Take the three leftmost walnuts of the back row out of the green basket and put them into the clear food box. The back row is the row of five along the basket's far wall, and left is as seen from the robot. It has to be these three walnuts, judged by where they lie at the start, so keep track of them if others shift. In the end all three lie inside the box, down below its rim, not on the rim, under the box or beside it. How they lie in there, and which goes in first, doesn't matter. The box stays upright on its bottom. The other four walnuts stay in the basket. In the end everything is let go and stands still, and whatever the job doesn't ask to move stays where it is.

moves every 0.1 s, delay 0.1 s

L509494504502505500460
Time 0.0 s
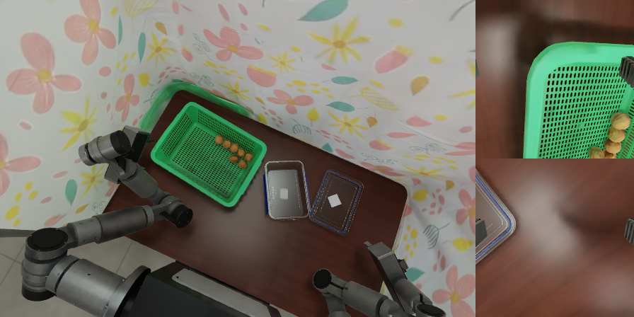C575 R610730232513596526544518412092e567715215 L425727313511596527539471588092e448708269

L517487508505510500460
L523482510507513500463
L527479512507515501476e519483497
L525480511507515501489e519482497
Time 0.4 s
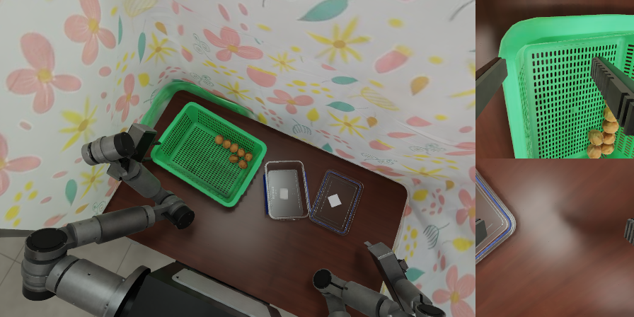C575 R610730232513596526544518412092e567715215 L433721316515594531553466577052e451706270

L523482510506513500500
L512490506504506500500
L502497502
hold
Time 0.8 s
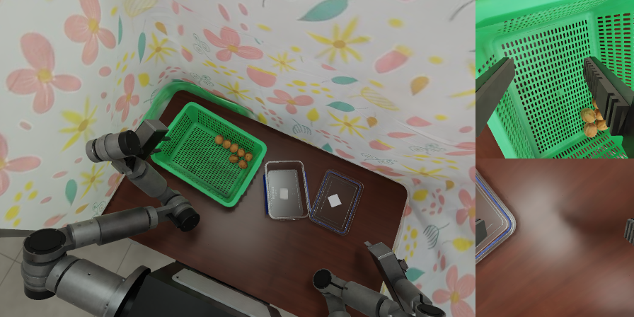C575 R610730232513596526544518412092e567715215 L441716319520592534564461566045e456701269

hold
L499500501
L499500506501500501500e497502502
L498499519505501503500e491508504
L500498534510502505500e482517505
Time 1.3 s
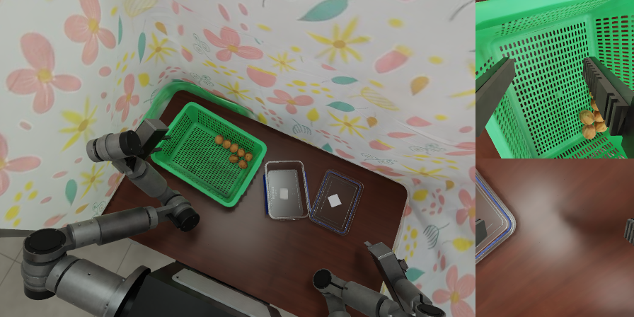C575 R610730232513596526544518412092e567715215 L441715321519591537565460565045e455702269

L507499543513504506500e474523505
L517502545513508506500e468527504
L530509540512511504500e462528503
L543519529509513502500e458529500
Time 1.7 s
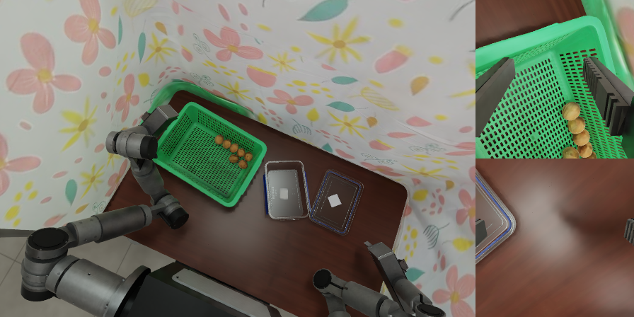C575 R610730232513596526544518412092e567715215 L447715340516584552573454551045e443711271

L551533512504515501500e457527498
L553545495499515499500e457524496
L548552480494514498500e460519495
L539550472492511498500e467514495
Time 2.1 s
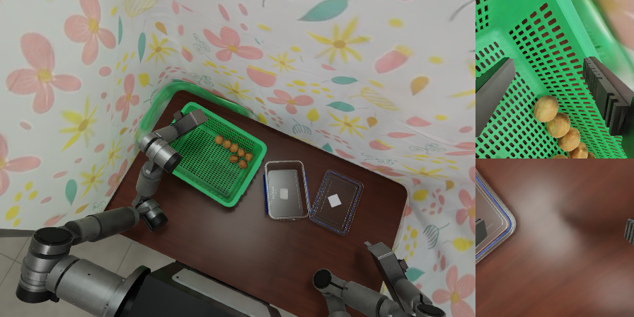C575 R610730232512596526544518412092e567715215 L469730343528582550581452533045e426722270

L527541472492508499500e475510495
L514526481495505499500e485506497
L505510493e493503498
L501502498
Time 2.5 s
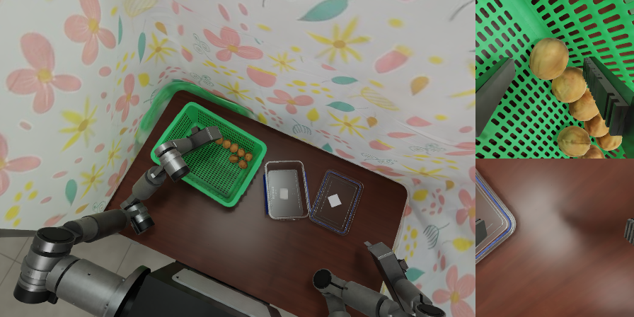C575 R610730232512596526544518412092e567715215 L479745334535585539583453529045e416726269

hold
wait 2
L502506501
L504511503
L503508501
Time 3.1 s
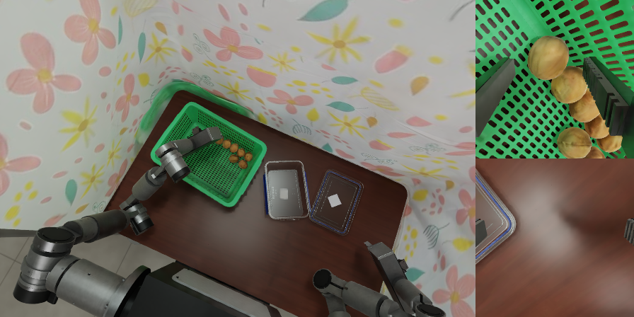C575 R610730232512596526544518412092e567715215 L480747334535585539583453529045e416727268

L503507501
L505511503
L503508502
L502505501
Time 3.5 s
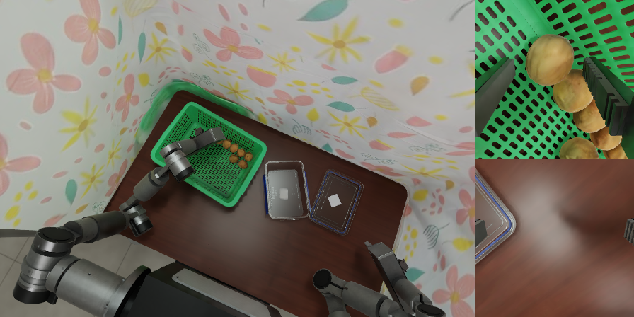C575 R610730232512596526544518412092e567715215 L482751335535585539583453529045e415727267

L502506503
L502506502
L502504502
L501503501
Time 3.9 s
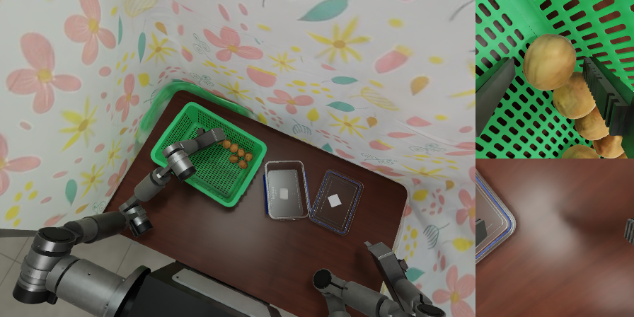C575 R610730232512596526544518412092e567715215 L483753336535585539583453528045e415728267

hold
L500500500500500501460
L500500500500500501460
L500500500500500500466
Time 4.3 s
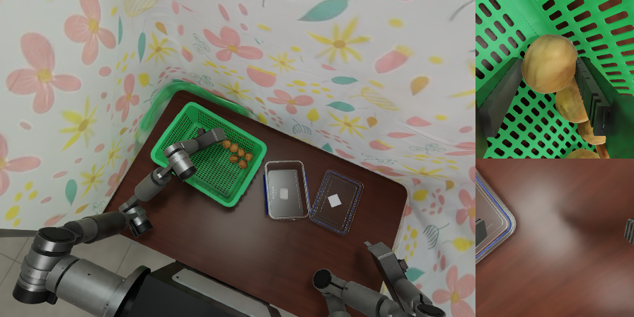C575 R610730232512596526544518412092e567715215 L482754336534585539584453529033e415728267

L500500500500500500468
L500500500500500500468
L501500500500500500468
L500491499
L498482498
L504469493
L510460487
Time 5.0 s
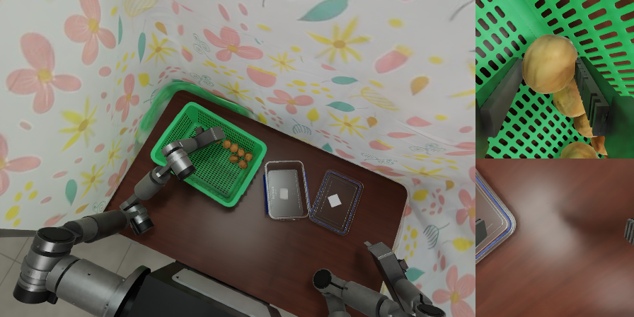C575 R610730232512596526544518412092e567715215 L482749335533586539584454529033e418726269

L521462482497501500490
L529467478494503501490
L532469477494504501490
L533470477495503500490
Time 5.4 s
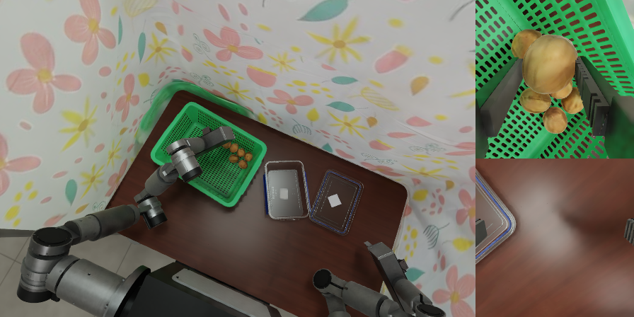C575 R610730232512596526544518412092e567715215 L491733327534588533585456529029e431718274

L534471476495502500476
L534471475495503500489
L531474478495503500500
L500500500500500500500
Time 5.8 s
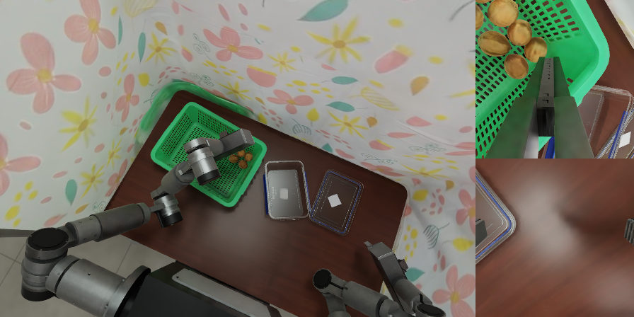C575 R610730232512596526544518412092e567715215 L506721317534591524586459530000e446708275

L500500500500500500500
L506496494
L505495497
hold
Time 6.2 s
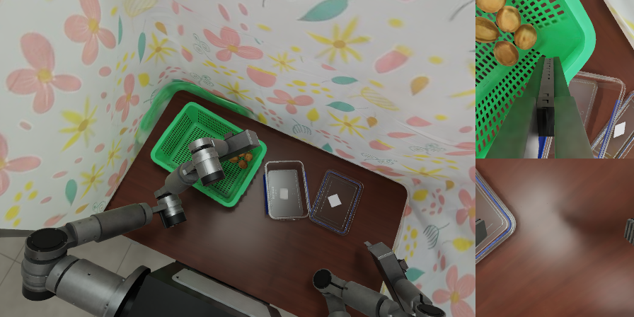C575 R610730232512596526544518412092e567715215 L508719315535591523587459529000e449705275

hold
L498501501499503500540
L495502502499506499540
L495502502499506499535
L497501501499503500522
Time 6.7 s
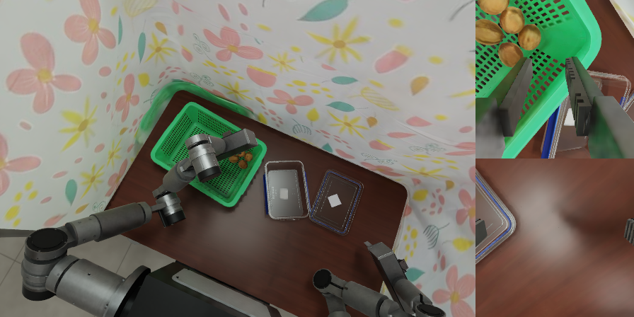C575 R610730232512596526544518412092e567715215 L506721315536591520588460525029e447706276

L497500501499503500509
L497500502499504499500
L497501502500504499500
L497501501500503500500
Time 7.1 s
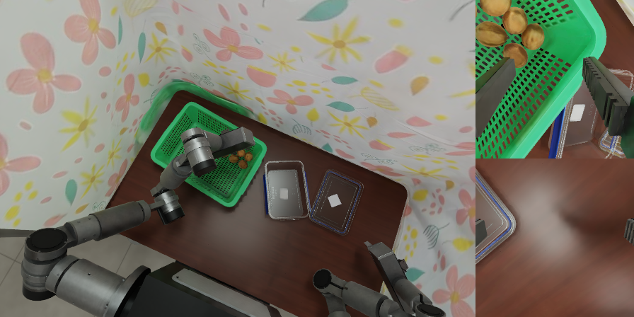C575 R610730232512596526544518412092e567715215 L505721316538591517589459521044e446706277

L497501501499503500500
L498501501499503500500
L498500501500502500500
L498500501500502500500
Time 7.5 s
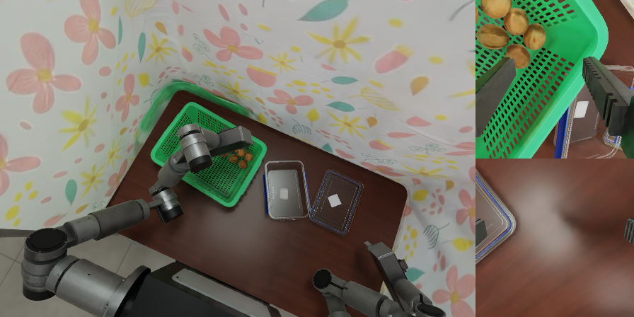C575 R610730232512596526544518412092e567715215 L504721316539591514590459517044e445706278

L498501501499502500500
L498501501499502499500
L498500501500503499500
L498501500
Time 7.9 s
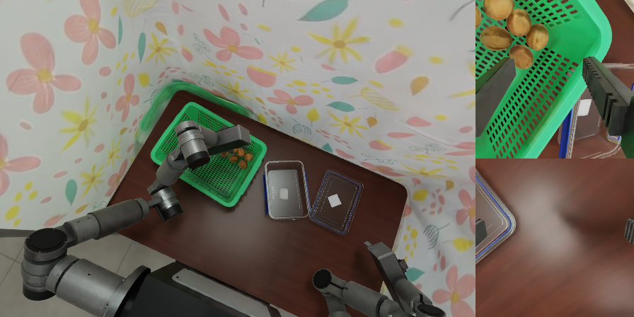C575 R610730232512596526544518412092e567715215 L503721317540591512590459514044e444706279

L498500500500502500500
L498500501499503500500
L499501501499503500500
L499501501
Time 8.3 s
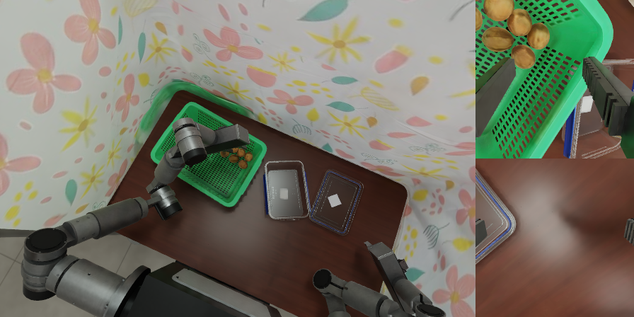C575 R610730232512596526544518412092e567715215 L502722317541591510590458511044e443706280

L498500501500502500500
hold
hold
hold
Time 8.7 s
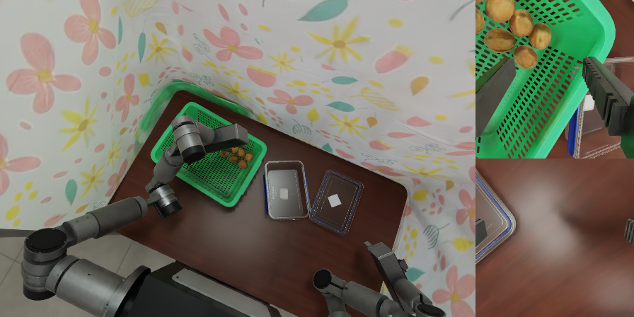C575 R610730232512596526544518412092e567715215 L502722317541591509590458509044e441707281

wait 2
L496509502499503500500e492504502
L486529508498508500500e474514505
L473547513497512500500e455522507
L463554514497513499500e445523507
L463547512498511498500e447519504
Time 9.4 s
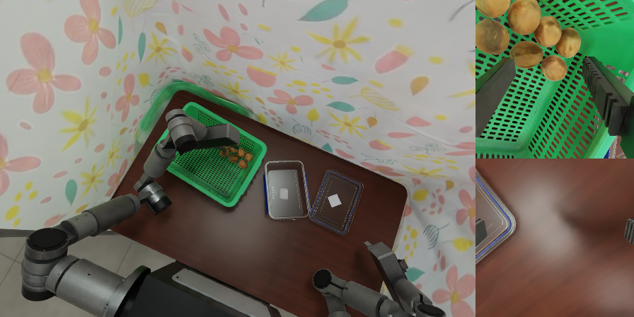C575 R610730232512596526544518412092e567715215 L494736321542591501591458497044e430712283

L474530507498507498500e465510502
L490511503e487503501
L498502501
hold
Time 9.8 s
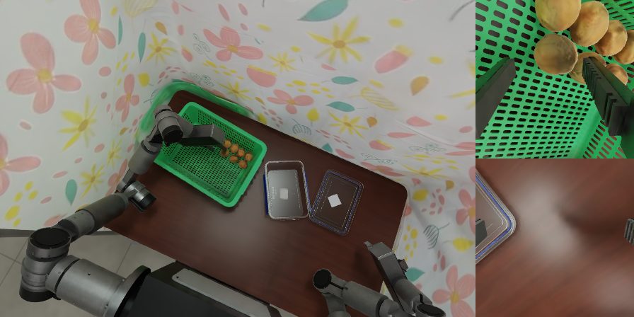C575 R610730232512596526544518412092e567715215 L484747324544590495589456491044e416716283

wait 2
L504504499
L506509498
L507511498
L507511499
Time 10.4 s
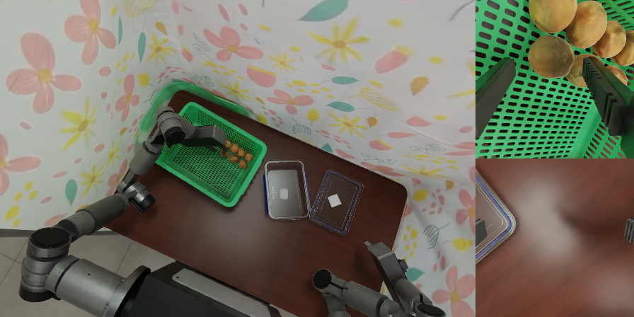C575 R610730232512596526544518412092e567715215 L486749324544590495589456490044e416717283

L505509499
L504508499
L503506499
L502505500
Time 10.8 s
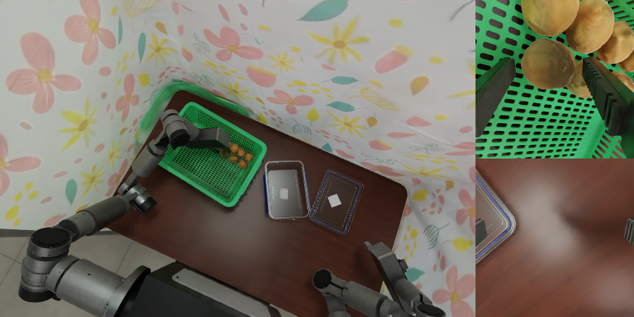C575 R610730232512596526544518412092e567715215 L489752323544590495589456490044e417718281

L501503500
L501501500
L500501500501500501460
L500500500501500501460
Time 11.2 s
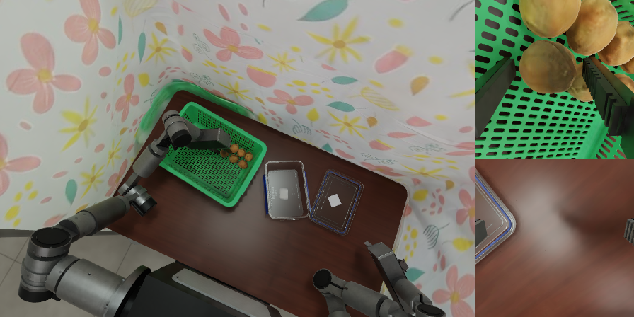C575 R610730232512596526544518412092e567715215 L489754323544590495589456490040e417718281

L500500500500500500465
L500500500500500500465
L500500500500500500465
L499490500
L498479500
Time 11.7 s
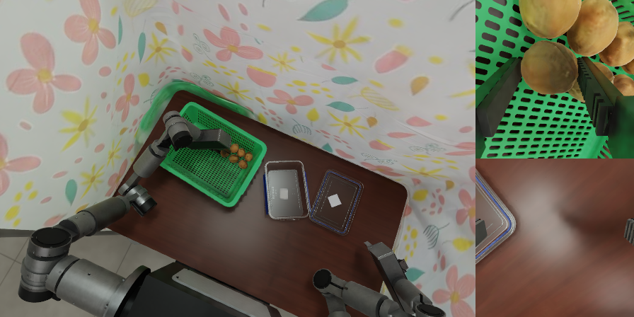C575 R610730232512596526544518412092e567715215 L489753323543590495590457490035e418718281

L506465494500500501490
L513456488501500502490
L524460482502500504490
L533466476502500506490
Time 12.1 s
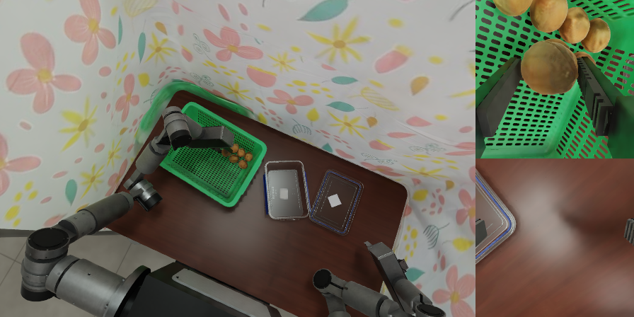C575 R610730232512596526544518412092e567715215 L493738319541591496591459490030e425712285

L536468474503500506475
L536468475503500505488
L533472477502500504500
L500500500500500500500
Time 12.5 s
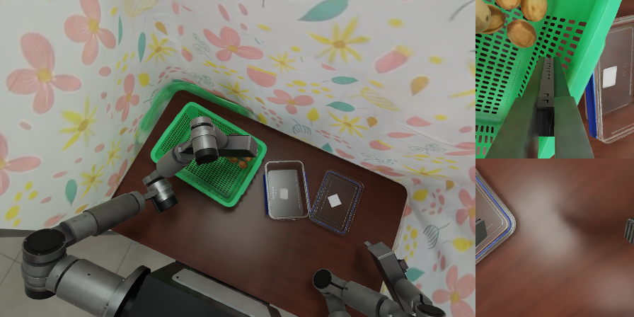C575 R610730232512596526544518412092e567715215 L508725308533594499594467490000e441702285

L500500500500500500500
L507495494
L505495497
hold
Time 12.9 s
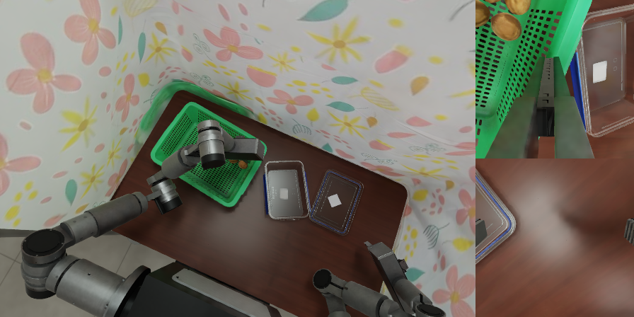C575 R610730232512596526544518412092e567715215 L510723307532595499594468489000e445700284

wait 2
L500501500500500500540
L500501500500500500540
L500500500500500500539
L500500500500500500526
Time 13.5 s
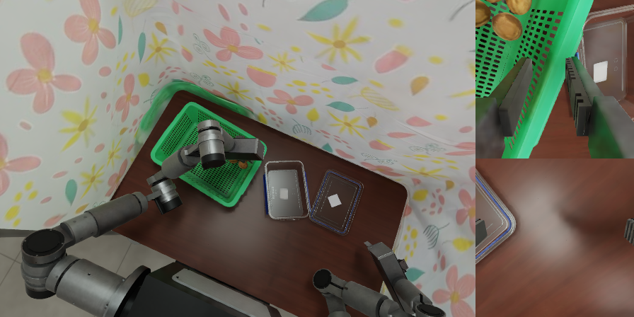C575 R610730232512596526544518412092e567715215 L510723307532595499594468489029e445700284

L500500500500500500513
hold
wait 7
L494507505501496502500e497503500
L480526515502486508500e490511498
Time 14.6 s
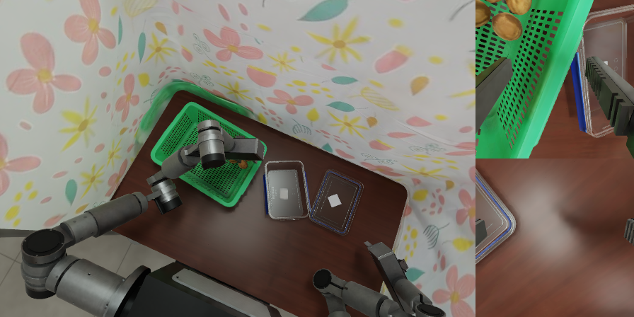C575 R610730232512596526544518412092e567715215 L510724307532595500594469490048e444700284

L464544524504476513500e483520496
L454549527507472514500e479524494
L455543522508476513500e480522493
L470527513506485508500e487514495
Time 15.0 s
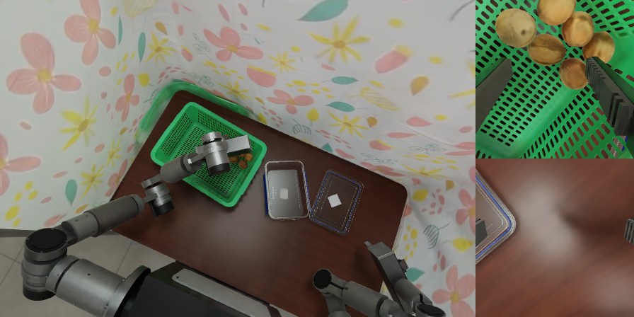C575 R610730232512596526544518412092e567715215 L494741317511598515596485523048e438707283

L489510505502494503500e495505498
L498502501
hold
hold
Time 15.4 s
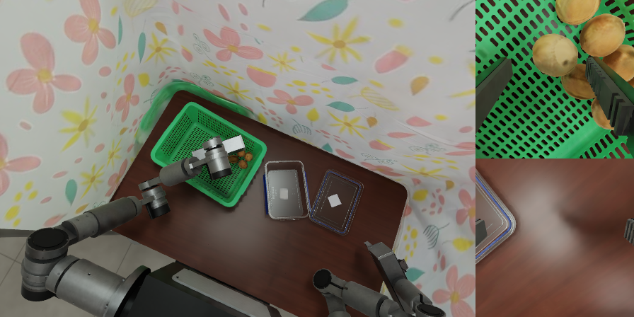C575 R610730232512596526544518412092e567715215 L488746319504598519594490531048e435710282

hold
L500501500
L500502500
L500502500
L500502500
L500503501
L500503501
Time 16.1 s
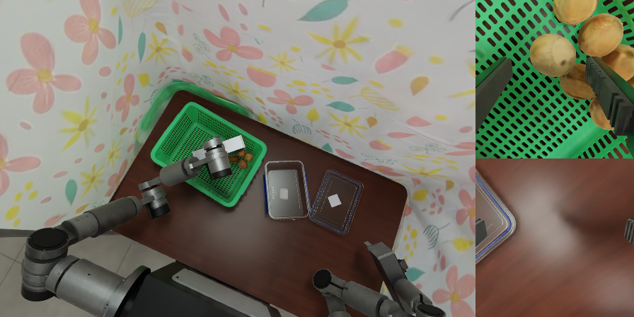C575 R610730232512596526544518412092e567715215 L489746320505598519594489531048e435711281

L500502500
L500502500
L500502500
L500502501
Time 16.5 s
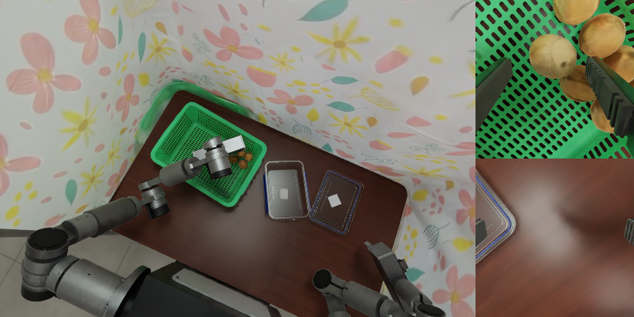C575 R610730232512596526544518412092e567715215 L489747320505598519594489532048e434711281

L500503501
L500503500
L500502500
L500502500
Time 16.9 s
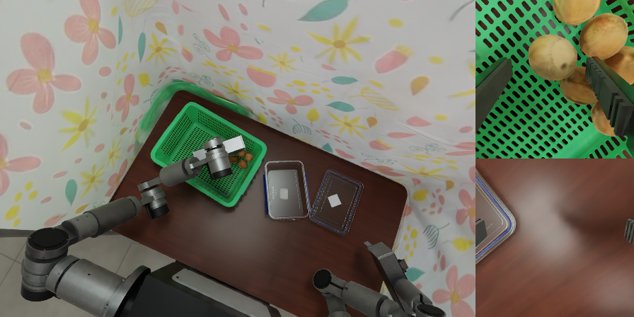C575 R610730232512596526544518412092e567715215 L489748320505598519594489532048e434711281

L500503500
L500503501
L499502501
L499502500
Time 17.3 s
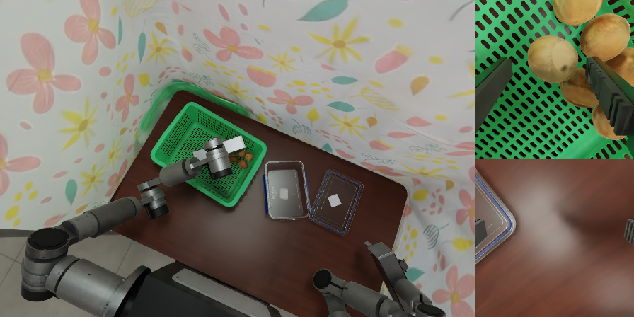C575 R610730232512596526544518412092e567715215 L489749320505598519594489532048e434711281

L500502500
L500502501
L500503501
L500503500
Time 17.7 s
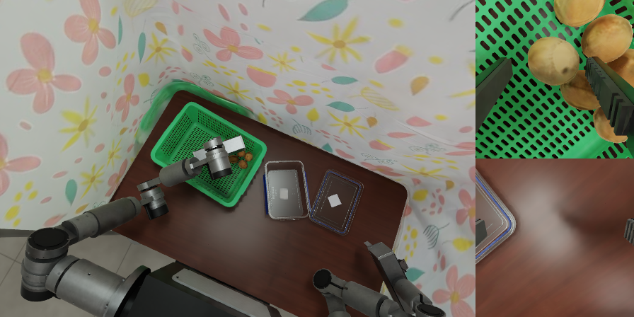C575 R610730232512596526544518412092e567715215 L489750320505598519594489532048e433712281

L500502500
L500502501
L500503501
L500503500
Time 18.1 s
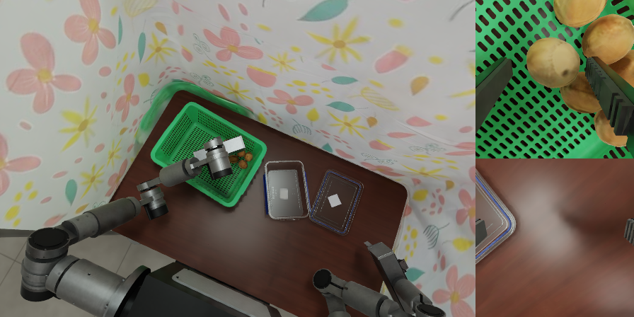C575 R610730232512596526544518412092e567715215 L489751321505598519594489532048e433712281

hold
L499501500
L498501500
L498501500
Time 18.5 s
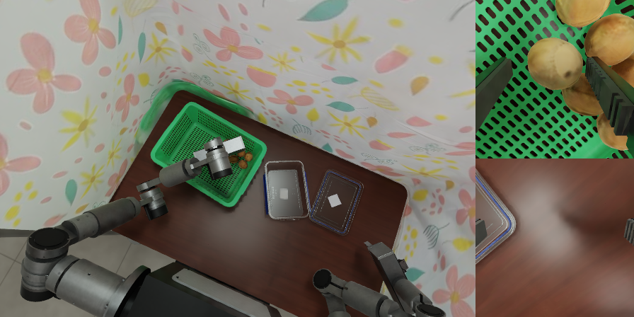C575 R610730232512596526544518412092e567715215 L488752320504598519594490532048e433712281

L498501499
L497501499
L497501499
hold
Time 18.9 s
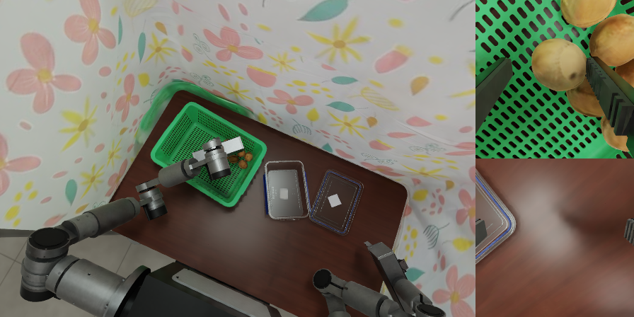C575 R610730232512596526544518412092e567715215 L488752320505598519594489532048e432713280

hold
L498501500
L497501499
L498501499
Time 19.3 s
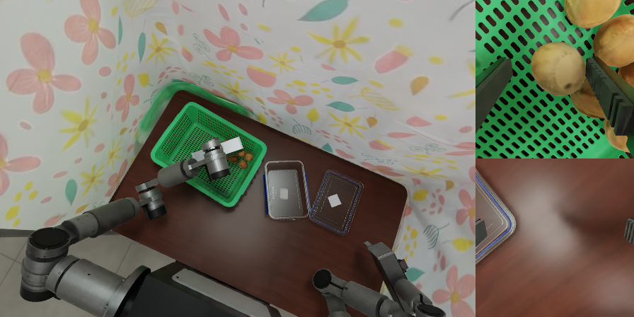C575 R610730232512596526544518412092e567715215 L487752320505598519594489532048e432713280

L498502499
L498502499
L498501499
L498501500
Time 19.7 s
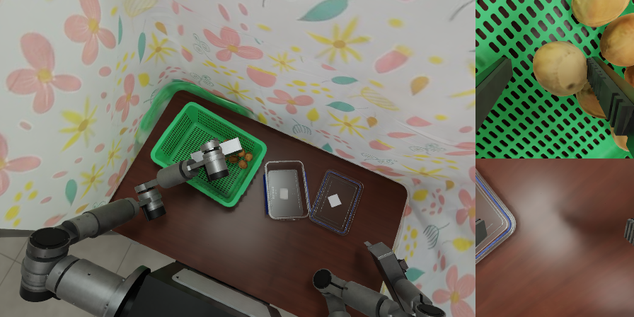C575 R610730232512596526544518412092e567715215 L486753320504598519594490532048e431714280

L498501500
hold
L499501499
L498502499
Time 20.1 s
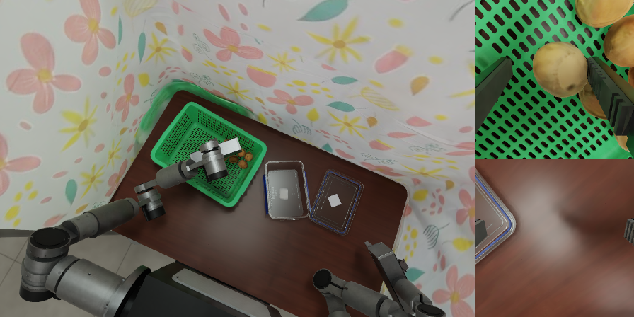C575 R610730232512596526544518412092e567715215 L485753320505598519594489532048e430714280

L498502499
L498502500
L498502500
L498502499
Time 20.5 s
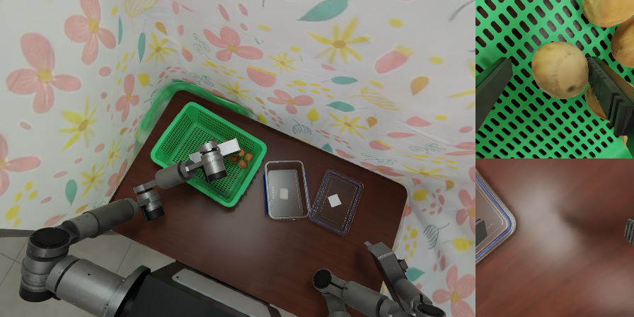C575 R610730232512596526544518412092e567715215 L485754319504598519594490532048e429715280

L498502499
L499502499
L499502500
L498502500
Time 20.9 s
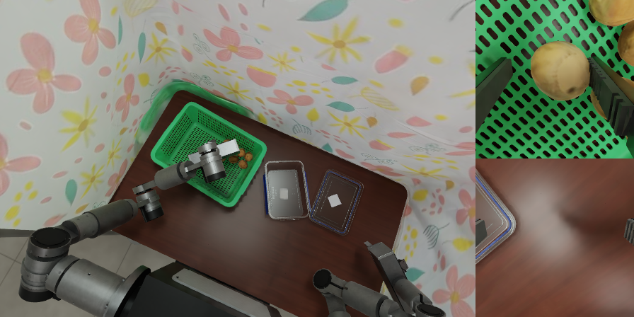C575 R610730232512596526544518412092e567715215 L484755319504598519594490532048e429716279

L498502499
hold
L499501499
L498501499
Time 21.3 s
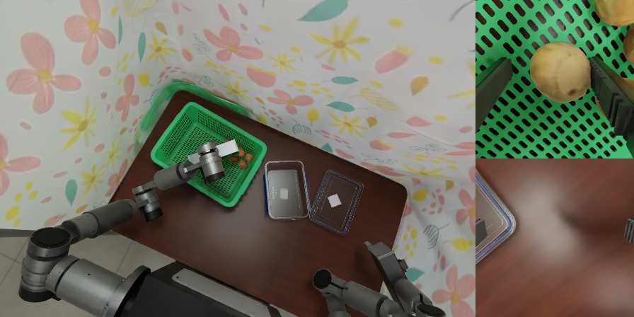C575 R610730232512596526544518412092e567715215 L483755319504598519594490532048e428716279

L497501499
L498501500
L498501500
L498501499
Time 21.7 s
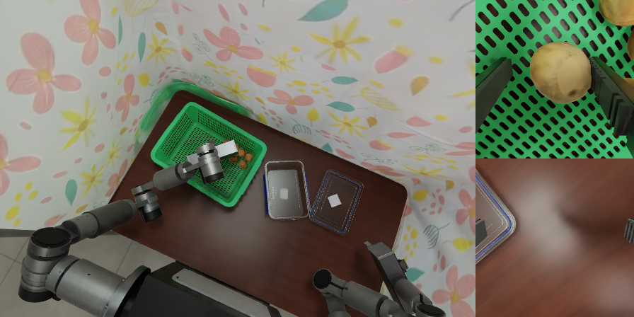C575 R610730232512596526544518412092e567715215 L483756319504598519594490532048e427717279

hold
hold
hold
hold
L500500500501501500460
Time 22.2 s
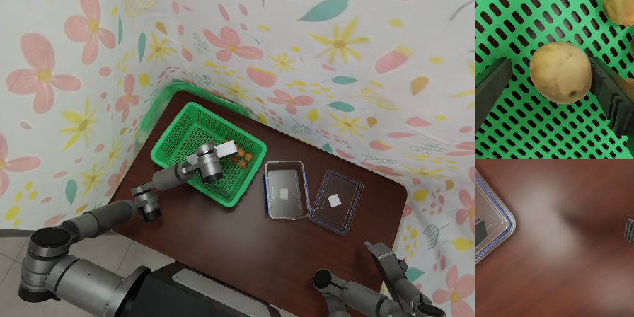C575 R610730232512596526544518412092e567715215 L482756318504598519594490532048e427717279

L500500500501501500460
L500500500500500500463
L500500500500500500467
L500500500500500500467
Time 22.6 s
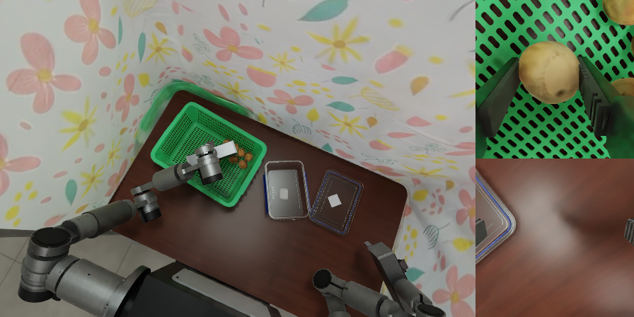C575 R610730232512596526544518412092e567715215 L482756318504598520594489531034e427717279

L500500500500500500467
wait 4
L500490499
L500481499
L508468496
L515458491
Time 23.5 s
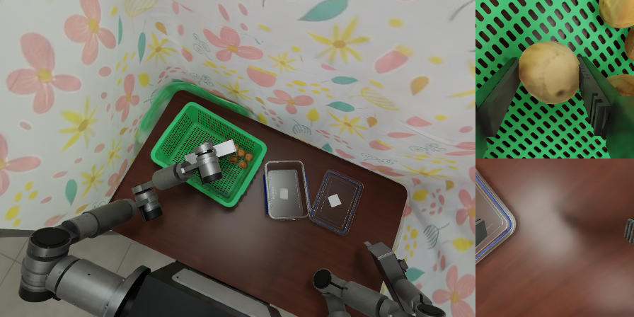C575 R610730232512596526544518412092e567715215 L482750318504598520594490531034e430715280

L527460486497501495490
L536465481494501492490
L539468480494501493490
L541469480495502493490
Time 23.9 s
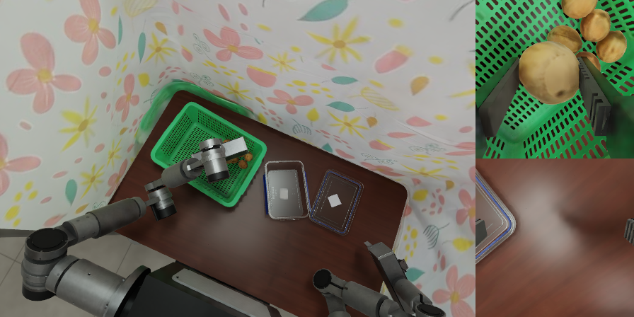C575 R610730232512596526544518412092e567715215 L494734311511598514594485531034e442706280

L541469479496502493490
L540469479495501494490
L535472482495501494490
L531476484497501495490
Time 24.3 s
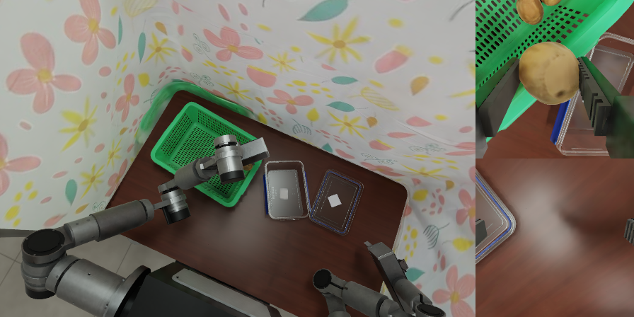C575 R610730232512596526544518412092e567715215 L511721303521598506593479531034e454697278

L517487491498500497490
L504496498e499497504
Le497499505
hold
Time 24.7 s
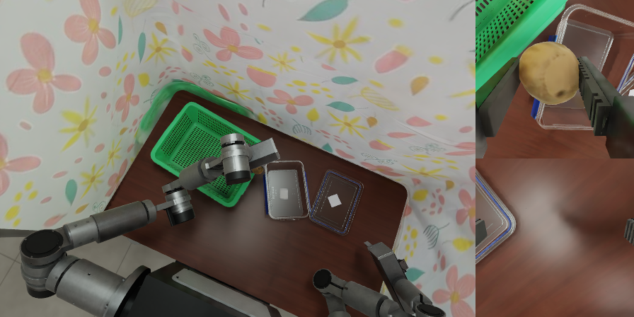C575 R610730232512596526544518412092e567715215 L518717299524597503592476531034e458692277

hold
hold
L505502498e501499500
L519508493500501500490e502497500
L533516486500502499490e504496499
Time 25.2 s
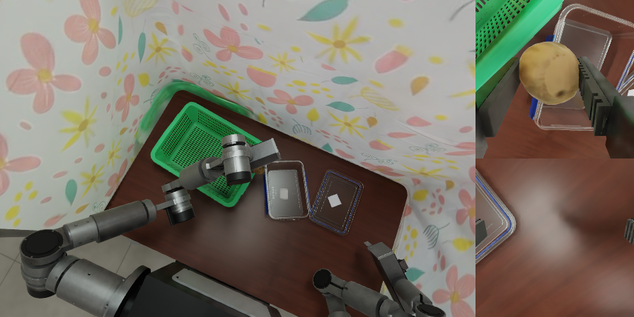C575 R610730232512596526544518412092e567715215 L520718299524597503592476531034e458692277

L542522480500502498490e505495498
L544528477e506494498
L540532477498501499490e506493497
L534531480498500499490e505494497
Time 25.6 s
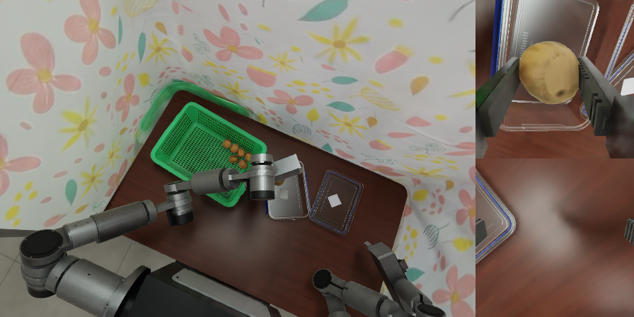C575 R610730232512596526544518412092e567715215 L538728290526596502592474530034e460690276

L524525485499498499490e504495498
L513515491e502498499
L505506497e501499499
hold
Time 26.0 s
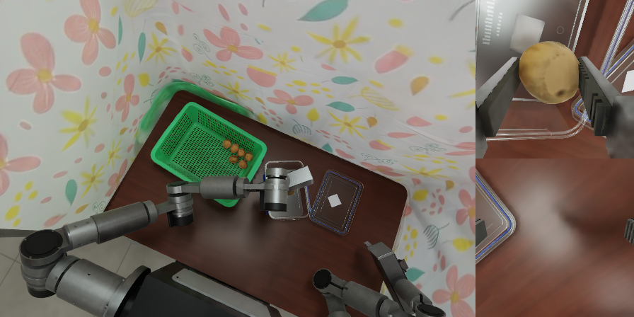C575 R610730232512596526544518412092e567715215 L546737285527596501591474531034e461688276

hold
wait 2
L500506501
L500512501
L500514500
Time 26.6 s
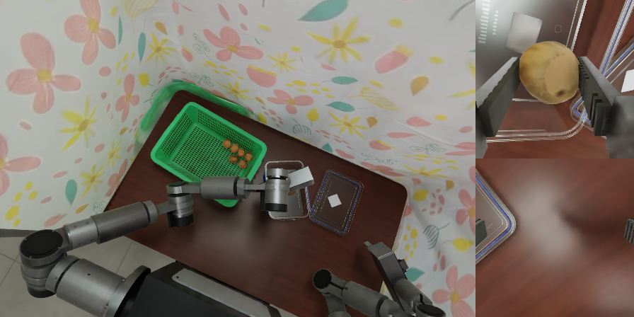C575 R610730232512596526544518412092e567715215 L547739285528596501591473531034e461689275

L499514500
L499513500
L500512500
L500512500
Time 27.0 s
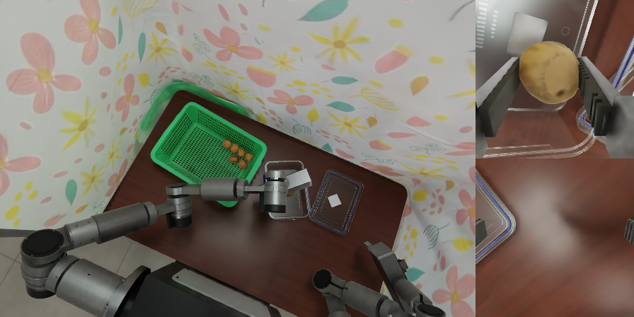C575 R610730232512596526544518412092e567715215 L547744284528596501591473531034e460691275

L500513500
L500514500
L500514501
L500513501
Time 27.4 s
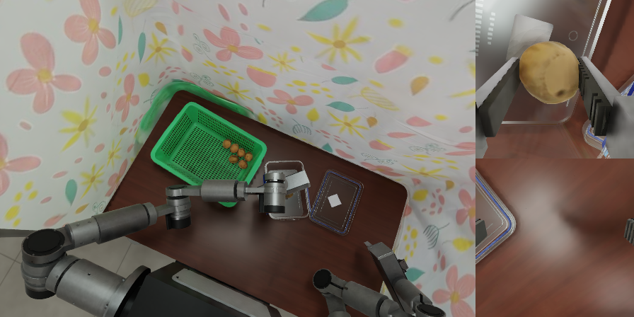C575 R610730232512596526544518412092e567715215 L547750284528596501591473531034e459694274

L499510500e500507492
L499506500e501506492
L500503499499500500514
L500501499500500500514
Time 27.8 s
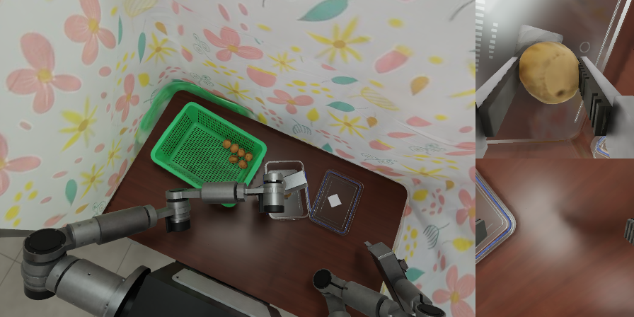C575 R610730232512596526544518412092e567715215 L546754285527596501591474531035e459696272

L500500500500500500510
hold
hold
hold
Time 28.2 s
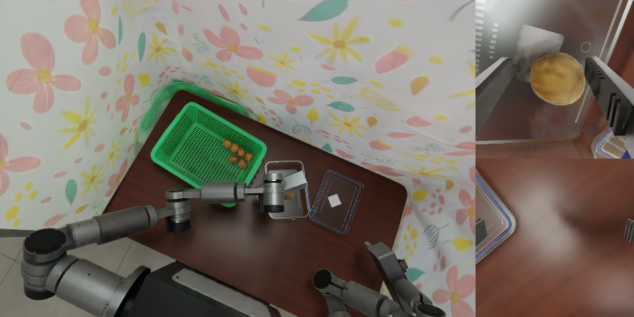C575 R610730232512596526544518412092e567715215 L546754285527596501591474531047e459696272

L500489500
L500478500
L499465501
L497456502
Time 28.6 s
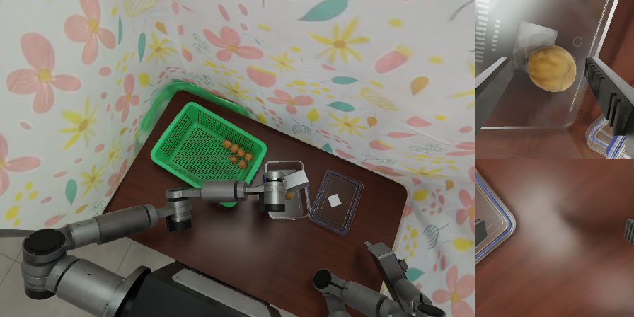C575 R610730232512596526544518412092e567715215 L546748285527596501591474531047e460694273

L488455507503499501500
L478458510505499502500
L470466514506498503500
L465472517507498503500
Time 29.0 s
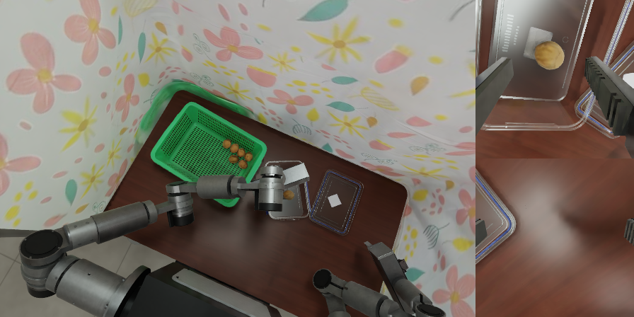C575 R610730232512596526544518412092e567715215 L540729288525597506592474531047e461689276

L463473518508498503500
L462473518508498503500
L467476516507498503500
L471479515506498503500
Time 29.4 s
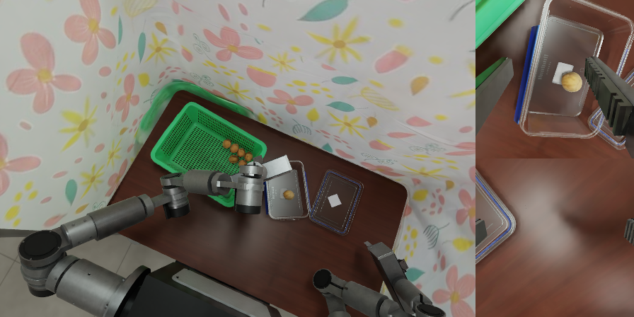C575 R610730232512596526544518412092e567715215 L524717295521596517592475531047e457688282

L484488508503499502500
L497498502
hold
hold
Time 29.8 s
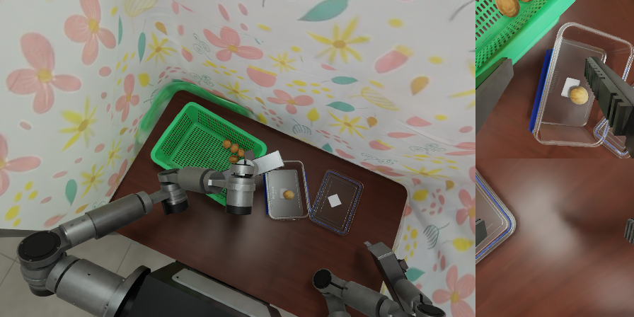C575 R610730232512596526544518412092e567715215 L518713298518596522592475531047e455688284

hold
L496508508e493507503
L485529528500499499500e477524508
L468552549501497499500e456542511
L451567559503497500500e442549508
L439568559505498503500e436547503
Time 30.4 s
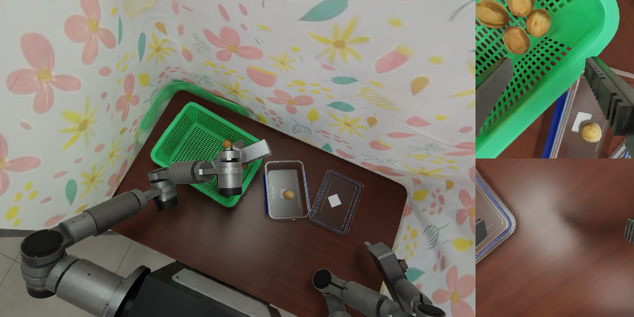C575 R610730232512596526544518412092e567715215 L508728313519595524591474532047e443698287

L440556547505499505500e444536499
L460534527504500503500e463521497
L484513510e485508498
L497503501
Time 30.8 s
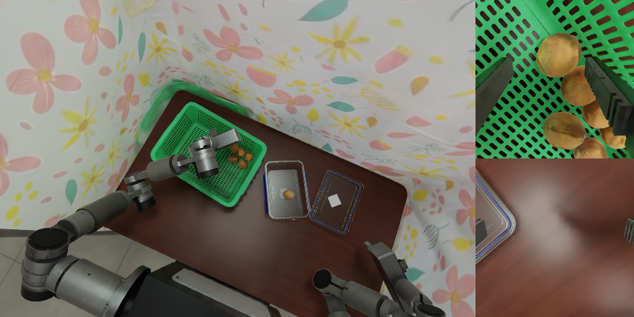C575 R610730232512596526544518412092e567715215 L488748330514594530592476532047e423712287

hold
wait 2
L500501501
L501501501
L501502500
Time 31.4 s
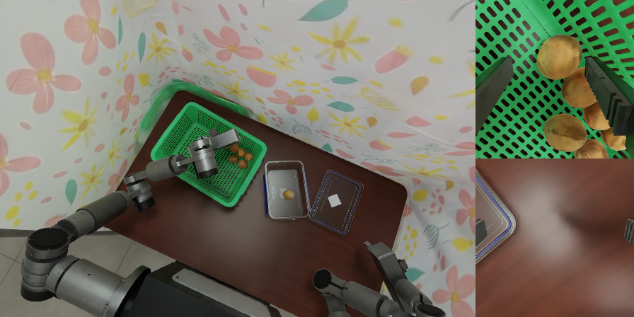C575 R610730232512596526544518412092e567715215 L488748330515594530592476531047e422712287

L501502500
L501502501
L501503501
L500503500
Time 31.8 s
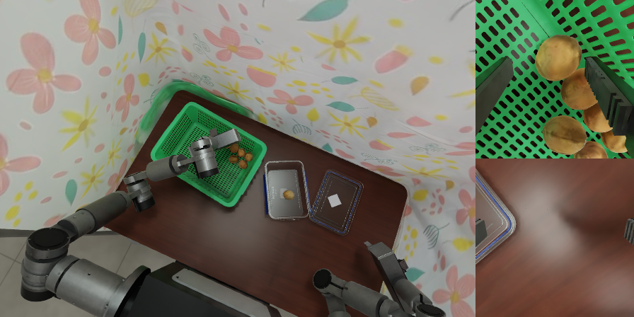C575 R610730232512596526544518412092e567715215 L488749331515594530592476531047e422712287

L500502500
L501502501
L501502501
L501503500
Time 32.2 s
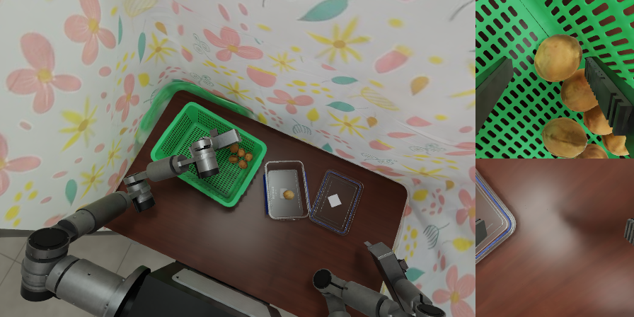C575 R610730232512596526544518412092e567715215 L489750331515594530592476531047e422713286

L501503501
L501502501
L501502500
L500502500
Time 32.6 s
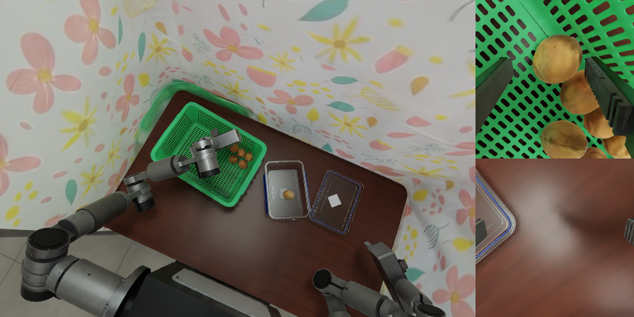C575 R610730232512596526544518412092e567715215 L489751331515594530592476531047e422713286

L500502501
L500503501
L500503501
L500502501
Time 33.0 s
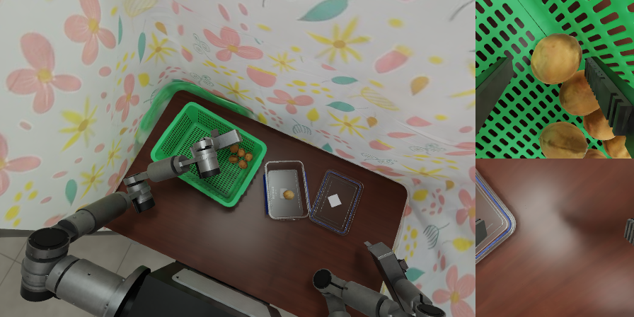C575 R610730232512596526544518412092e567715215 L489752331515594530592475531047e422713286

L500502500
L499501500500500502500
L498500500499500503500
L497500499499500503500
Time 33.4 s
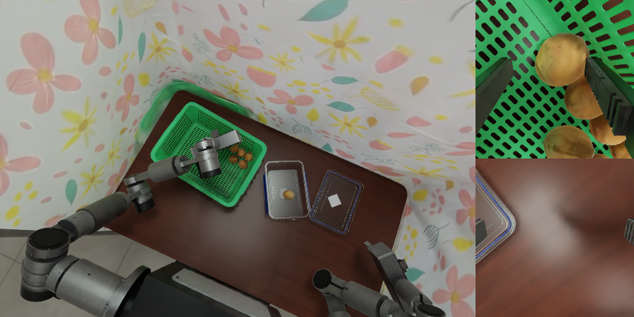C575 R610730232512596526544518412092e567715215 L489753331513595530592477532047e422713286

L497500499
L498500500499500502500
L498500500499500503500
L498500499499500503500
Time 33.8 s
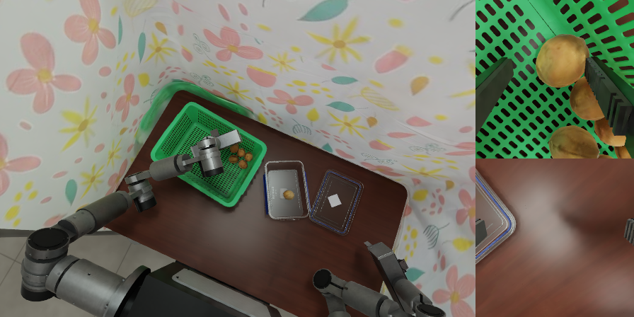C575 R610730232512596526544518412092e567715215 L488753331509595529593481532047e424712287

hold
L499501500
L498502500
L498502499500500501500
L498501499
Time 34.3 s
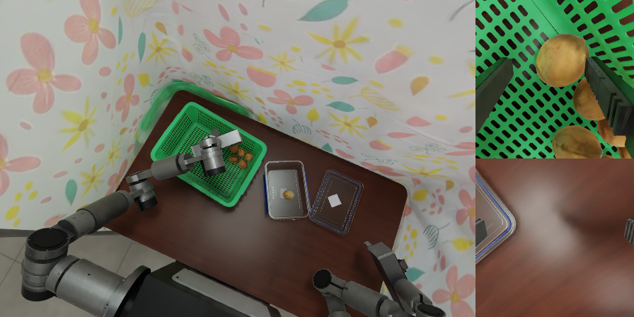C575 R610730232512596526544518412092e567715215 L487753330507596528593484532047e425711287

L498501500499500501500
L498502500
L498502499
L498502499500500501500
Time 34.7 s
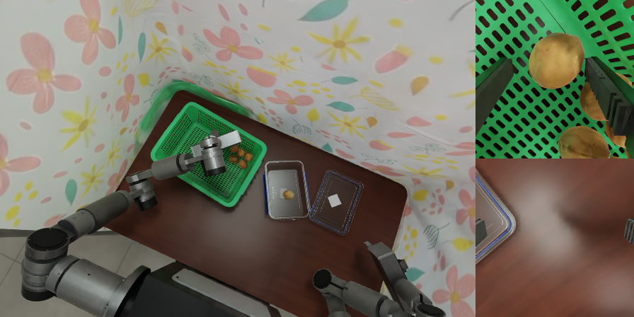C575 R610730232512596526544518412092e567715215 L486753330506596527594485532047e425711287

L498502500
L498501500500500501500
L499501499
L499502499500500501500
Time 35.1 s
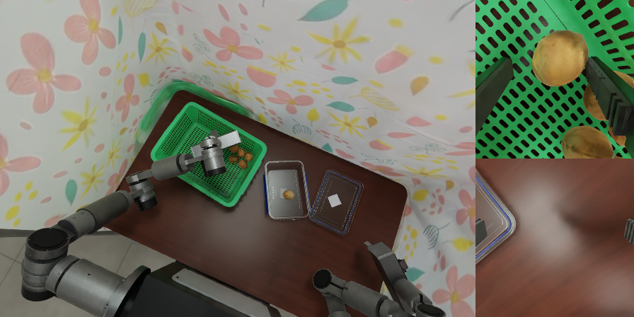C575 R610730232512596526544518412092e567715215 L486754330505596527594486532047e425711287

L498502500
L498502500499500501500
L498502499
L498501499500500501500
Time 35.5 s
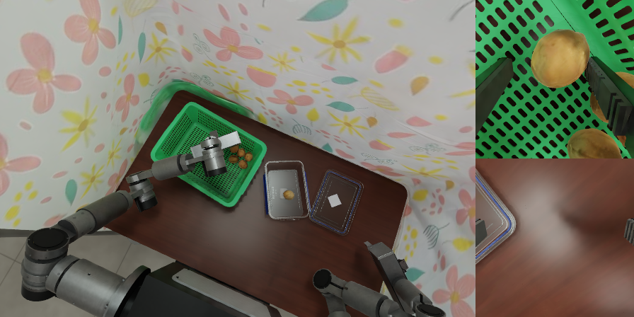C575 R610730232512596526544518412092e567715215 L485755329503596527594488532047e425711287

L498501500
L498502500499500501500
L498502499
hold
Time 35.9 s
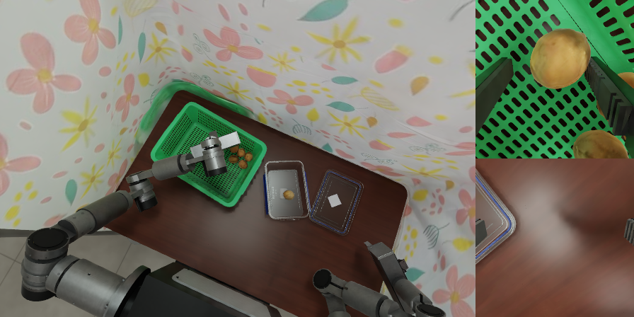C575 R610730232512596526544518412092e567715215 L484755329502597526594489532047e425711287

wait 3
L500500501
L500500502
L500500503
L500500503
L501500502
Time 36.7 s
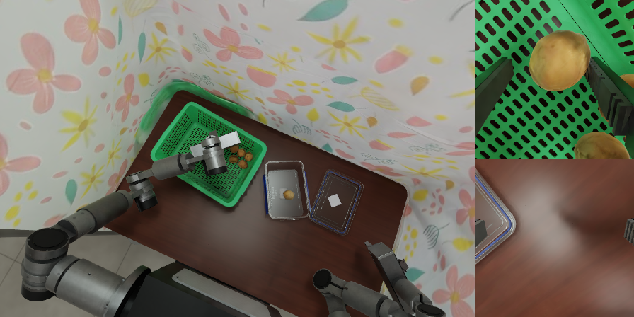C575 R610730232512596526544518412092e567715215 L484756329502597526594490532047e425711287

L501500502
L500500503
L500500503
hold
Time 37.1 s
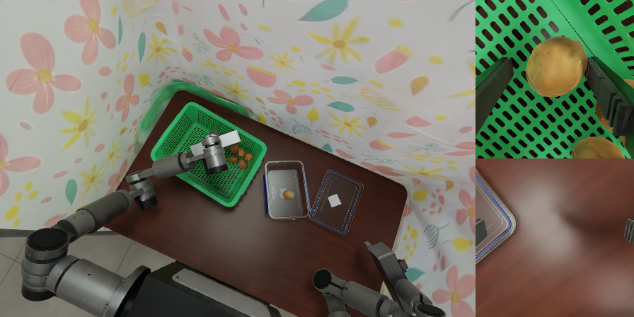C575 R610730232512596526544518412092e567715215 L484756330502597526594490532047e425710288

L500500501500500500460
L500500500500500500460
L500500500500500500464
L500500500500500500468
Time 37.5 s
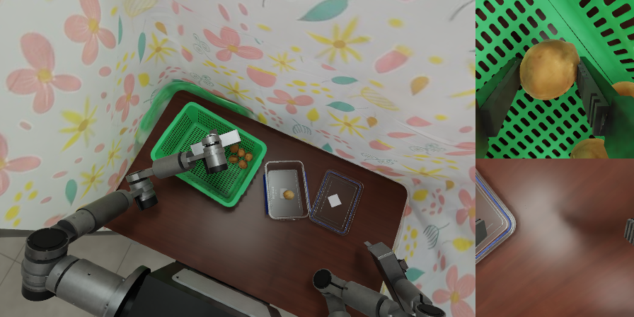C575 R610730232512596526544518412092e567715215 L484756331502597526594490532033e425710288

L500500500500500500468
L500500500500500500468
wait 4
L500490499
L501481498
L508469494
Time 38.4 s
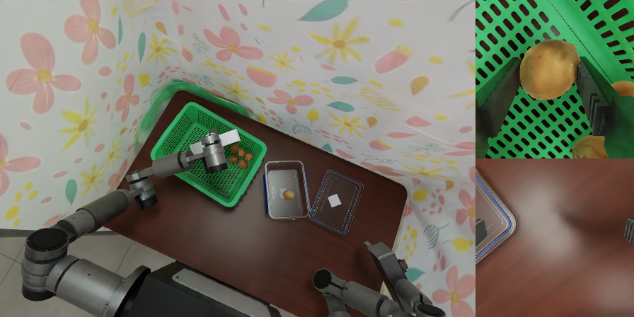C575 R610730232512596526544518412092e567715215 L483753331501597526594490532033e426709288

L514460490
L525461485499501494490
L534465480498502489490
L537469478498502490490
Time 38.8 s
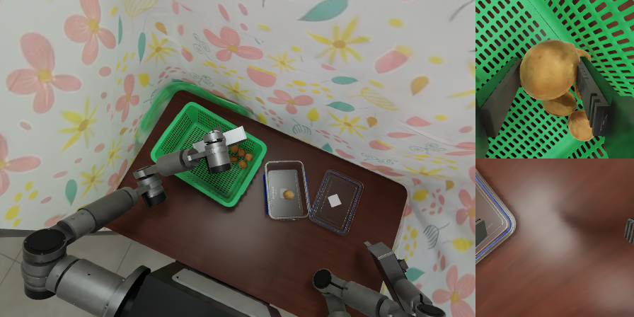C575 R610730232512596526544518412092e567715215 L492737326507597525594485531033e434703289

L539470477498501491490
L539470477498501491490
L539470477498502491490
L534473480499502492490
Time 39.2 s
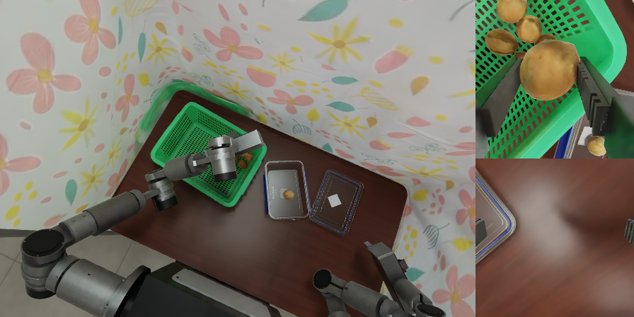C575 R610730232512596526544518412092e567715215 L509724316522595521591473530033e444698286

L530476483499502493490
L516488491499501496490
L504497498
hold
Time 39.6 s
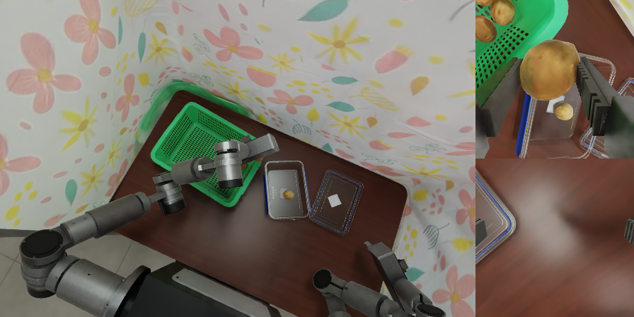C575 R610730232512596526544518412092e567715215 L519716310530593520589465528033e451694284

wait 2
L509506495e503501496
L530522485499500499490e510505486
L551537472498500498490e516508476
L558543464499500497490e518508472
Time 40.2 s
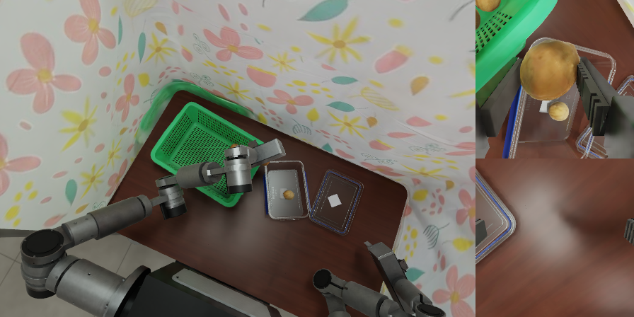C575 R610730232512596526544518412092e567715215 L528723306531593519589465529033e453696280

L552538464500502496490e515507474
L533524475500502497490e510504482
L512510490e505501493
L502502499
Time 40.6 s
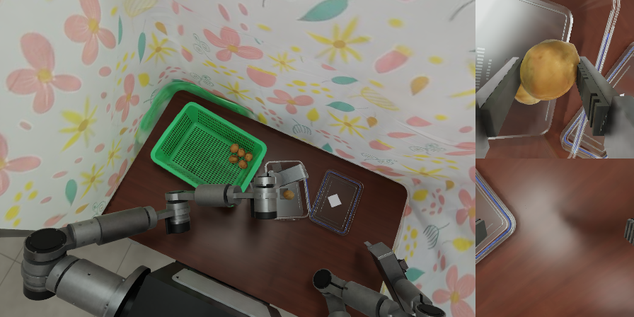C575 R610730232512596526544518412092e567715215 L545737294535592518588461528033e458698271

hold
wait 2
L500506501
L500512501
L500514501
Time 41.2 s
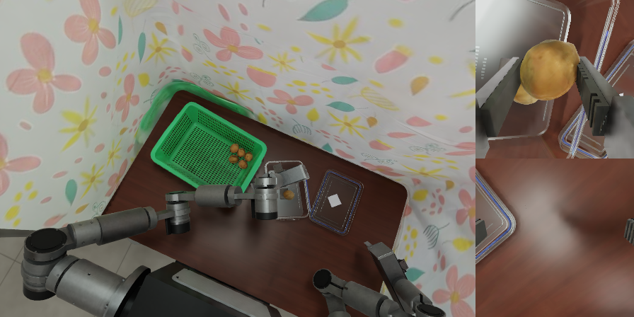C575 R610730232512596526544518412092e567715215 L546738294535592518588461528033e458699271

L500514502
L500513502
L500511501
L500512501
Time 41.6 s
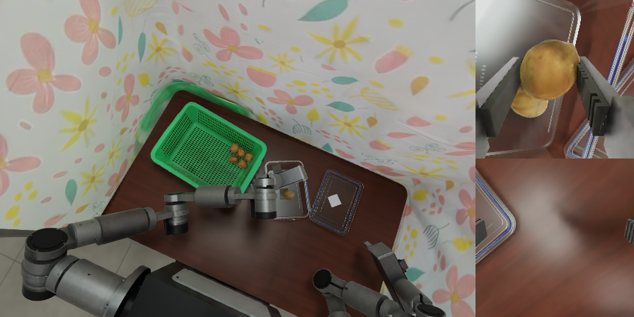C575 R610730232512596526544518412092e567715215 L546744294535592518588461528033e457701270

L499514502
L499514502
L500514502
L500514502
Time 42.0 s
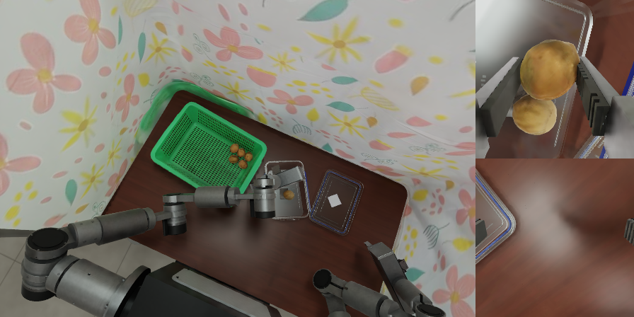C575 R610730232512596526544518412092e567715215 L546750295535592518588461528033e455703270

L500508501
L500504500e502502494
L500504500e502503493
L500503500500500500515
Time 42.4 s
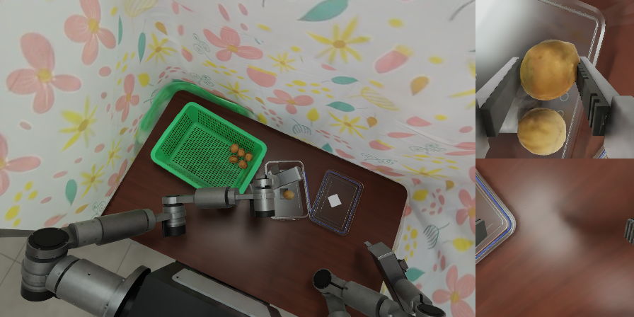C575 R610730232512596526544518412092e567715215 L546753296535592518588461528033e454705269

L500501500500500500515
L500500500500500500511
hold
hold
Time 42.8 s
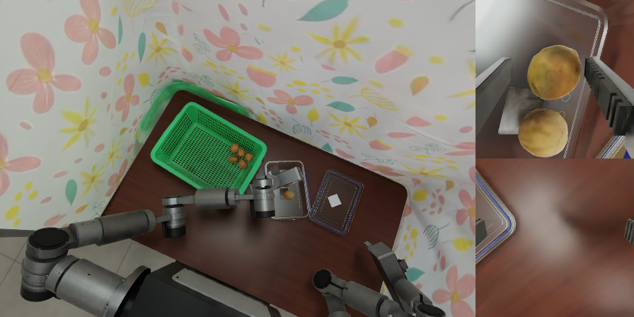C575 R610730232512596526544518412092e567715215 L546754296535592518588461528047e455705268

hold
L500487500
L499475499
L493462502500499501500
L485455504
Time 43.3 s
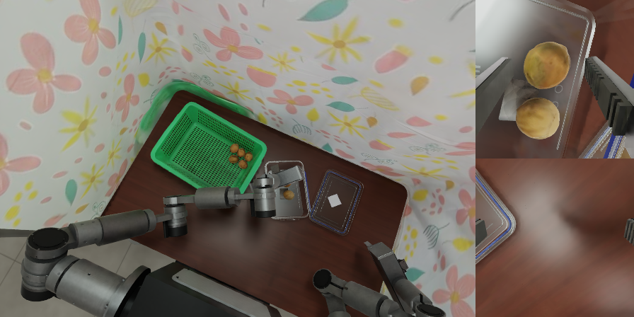C575 R610730232512596526544518412092e567715215 L545747296534592518588462529047e456703269

L473459509502497503500
L463467512504495506500
L459469513504495507500
L458470513503496506500
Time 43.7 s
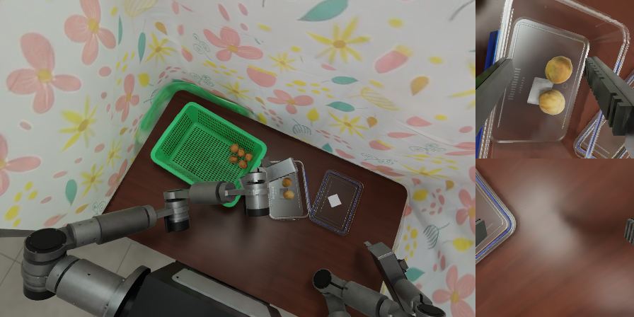C575 R610730232512596526544518412092e567715215 L532730299527594522589467532047e457698273

L462473512503496505500e495490516
L467476511503496505500e496489516
L482487507501498503500
L496497502
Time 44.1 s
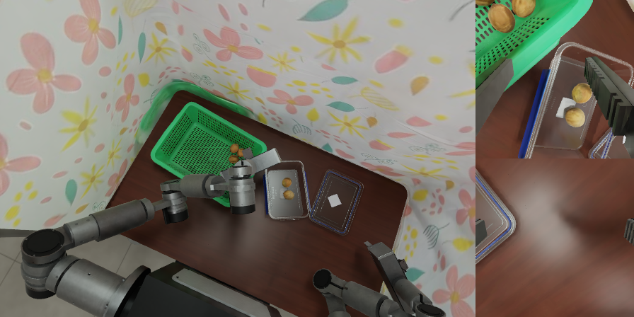C575 R610730232512596526544518412092e567715215 L517719304519594528589472535047e455695278

hold
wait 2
L496509508e493505504
L483531525501498501500e474516514
L467553542502496503500e452526523
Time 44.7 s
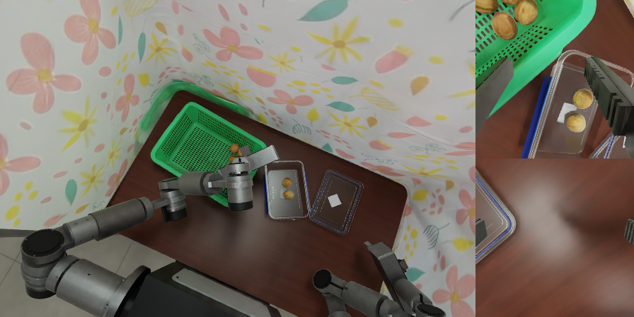C575 R610730232512596526544518412092e567715215 L515722307519594528589472536047e451697281

L454564547502497504500e440527524
L452558540502498504500e442523519
L465538524501498504500e461513511
L486514509e485504504
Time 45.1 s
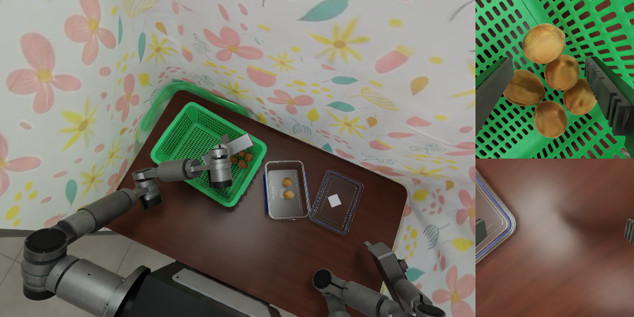C575 R610730232512596526544518412092e567715215 L497746325512594531589476540047e430706289

L497502502
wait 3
L501501500
L501502500
L501502500
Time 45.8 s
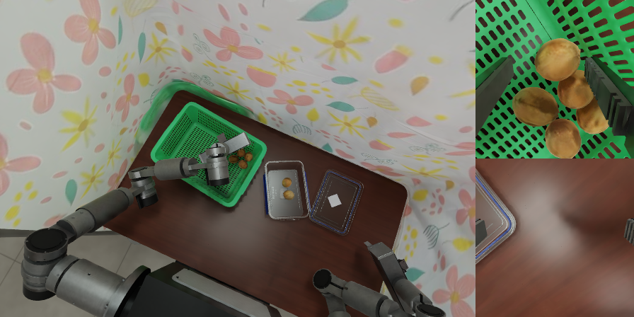C575 R610730232512596526544518412092e567715215 L495748326511594531589476540047e427707289

L501503500
L500503500e503507492
L500502500e503508491
L501503500
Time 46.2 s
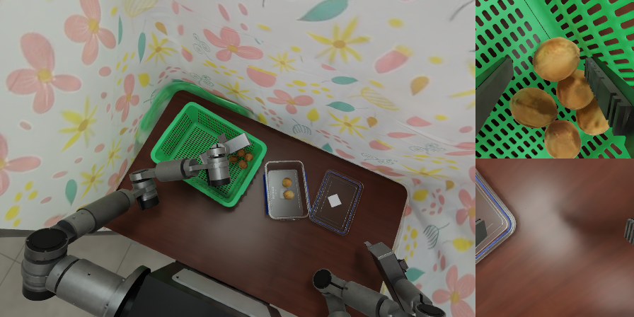C575 R610730232512596526544518412092e567715215 L496748326512594532589476539047e428708288

L501503501
L501502500
L501502500
L501502500
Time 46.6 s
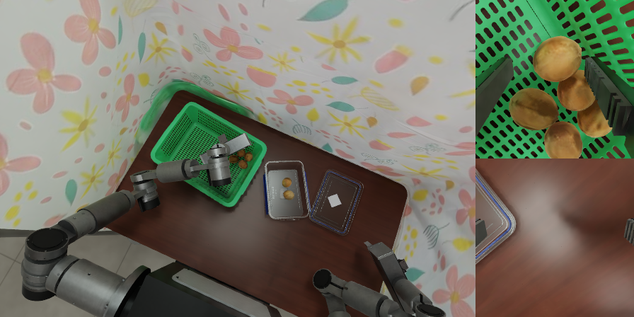C575 R610730232512596526544518412092e567715215 L496749326511594531589476540047e428709287

L500503500e501506493
L500503501e502506493
L501503500
L501502500500501499500
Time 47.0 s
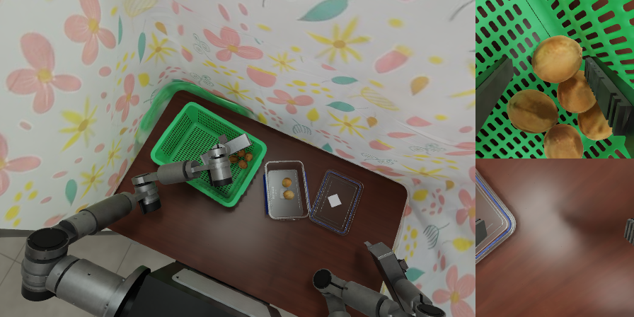C575 R610730232512596526544518412092e567715215 L496751326511594531589476539047e429710285

L501502500
hold
L500502501
L500502501
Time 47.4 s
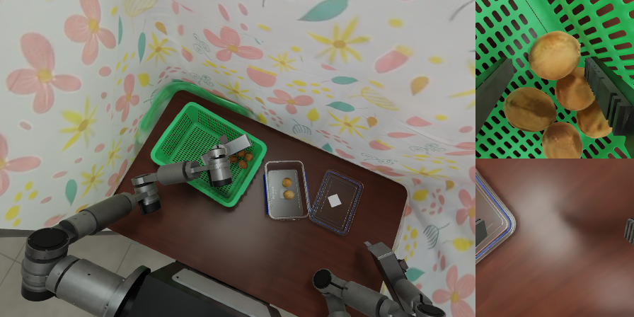C575 R610730232512596526544518412092e567715215 L497751326513594531589475538047e429711285

L499502501e502503495
L499503501e502504495
L500502500
L499501499500500501500
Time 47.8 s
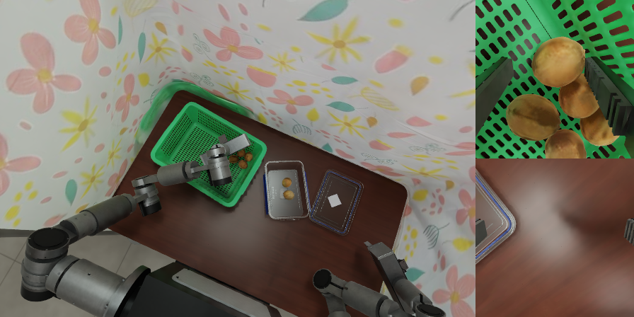C575 R610730232512596526544518412092e567715215 L496752327512594531589475539047e429712284

hold
L498501500500500502500
L497501500
L498501499499500501500
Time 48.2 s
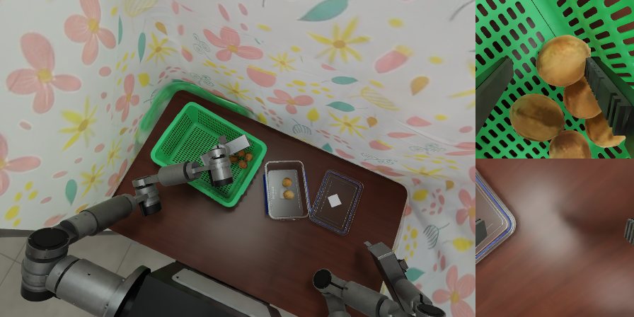C575 R610730232512596526544518412092e567715215 L496753326511594531589477539047e429712284

L498501499499500502500
L498501499
L498501499499500501500
L498501499499500502500
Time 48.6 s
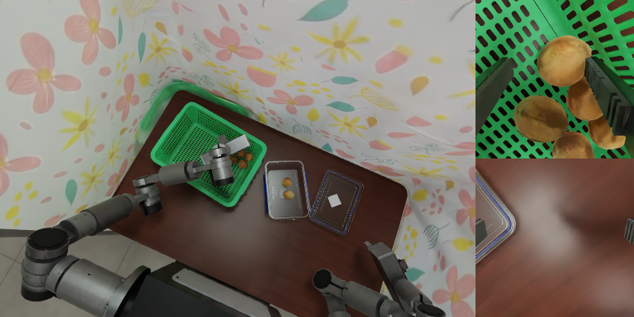C575 R610730232512596526544518412092e567715215 L495753326509595531590479539047e430711284

L498501499
L497501499499500502500
L498501499
L499501500
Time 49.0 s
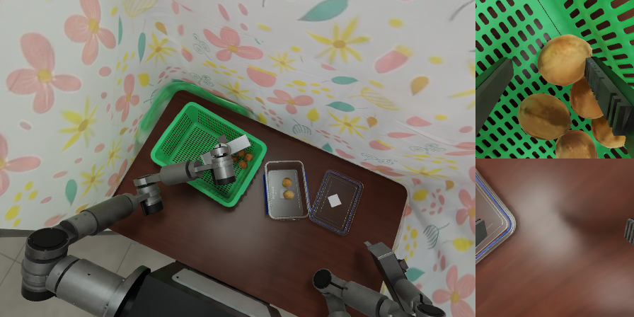C575 R610730232512596526544518412092e567715215 L495753326507595529590481539047e431710284

L498502500
L497502499500500501500
L497502499
L497502500499500502500
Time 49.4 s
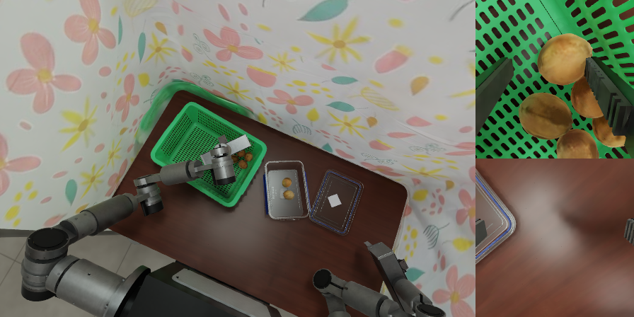C575 R610730232512596526544518412092e567715215 L494753326507595530590482539047e431710284

L497502500
L500500500500500500500
L500500500
hold
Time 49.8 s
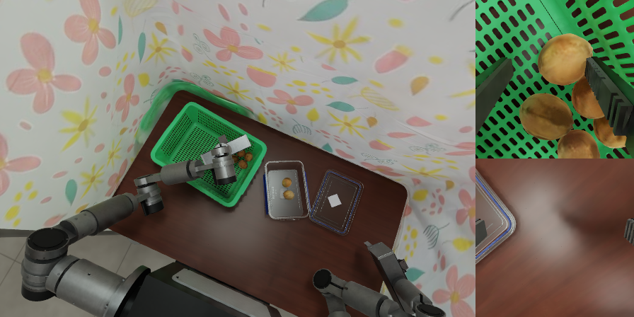C575 R610730232512596526544518412092e567715215 L494753326506595529590482539048e431710285

hold
L500499500
L500496500
L501498501
L502500502
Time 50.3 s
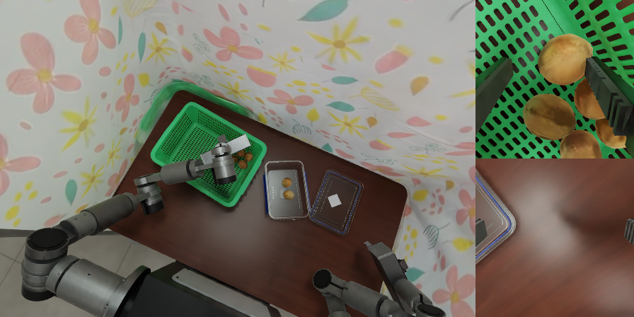C575 R610730232512596526544518412092e567715215 L494752326505596529590483539048e431710285

L502500501
L502500501
L502500502
L501500502
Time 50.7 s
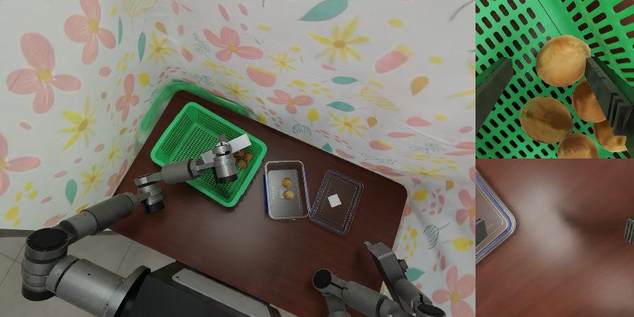C575 R610730232512596526544518412092e567715215 L494753326505596529590484539048e432709285

hold
hold
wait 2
L502500500
L502500500
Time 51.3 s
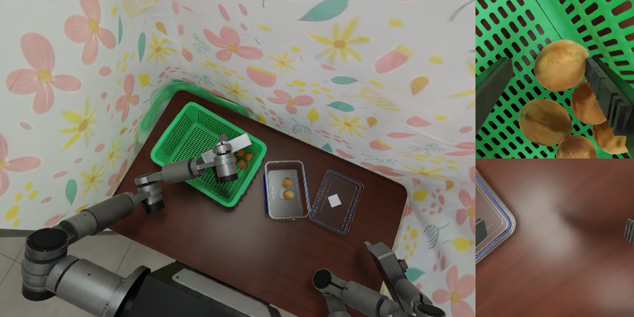C575 R610730232512596526544518412092e567715215 L494753327504596529591484539048e432709285

L502500500
L502501500
L502501500
L501501500
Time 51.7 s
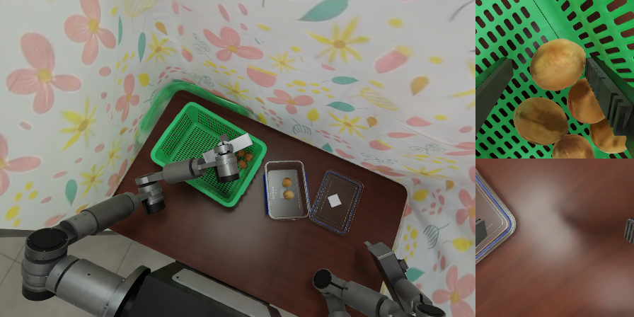C575 R610730232512596526544518412092e567715215 L495753327505596528591484539048e433709285

L501502501
L500502500
L500502500
L500502500
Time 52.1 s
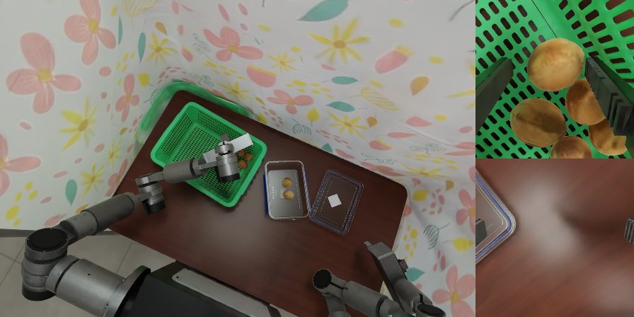C575 R610730232512596526544518412092e567715215 L495754327505596528590484539048e433709285

L500502500
L500502500
L499502500
L498501500500500501500
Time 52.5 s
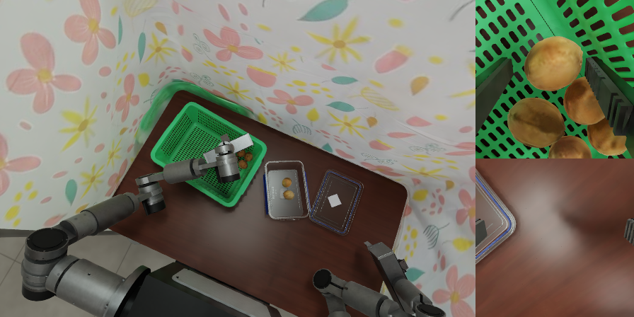C575 R610730232512596526544518412092e567715215 L496754327505596528591484539048e433709285

L498501500
L498501500499500501500
L497501499
L497501499500500501500
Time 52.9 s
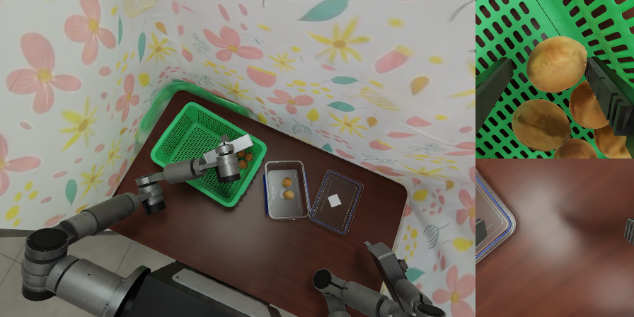C575 R610730232512596526544518412092e567715215 L495755326504596528591485539048e433709285

L497501500
L498500500499500501500
L498501500
L497501500500500501500
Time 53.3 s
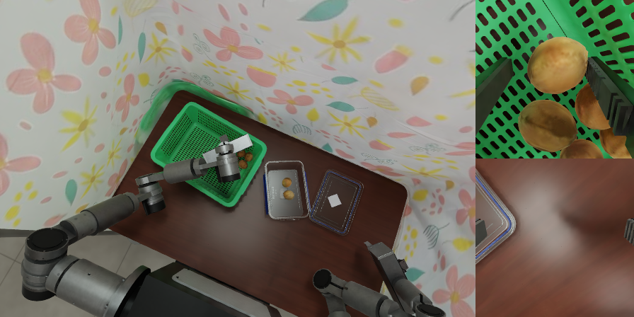C575 R610730232512596526544518412092e567715215 L494755326503596527591487539048e433709285

L497501500500500502500
L498500500
L498500500
L498501499499500501500
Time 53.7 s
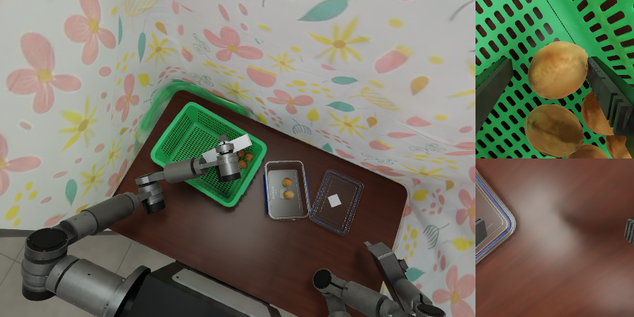C575 R610730232512596526544518412092e567715215 L493755326501596527591488539048e433709285

L497501499
hold
hold
hold
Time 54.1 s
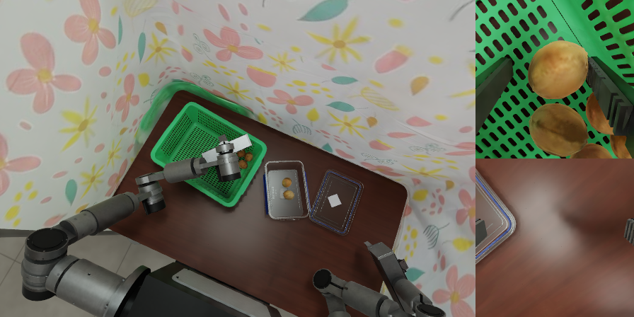C575 R610730232512596526544518412092e567715215 L492756326500596526591489539048e433708285

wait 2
L500500500500500501460
L500500500500500501460
L500500500500500500464
L500500500500500500467
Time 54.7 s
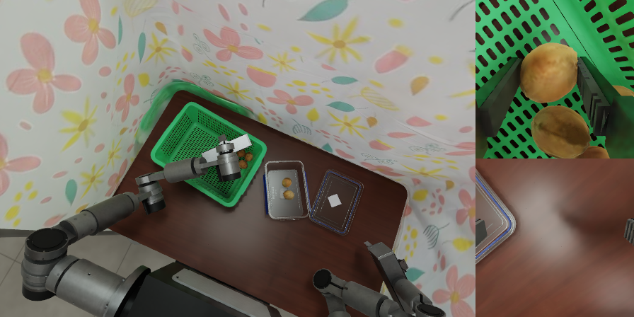C575 R610730232512596526544518412092e567715215 L492756326499597526591490539034e433708285

L500500500500500500467
L500500500500500500467
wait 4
L500492500
L500484499
L505472494
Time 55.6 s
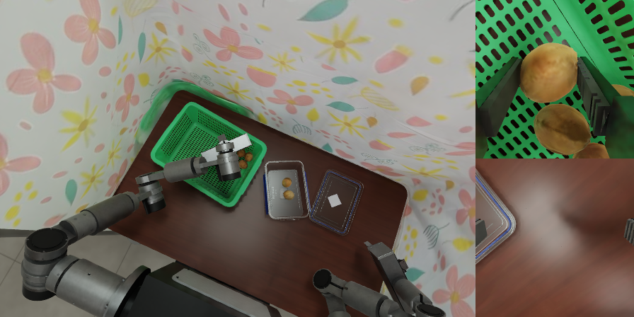C575 R610730232512596526544518412092e567715215 L491754326499597526591490539034e434707286

L509463490
L517464483496500496490
L523468477493501492490
L527471474493502491490
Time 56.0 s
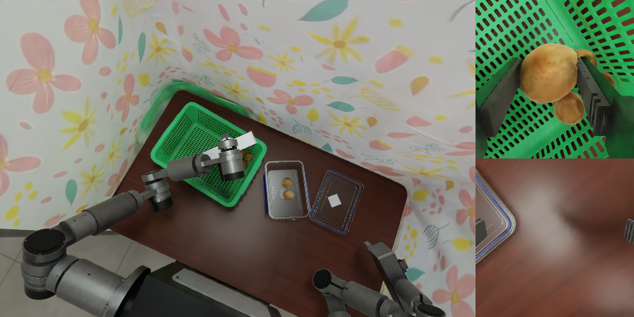C575 R610730232512596526544518412092e567715215 L497739320503597522591488539034e441702286

L529472473493502491490
L530472472493501492490
L530473471493501492490
L526476475493502493490
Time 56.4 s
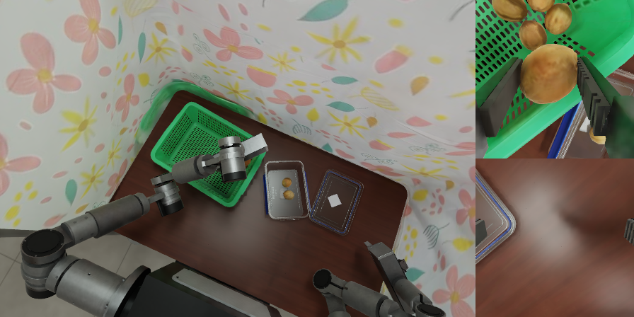C575 R610730232512596526544518412092e567715215 L510727308516598511590480539034e449697283

L522479479494501494490
L512489488497500496490
L503497497
hold
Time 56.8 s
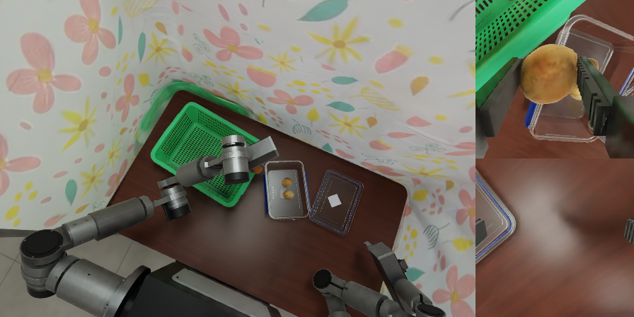C575 R610730232512596526544518412092e567715215 L518720301524597505589476539034e454693280

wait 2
L507503494e502499499
L527511480500501499490e506498496
L547521462499502498490e510496492
L554529449498502498490e513495489
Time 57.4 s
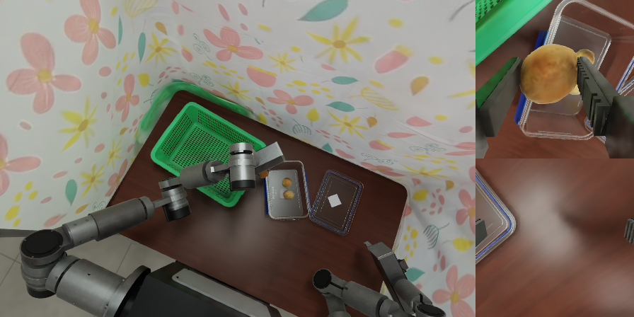C575 R610730232512596526544518412092e567715215 L526723295525597504589475539034e456693279

L549532446498501498490e513494488
L538530453e511495490
L522519471499500499490e507497493
L508507490e502499497
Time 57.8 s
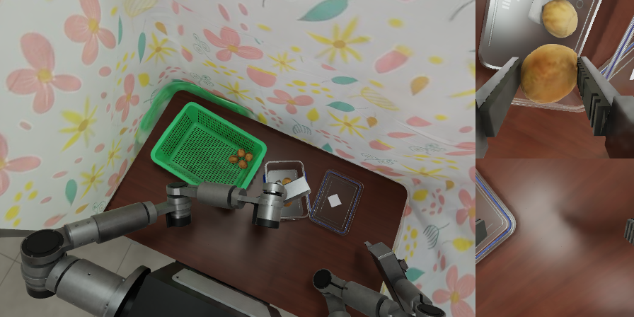C575 R610730232512596526544518412092e567715215 L544736275527596502589474539034e461691275

L501501498
hold
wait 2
L500506499
L500512499
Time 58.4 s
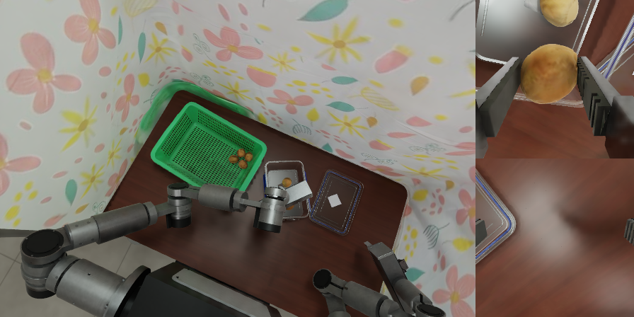C575 R610730232512596526544518412092e567715215 L546737273528596501588474539034e461691274

L500514498
L500514499e500512489
L500513499e500513486
L500512497
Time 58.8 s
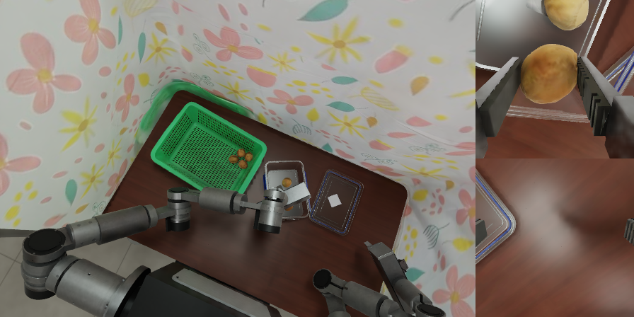C575 R610730232512596526544518412092e567715215 L546743273528596502588474539034e460695272

L500512497
L500513498
L500514498
L500514499e499511487
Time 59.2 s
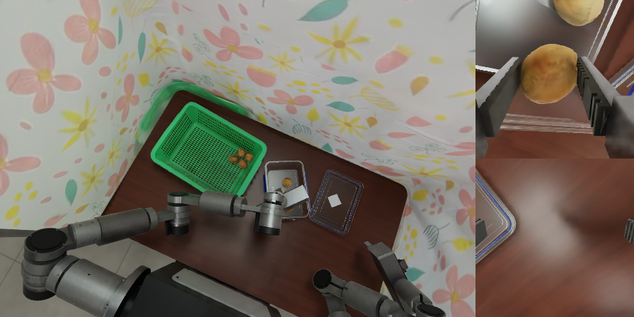C575 R610730232512596526544518412092e567715215 L546748271528596501588474539034e460698269

L500514499e500511485
L500510498
L500505498
L500502499500500500514
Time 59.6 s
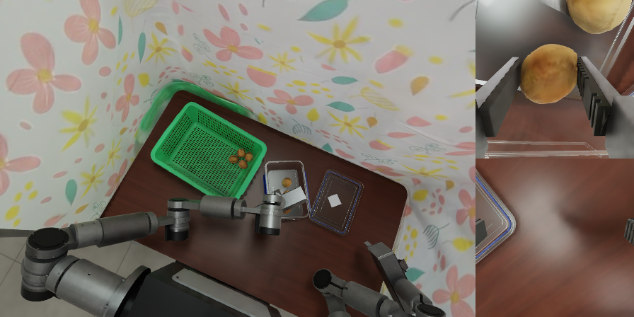C575 R610730232512596526544518412092e567715215 L546754271528596501588474539034e459702266

L500501500500500500513
L500500500500500500509
hold
hold
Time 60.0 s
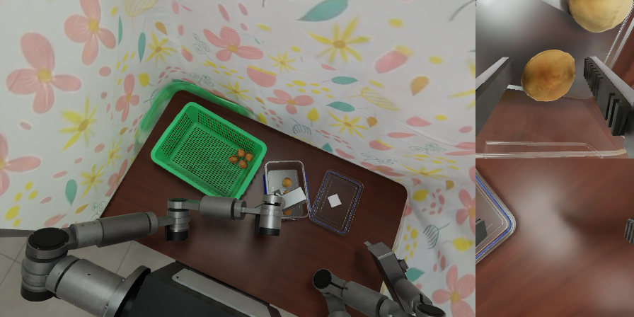C575 R610730232512596526544518412092e567715215 L546754271528596501588474539046e459702266

hold
L500490500
L500481500
L499468500e509490497
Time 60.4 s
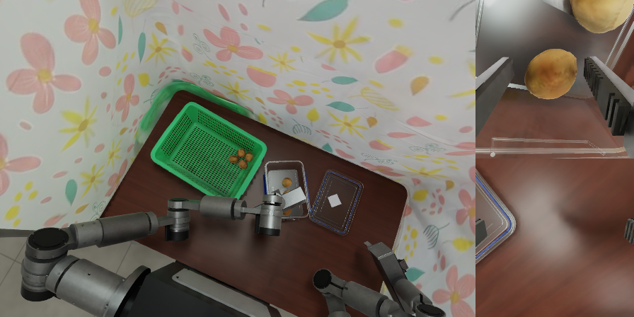C575 R610730232512596526544518412092e567715215 L545752271527596501588475539046e459701266

L497459500e510486499
L490458499
L483459499
L478462499500500500540
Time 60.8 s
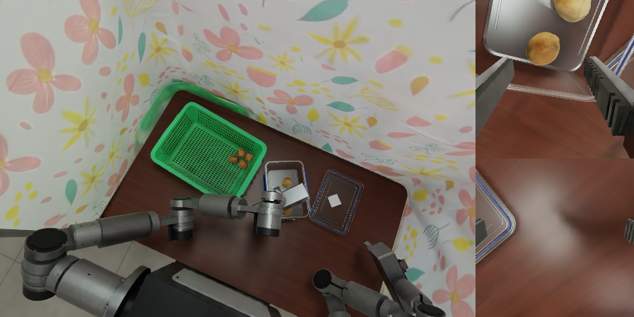C575 R610730232512596526544518412092e567715215 L542735271527596502588474539046e462696266

L476464499500500500540
L480471499500500500535
L484478499500500500522e498492512
L492489500500500500509e497494512
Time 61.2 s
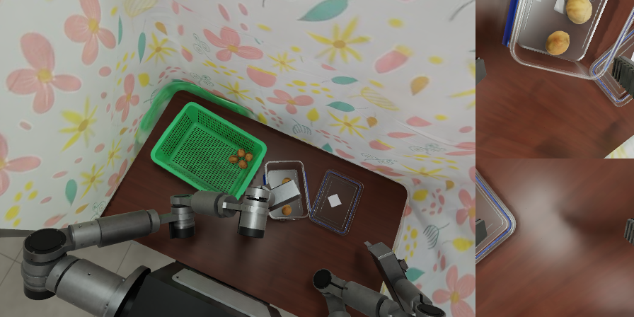C575 R610730232512596526544518412092e567715215 L533720270528596501588474539087e463694268

L498498501
hold
hold
hold
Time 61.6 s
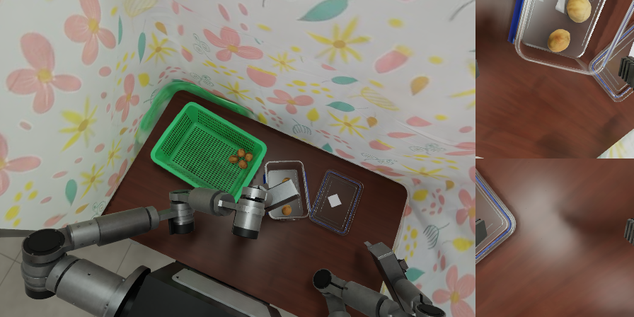C575 R610730232512596526544518412092e567715215 L532718270528596501588474539092e462692271

hold
hold
hold
hold
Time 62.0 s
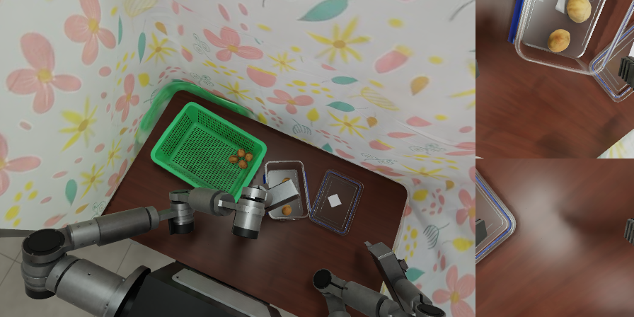C575 R610730232512596526544518412092e567715215 L532718270528596501588474539092e462692271

hold
hold
hold
hold
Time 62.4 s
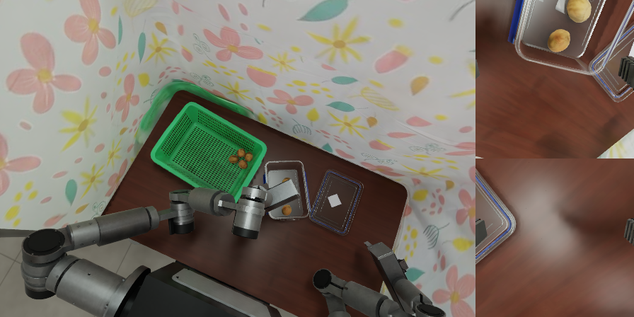C575 R610730232512596526544518412092e567715215 L532718270528596501588474539092e462692271

hold
hold
hold
hold
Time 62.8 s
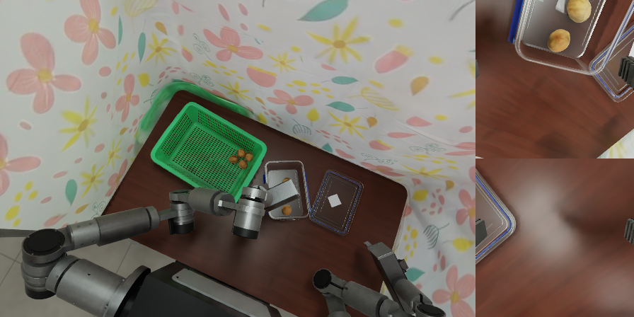C575 R610730232512596526544518412092e567715215 L532718270528596501588474539092e462692271

done
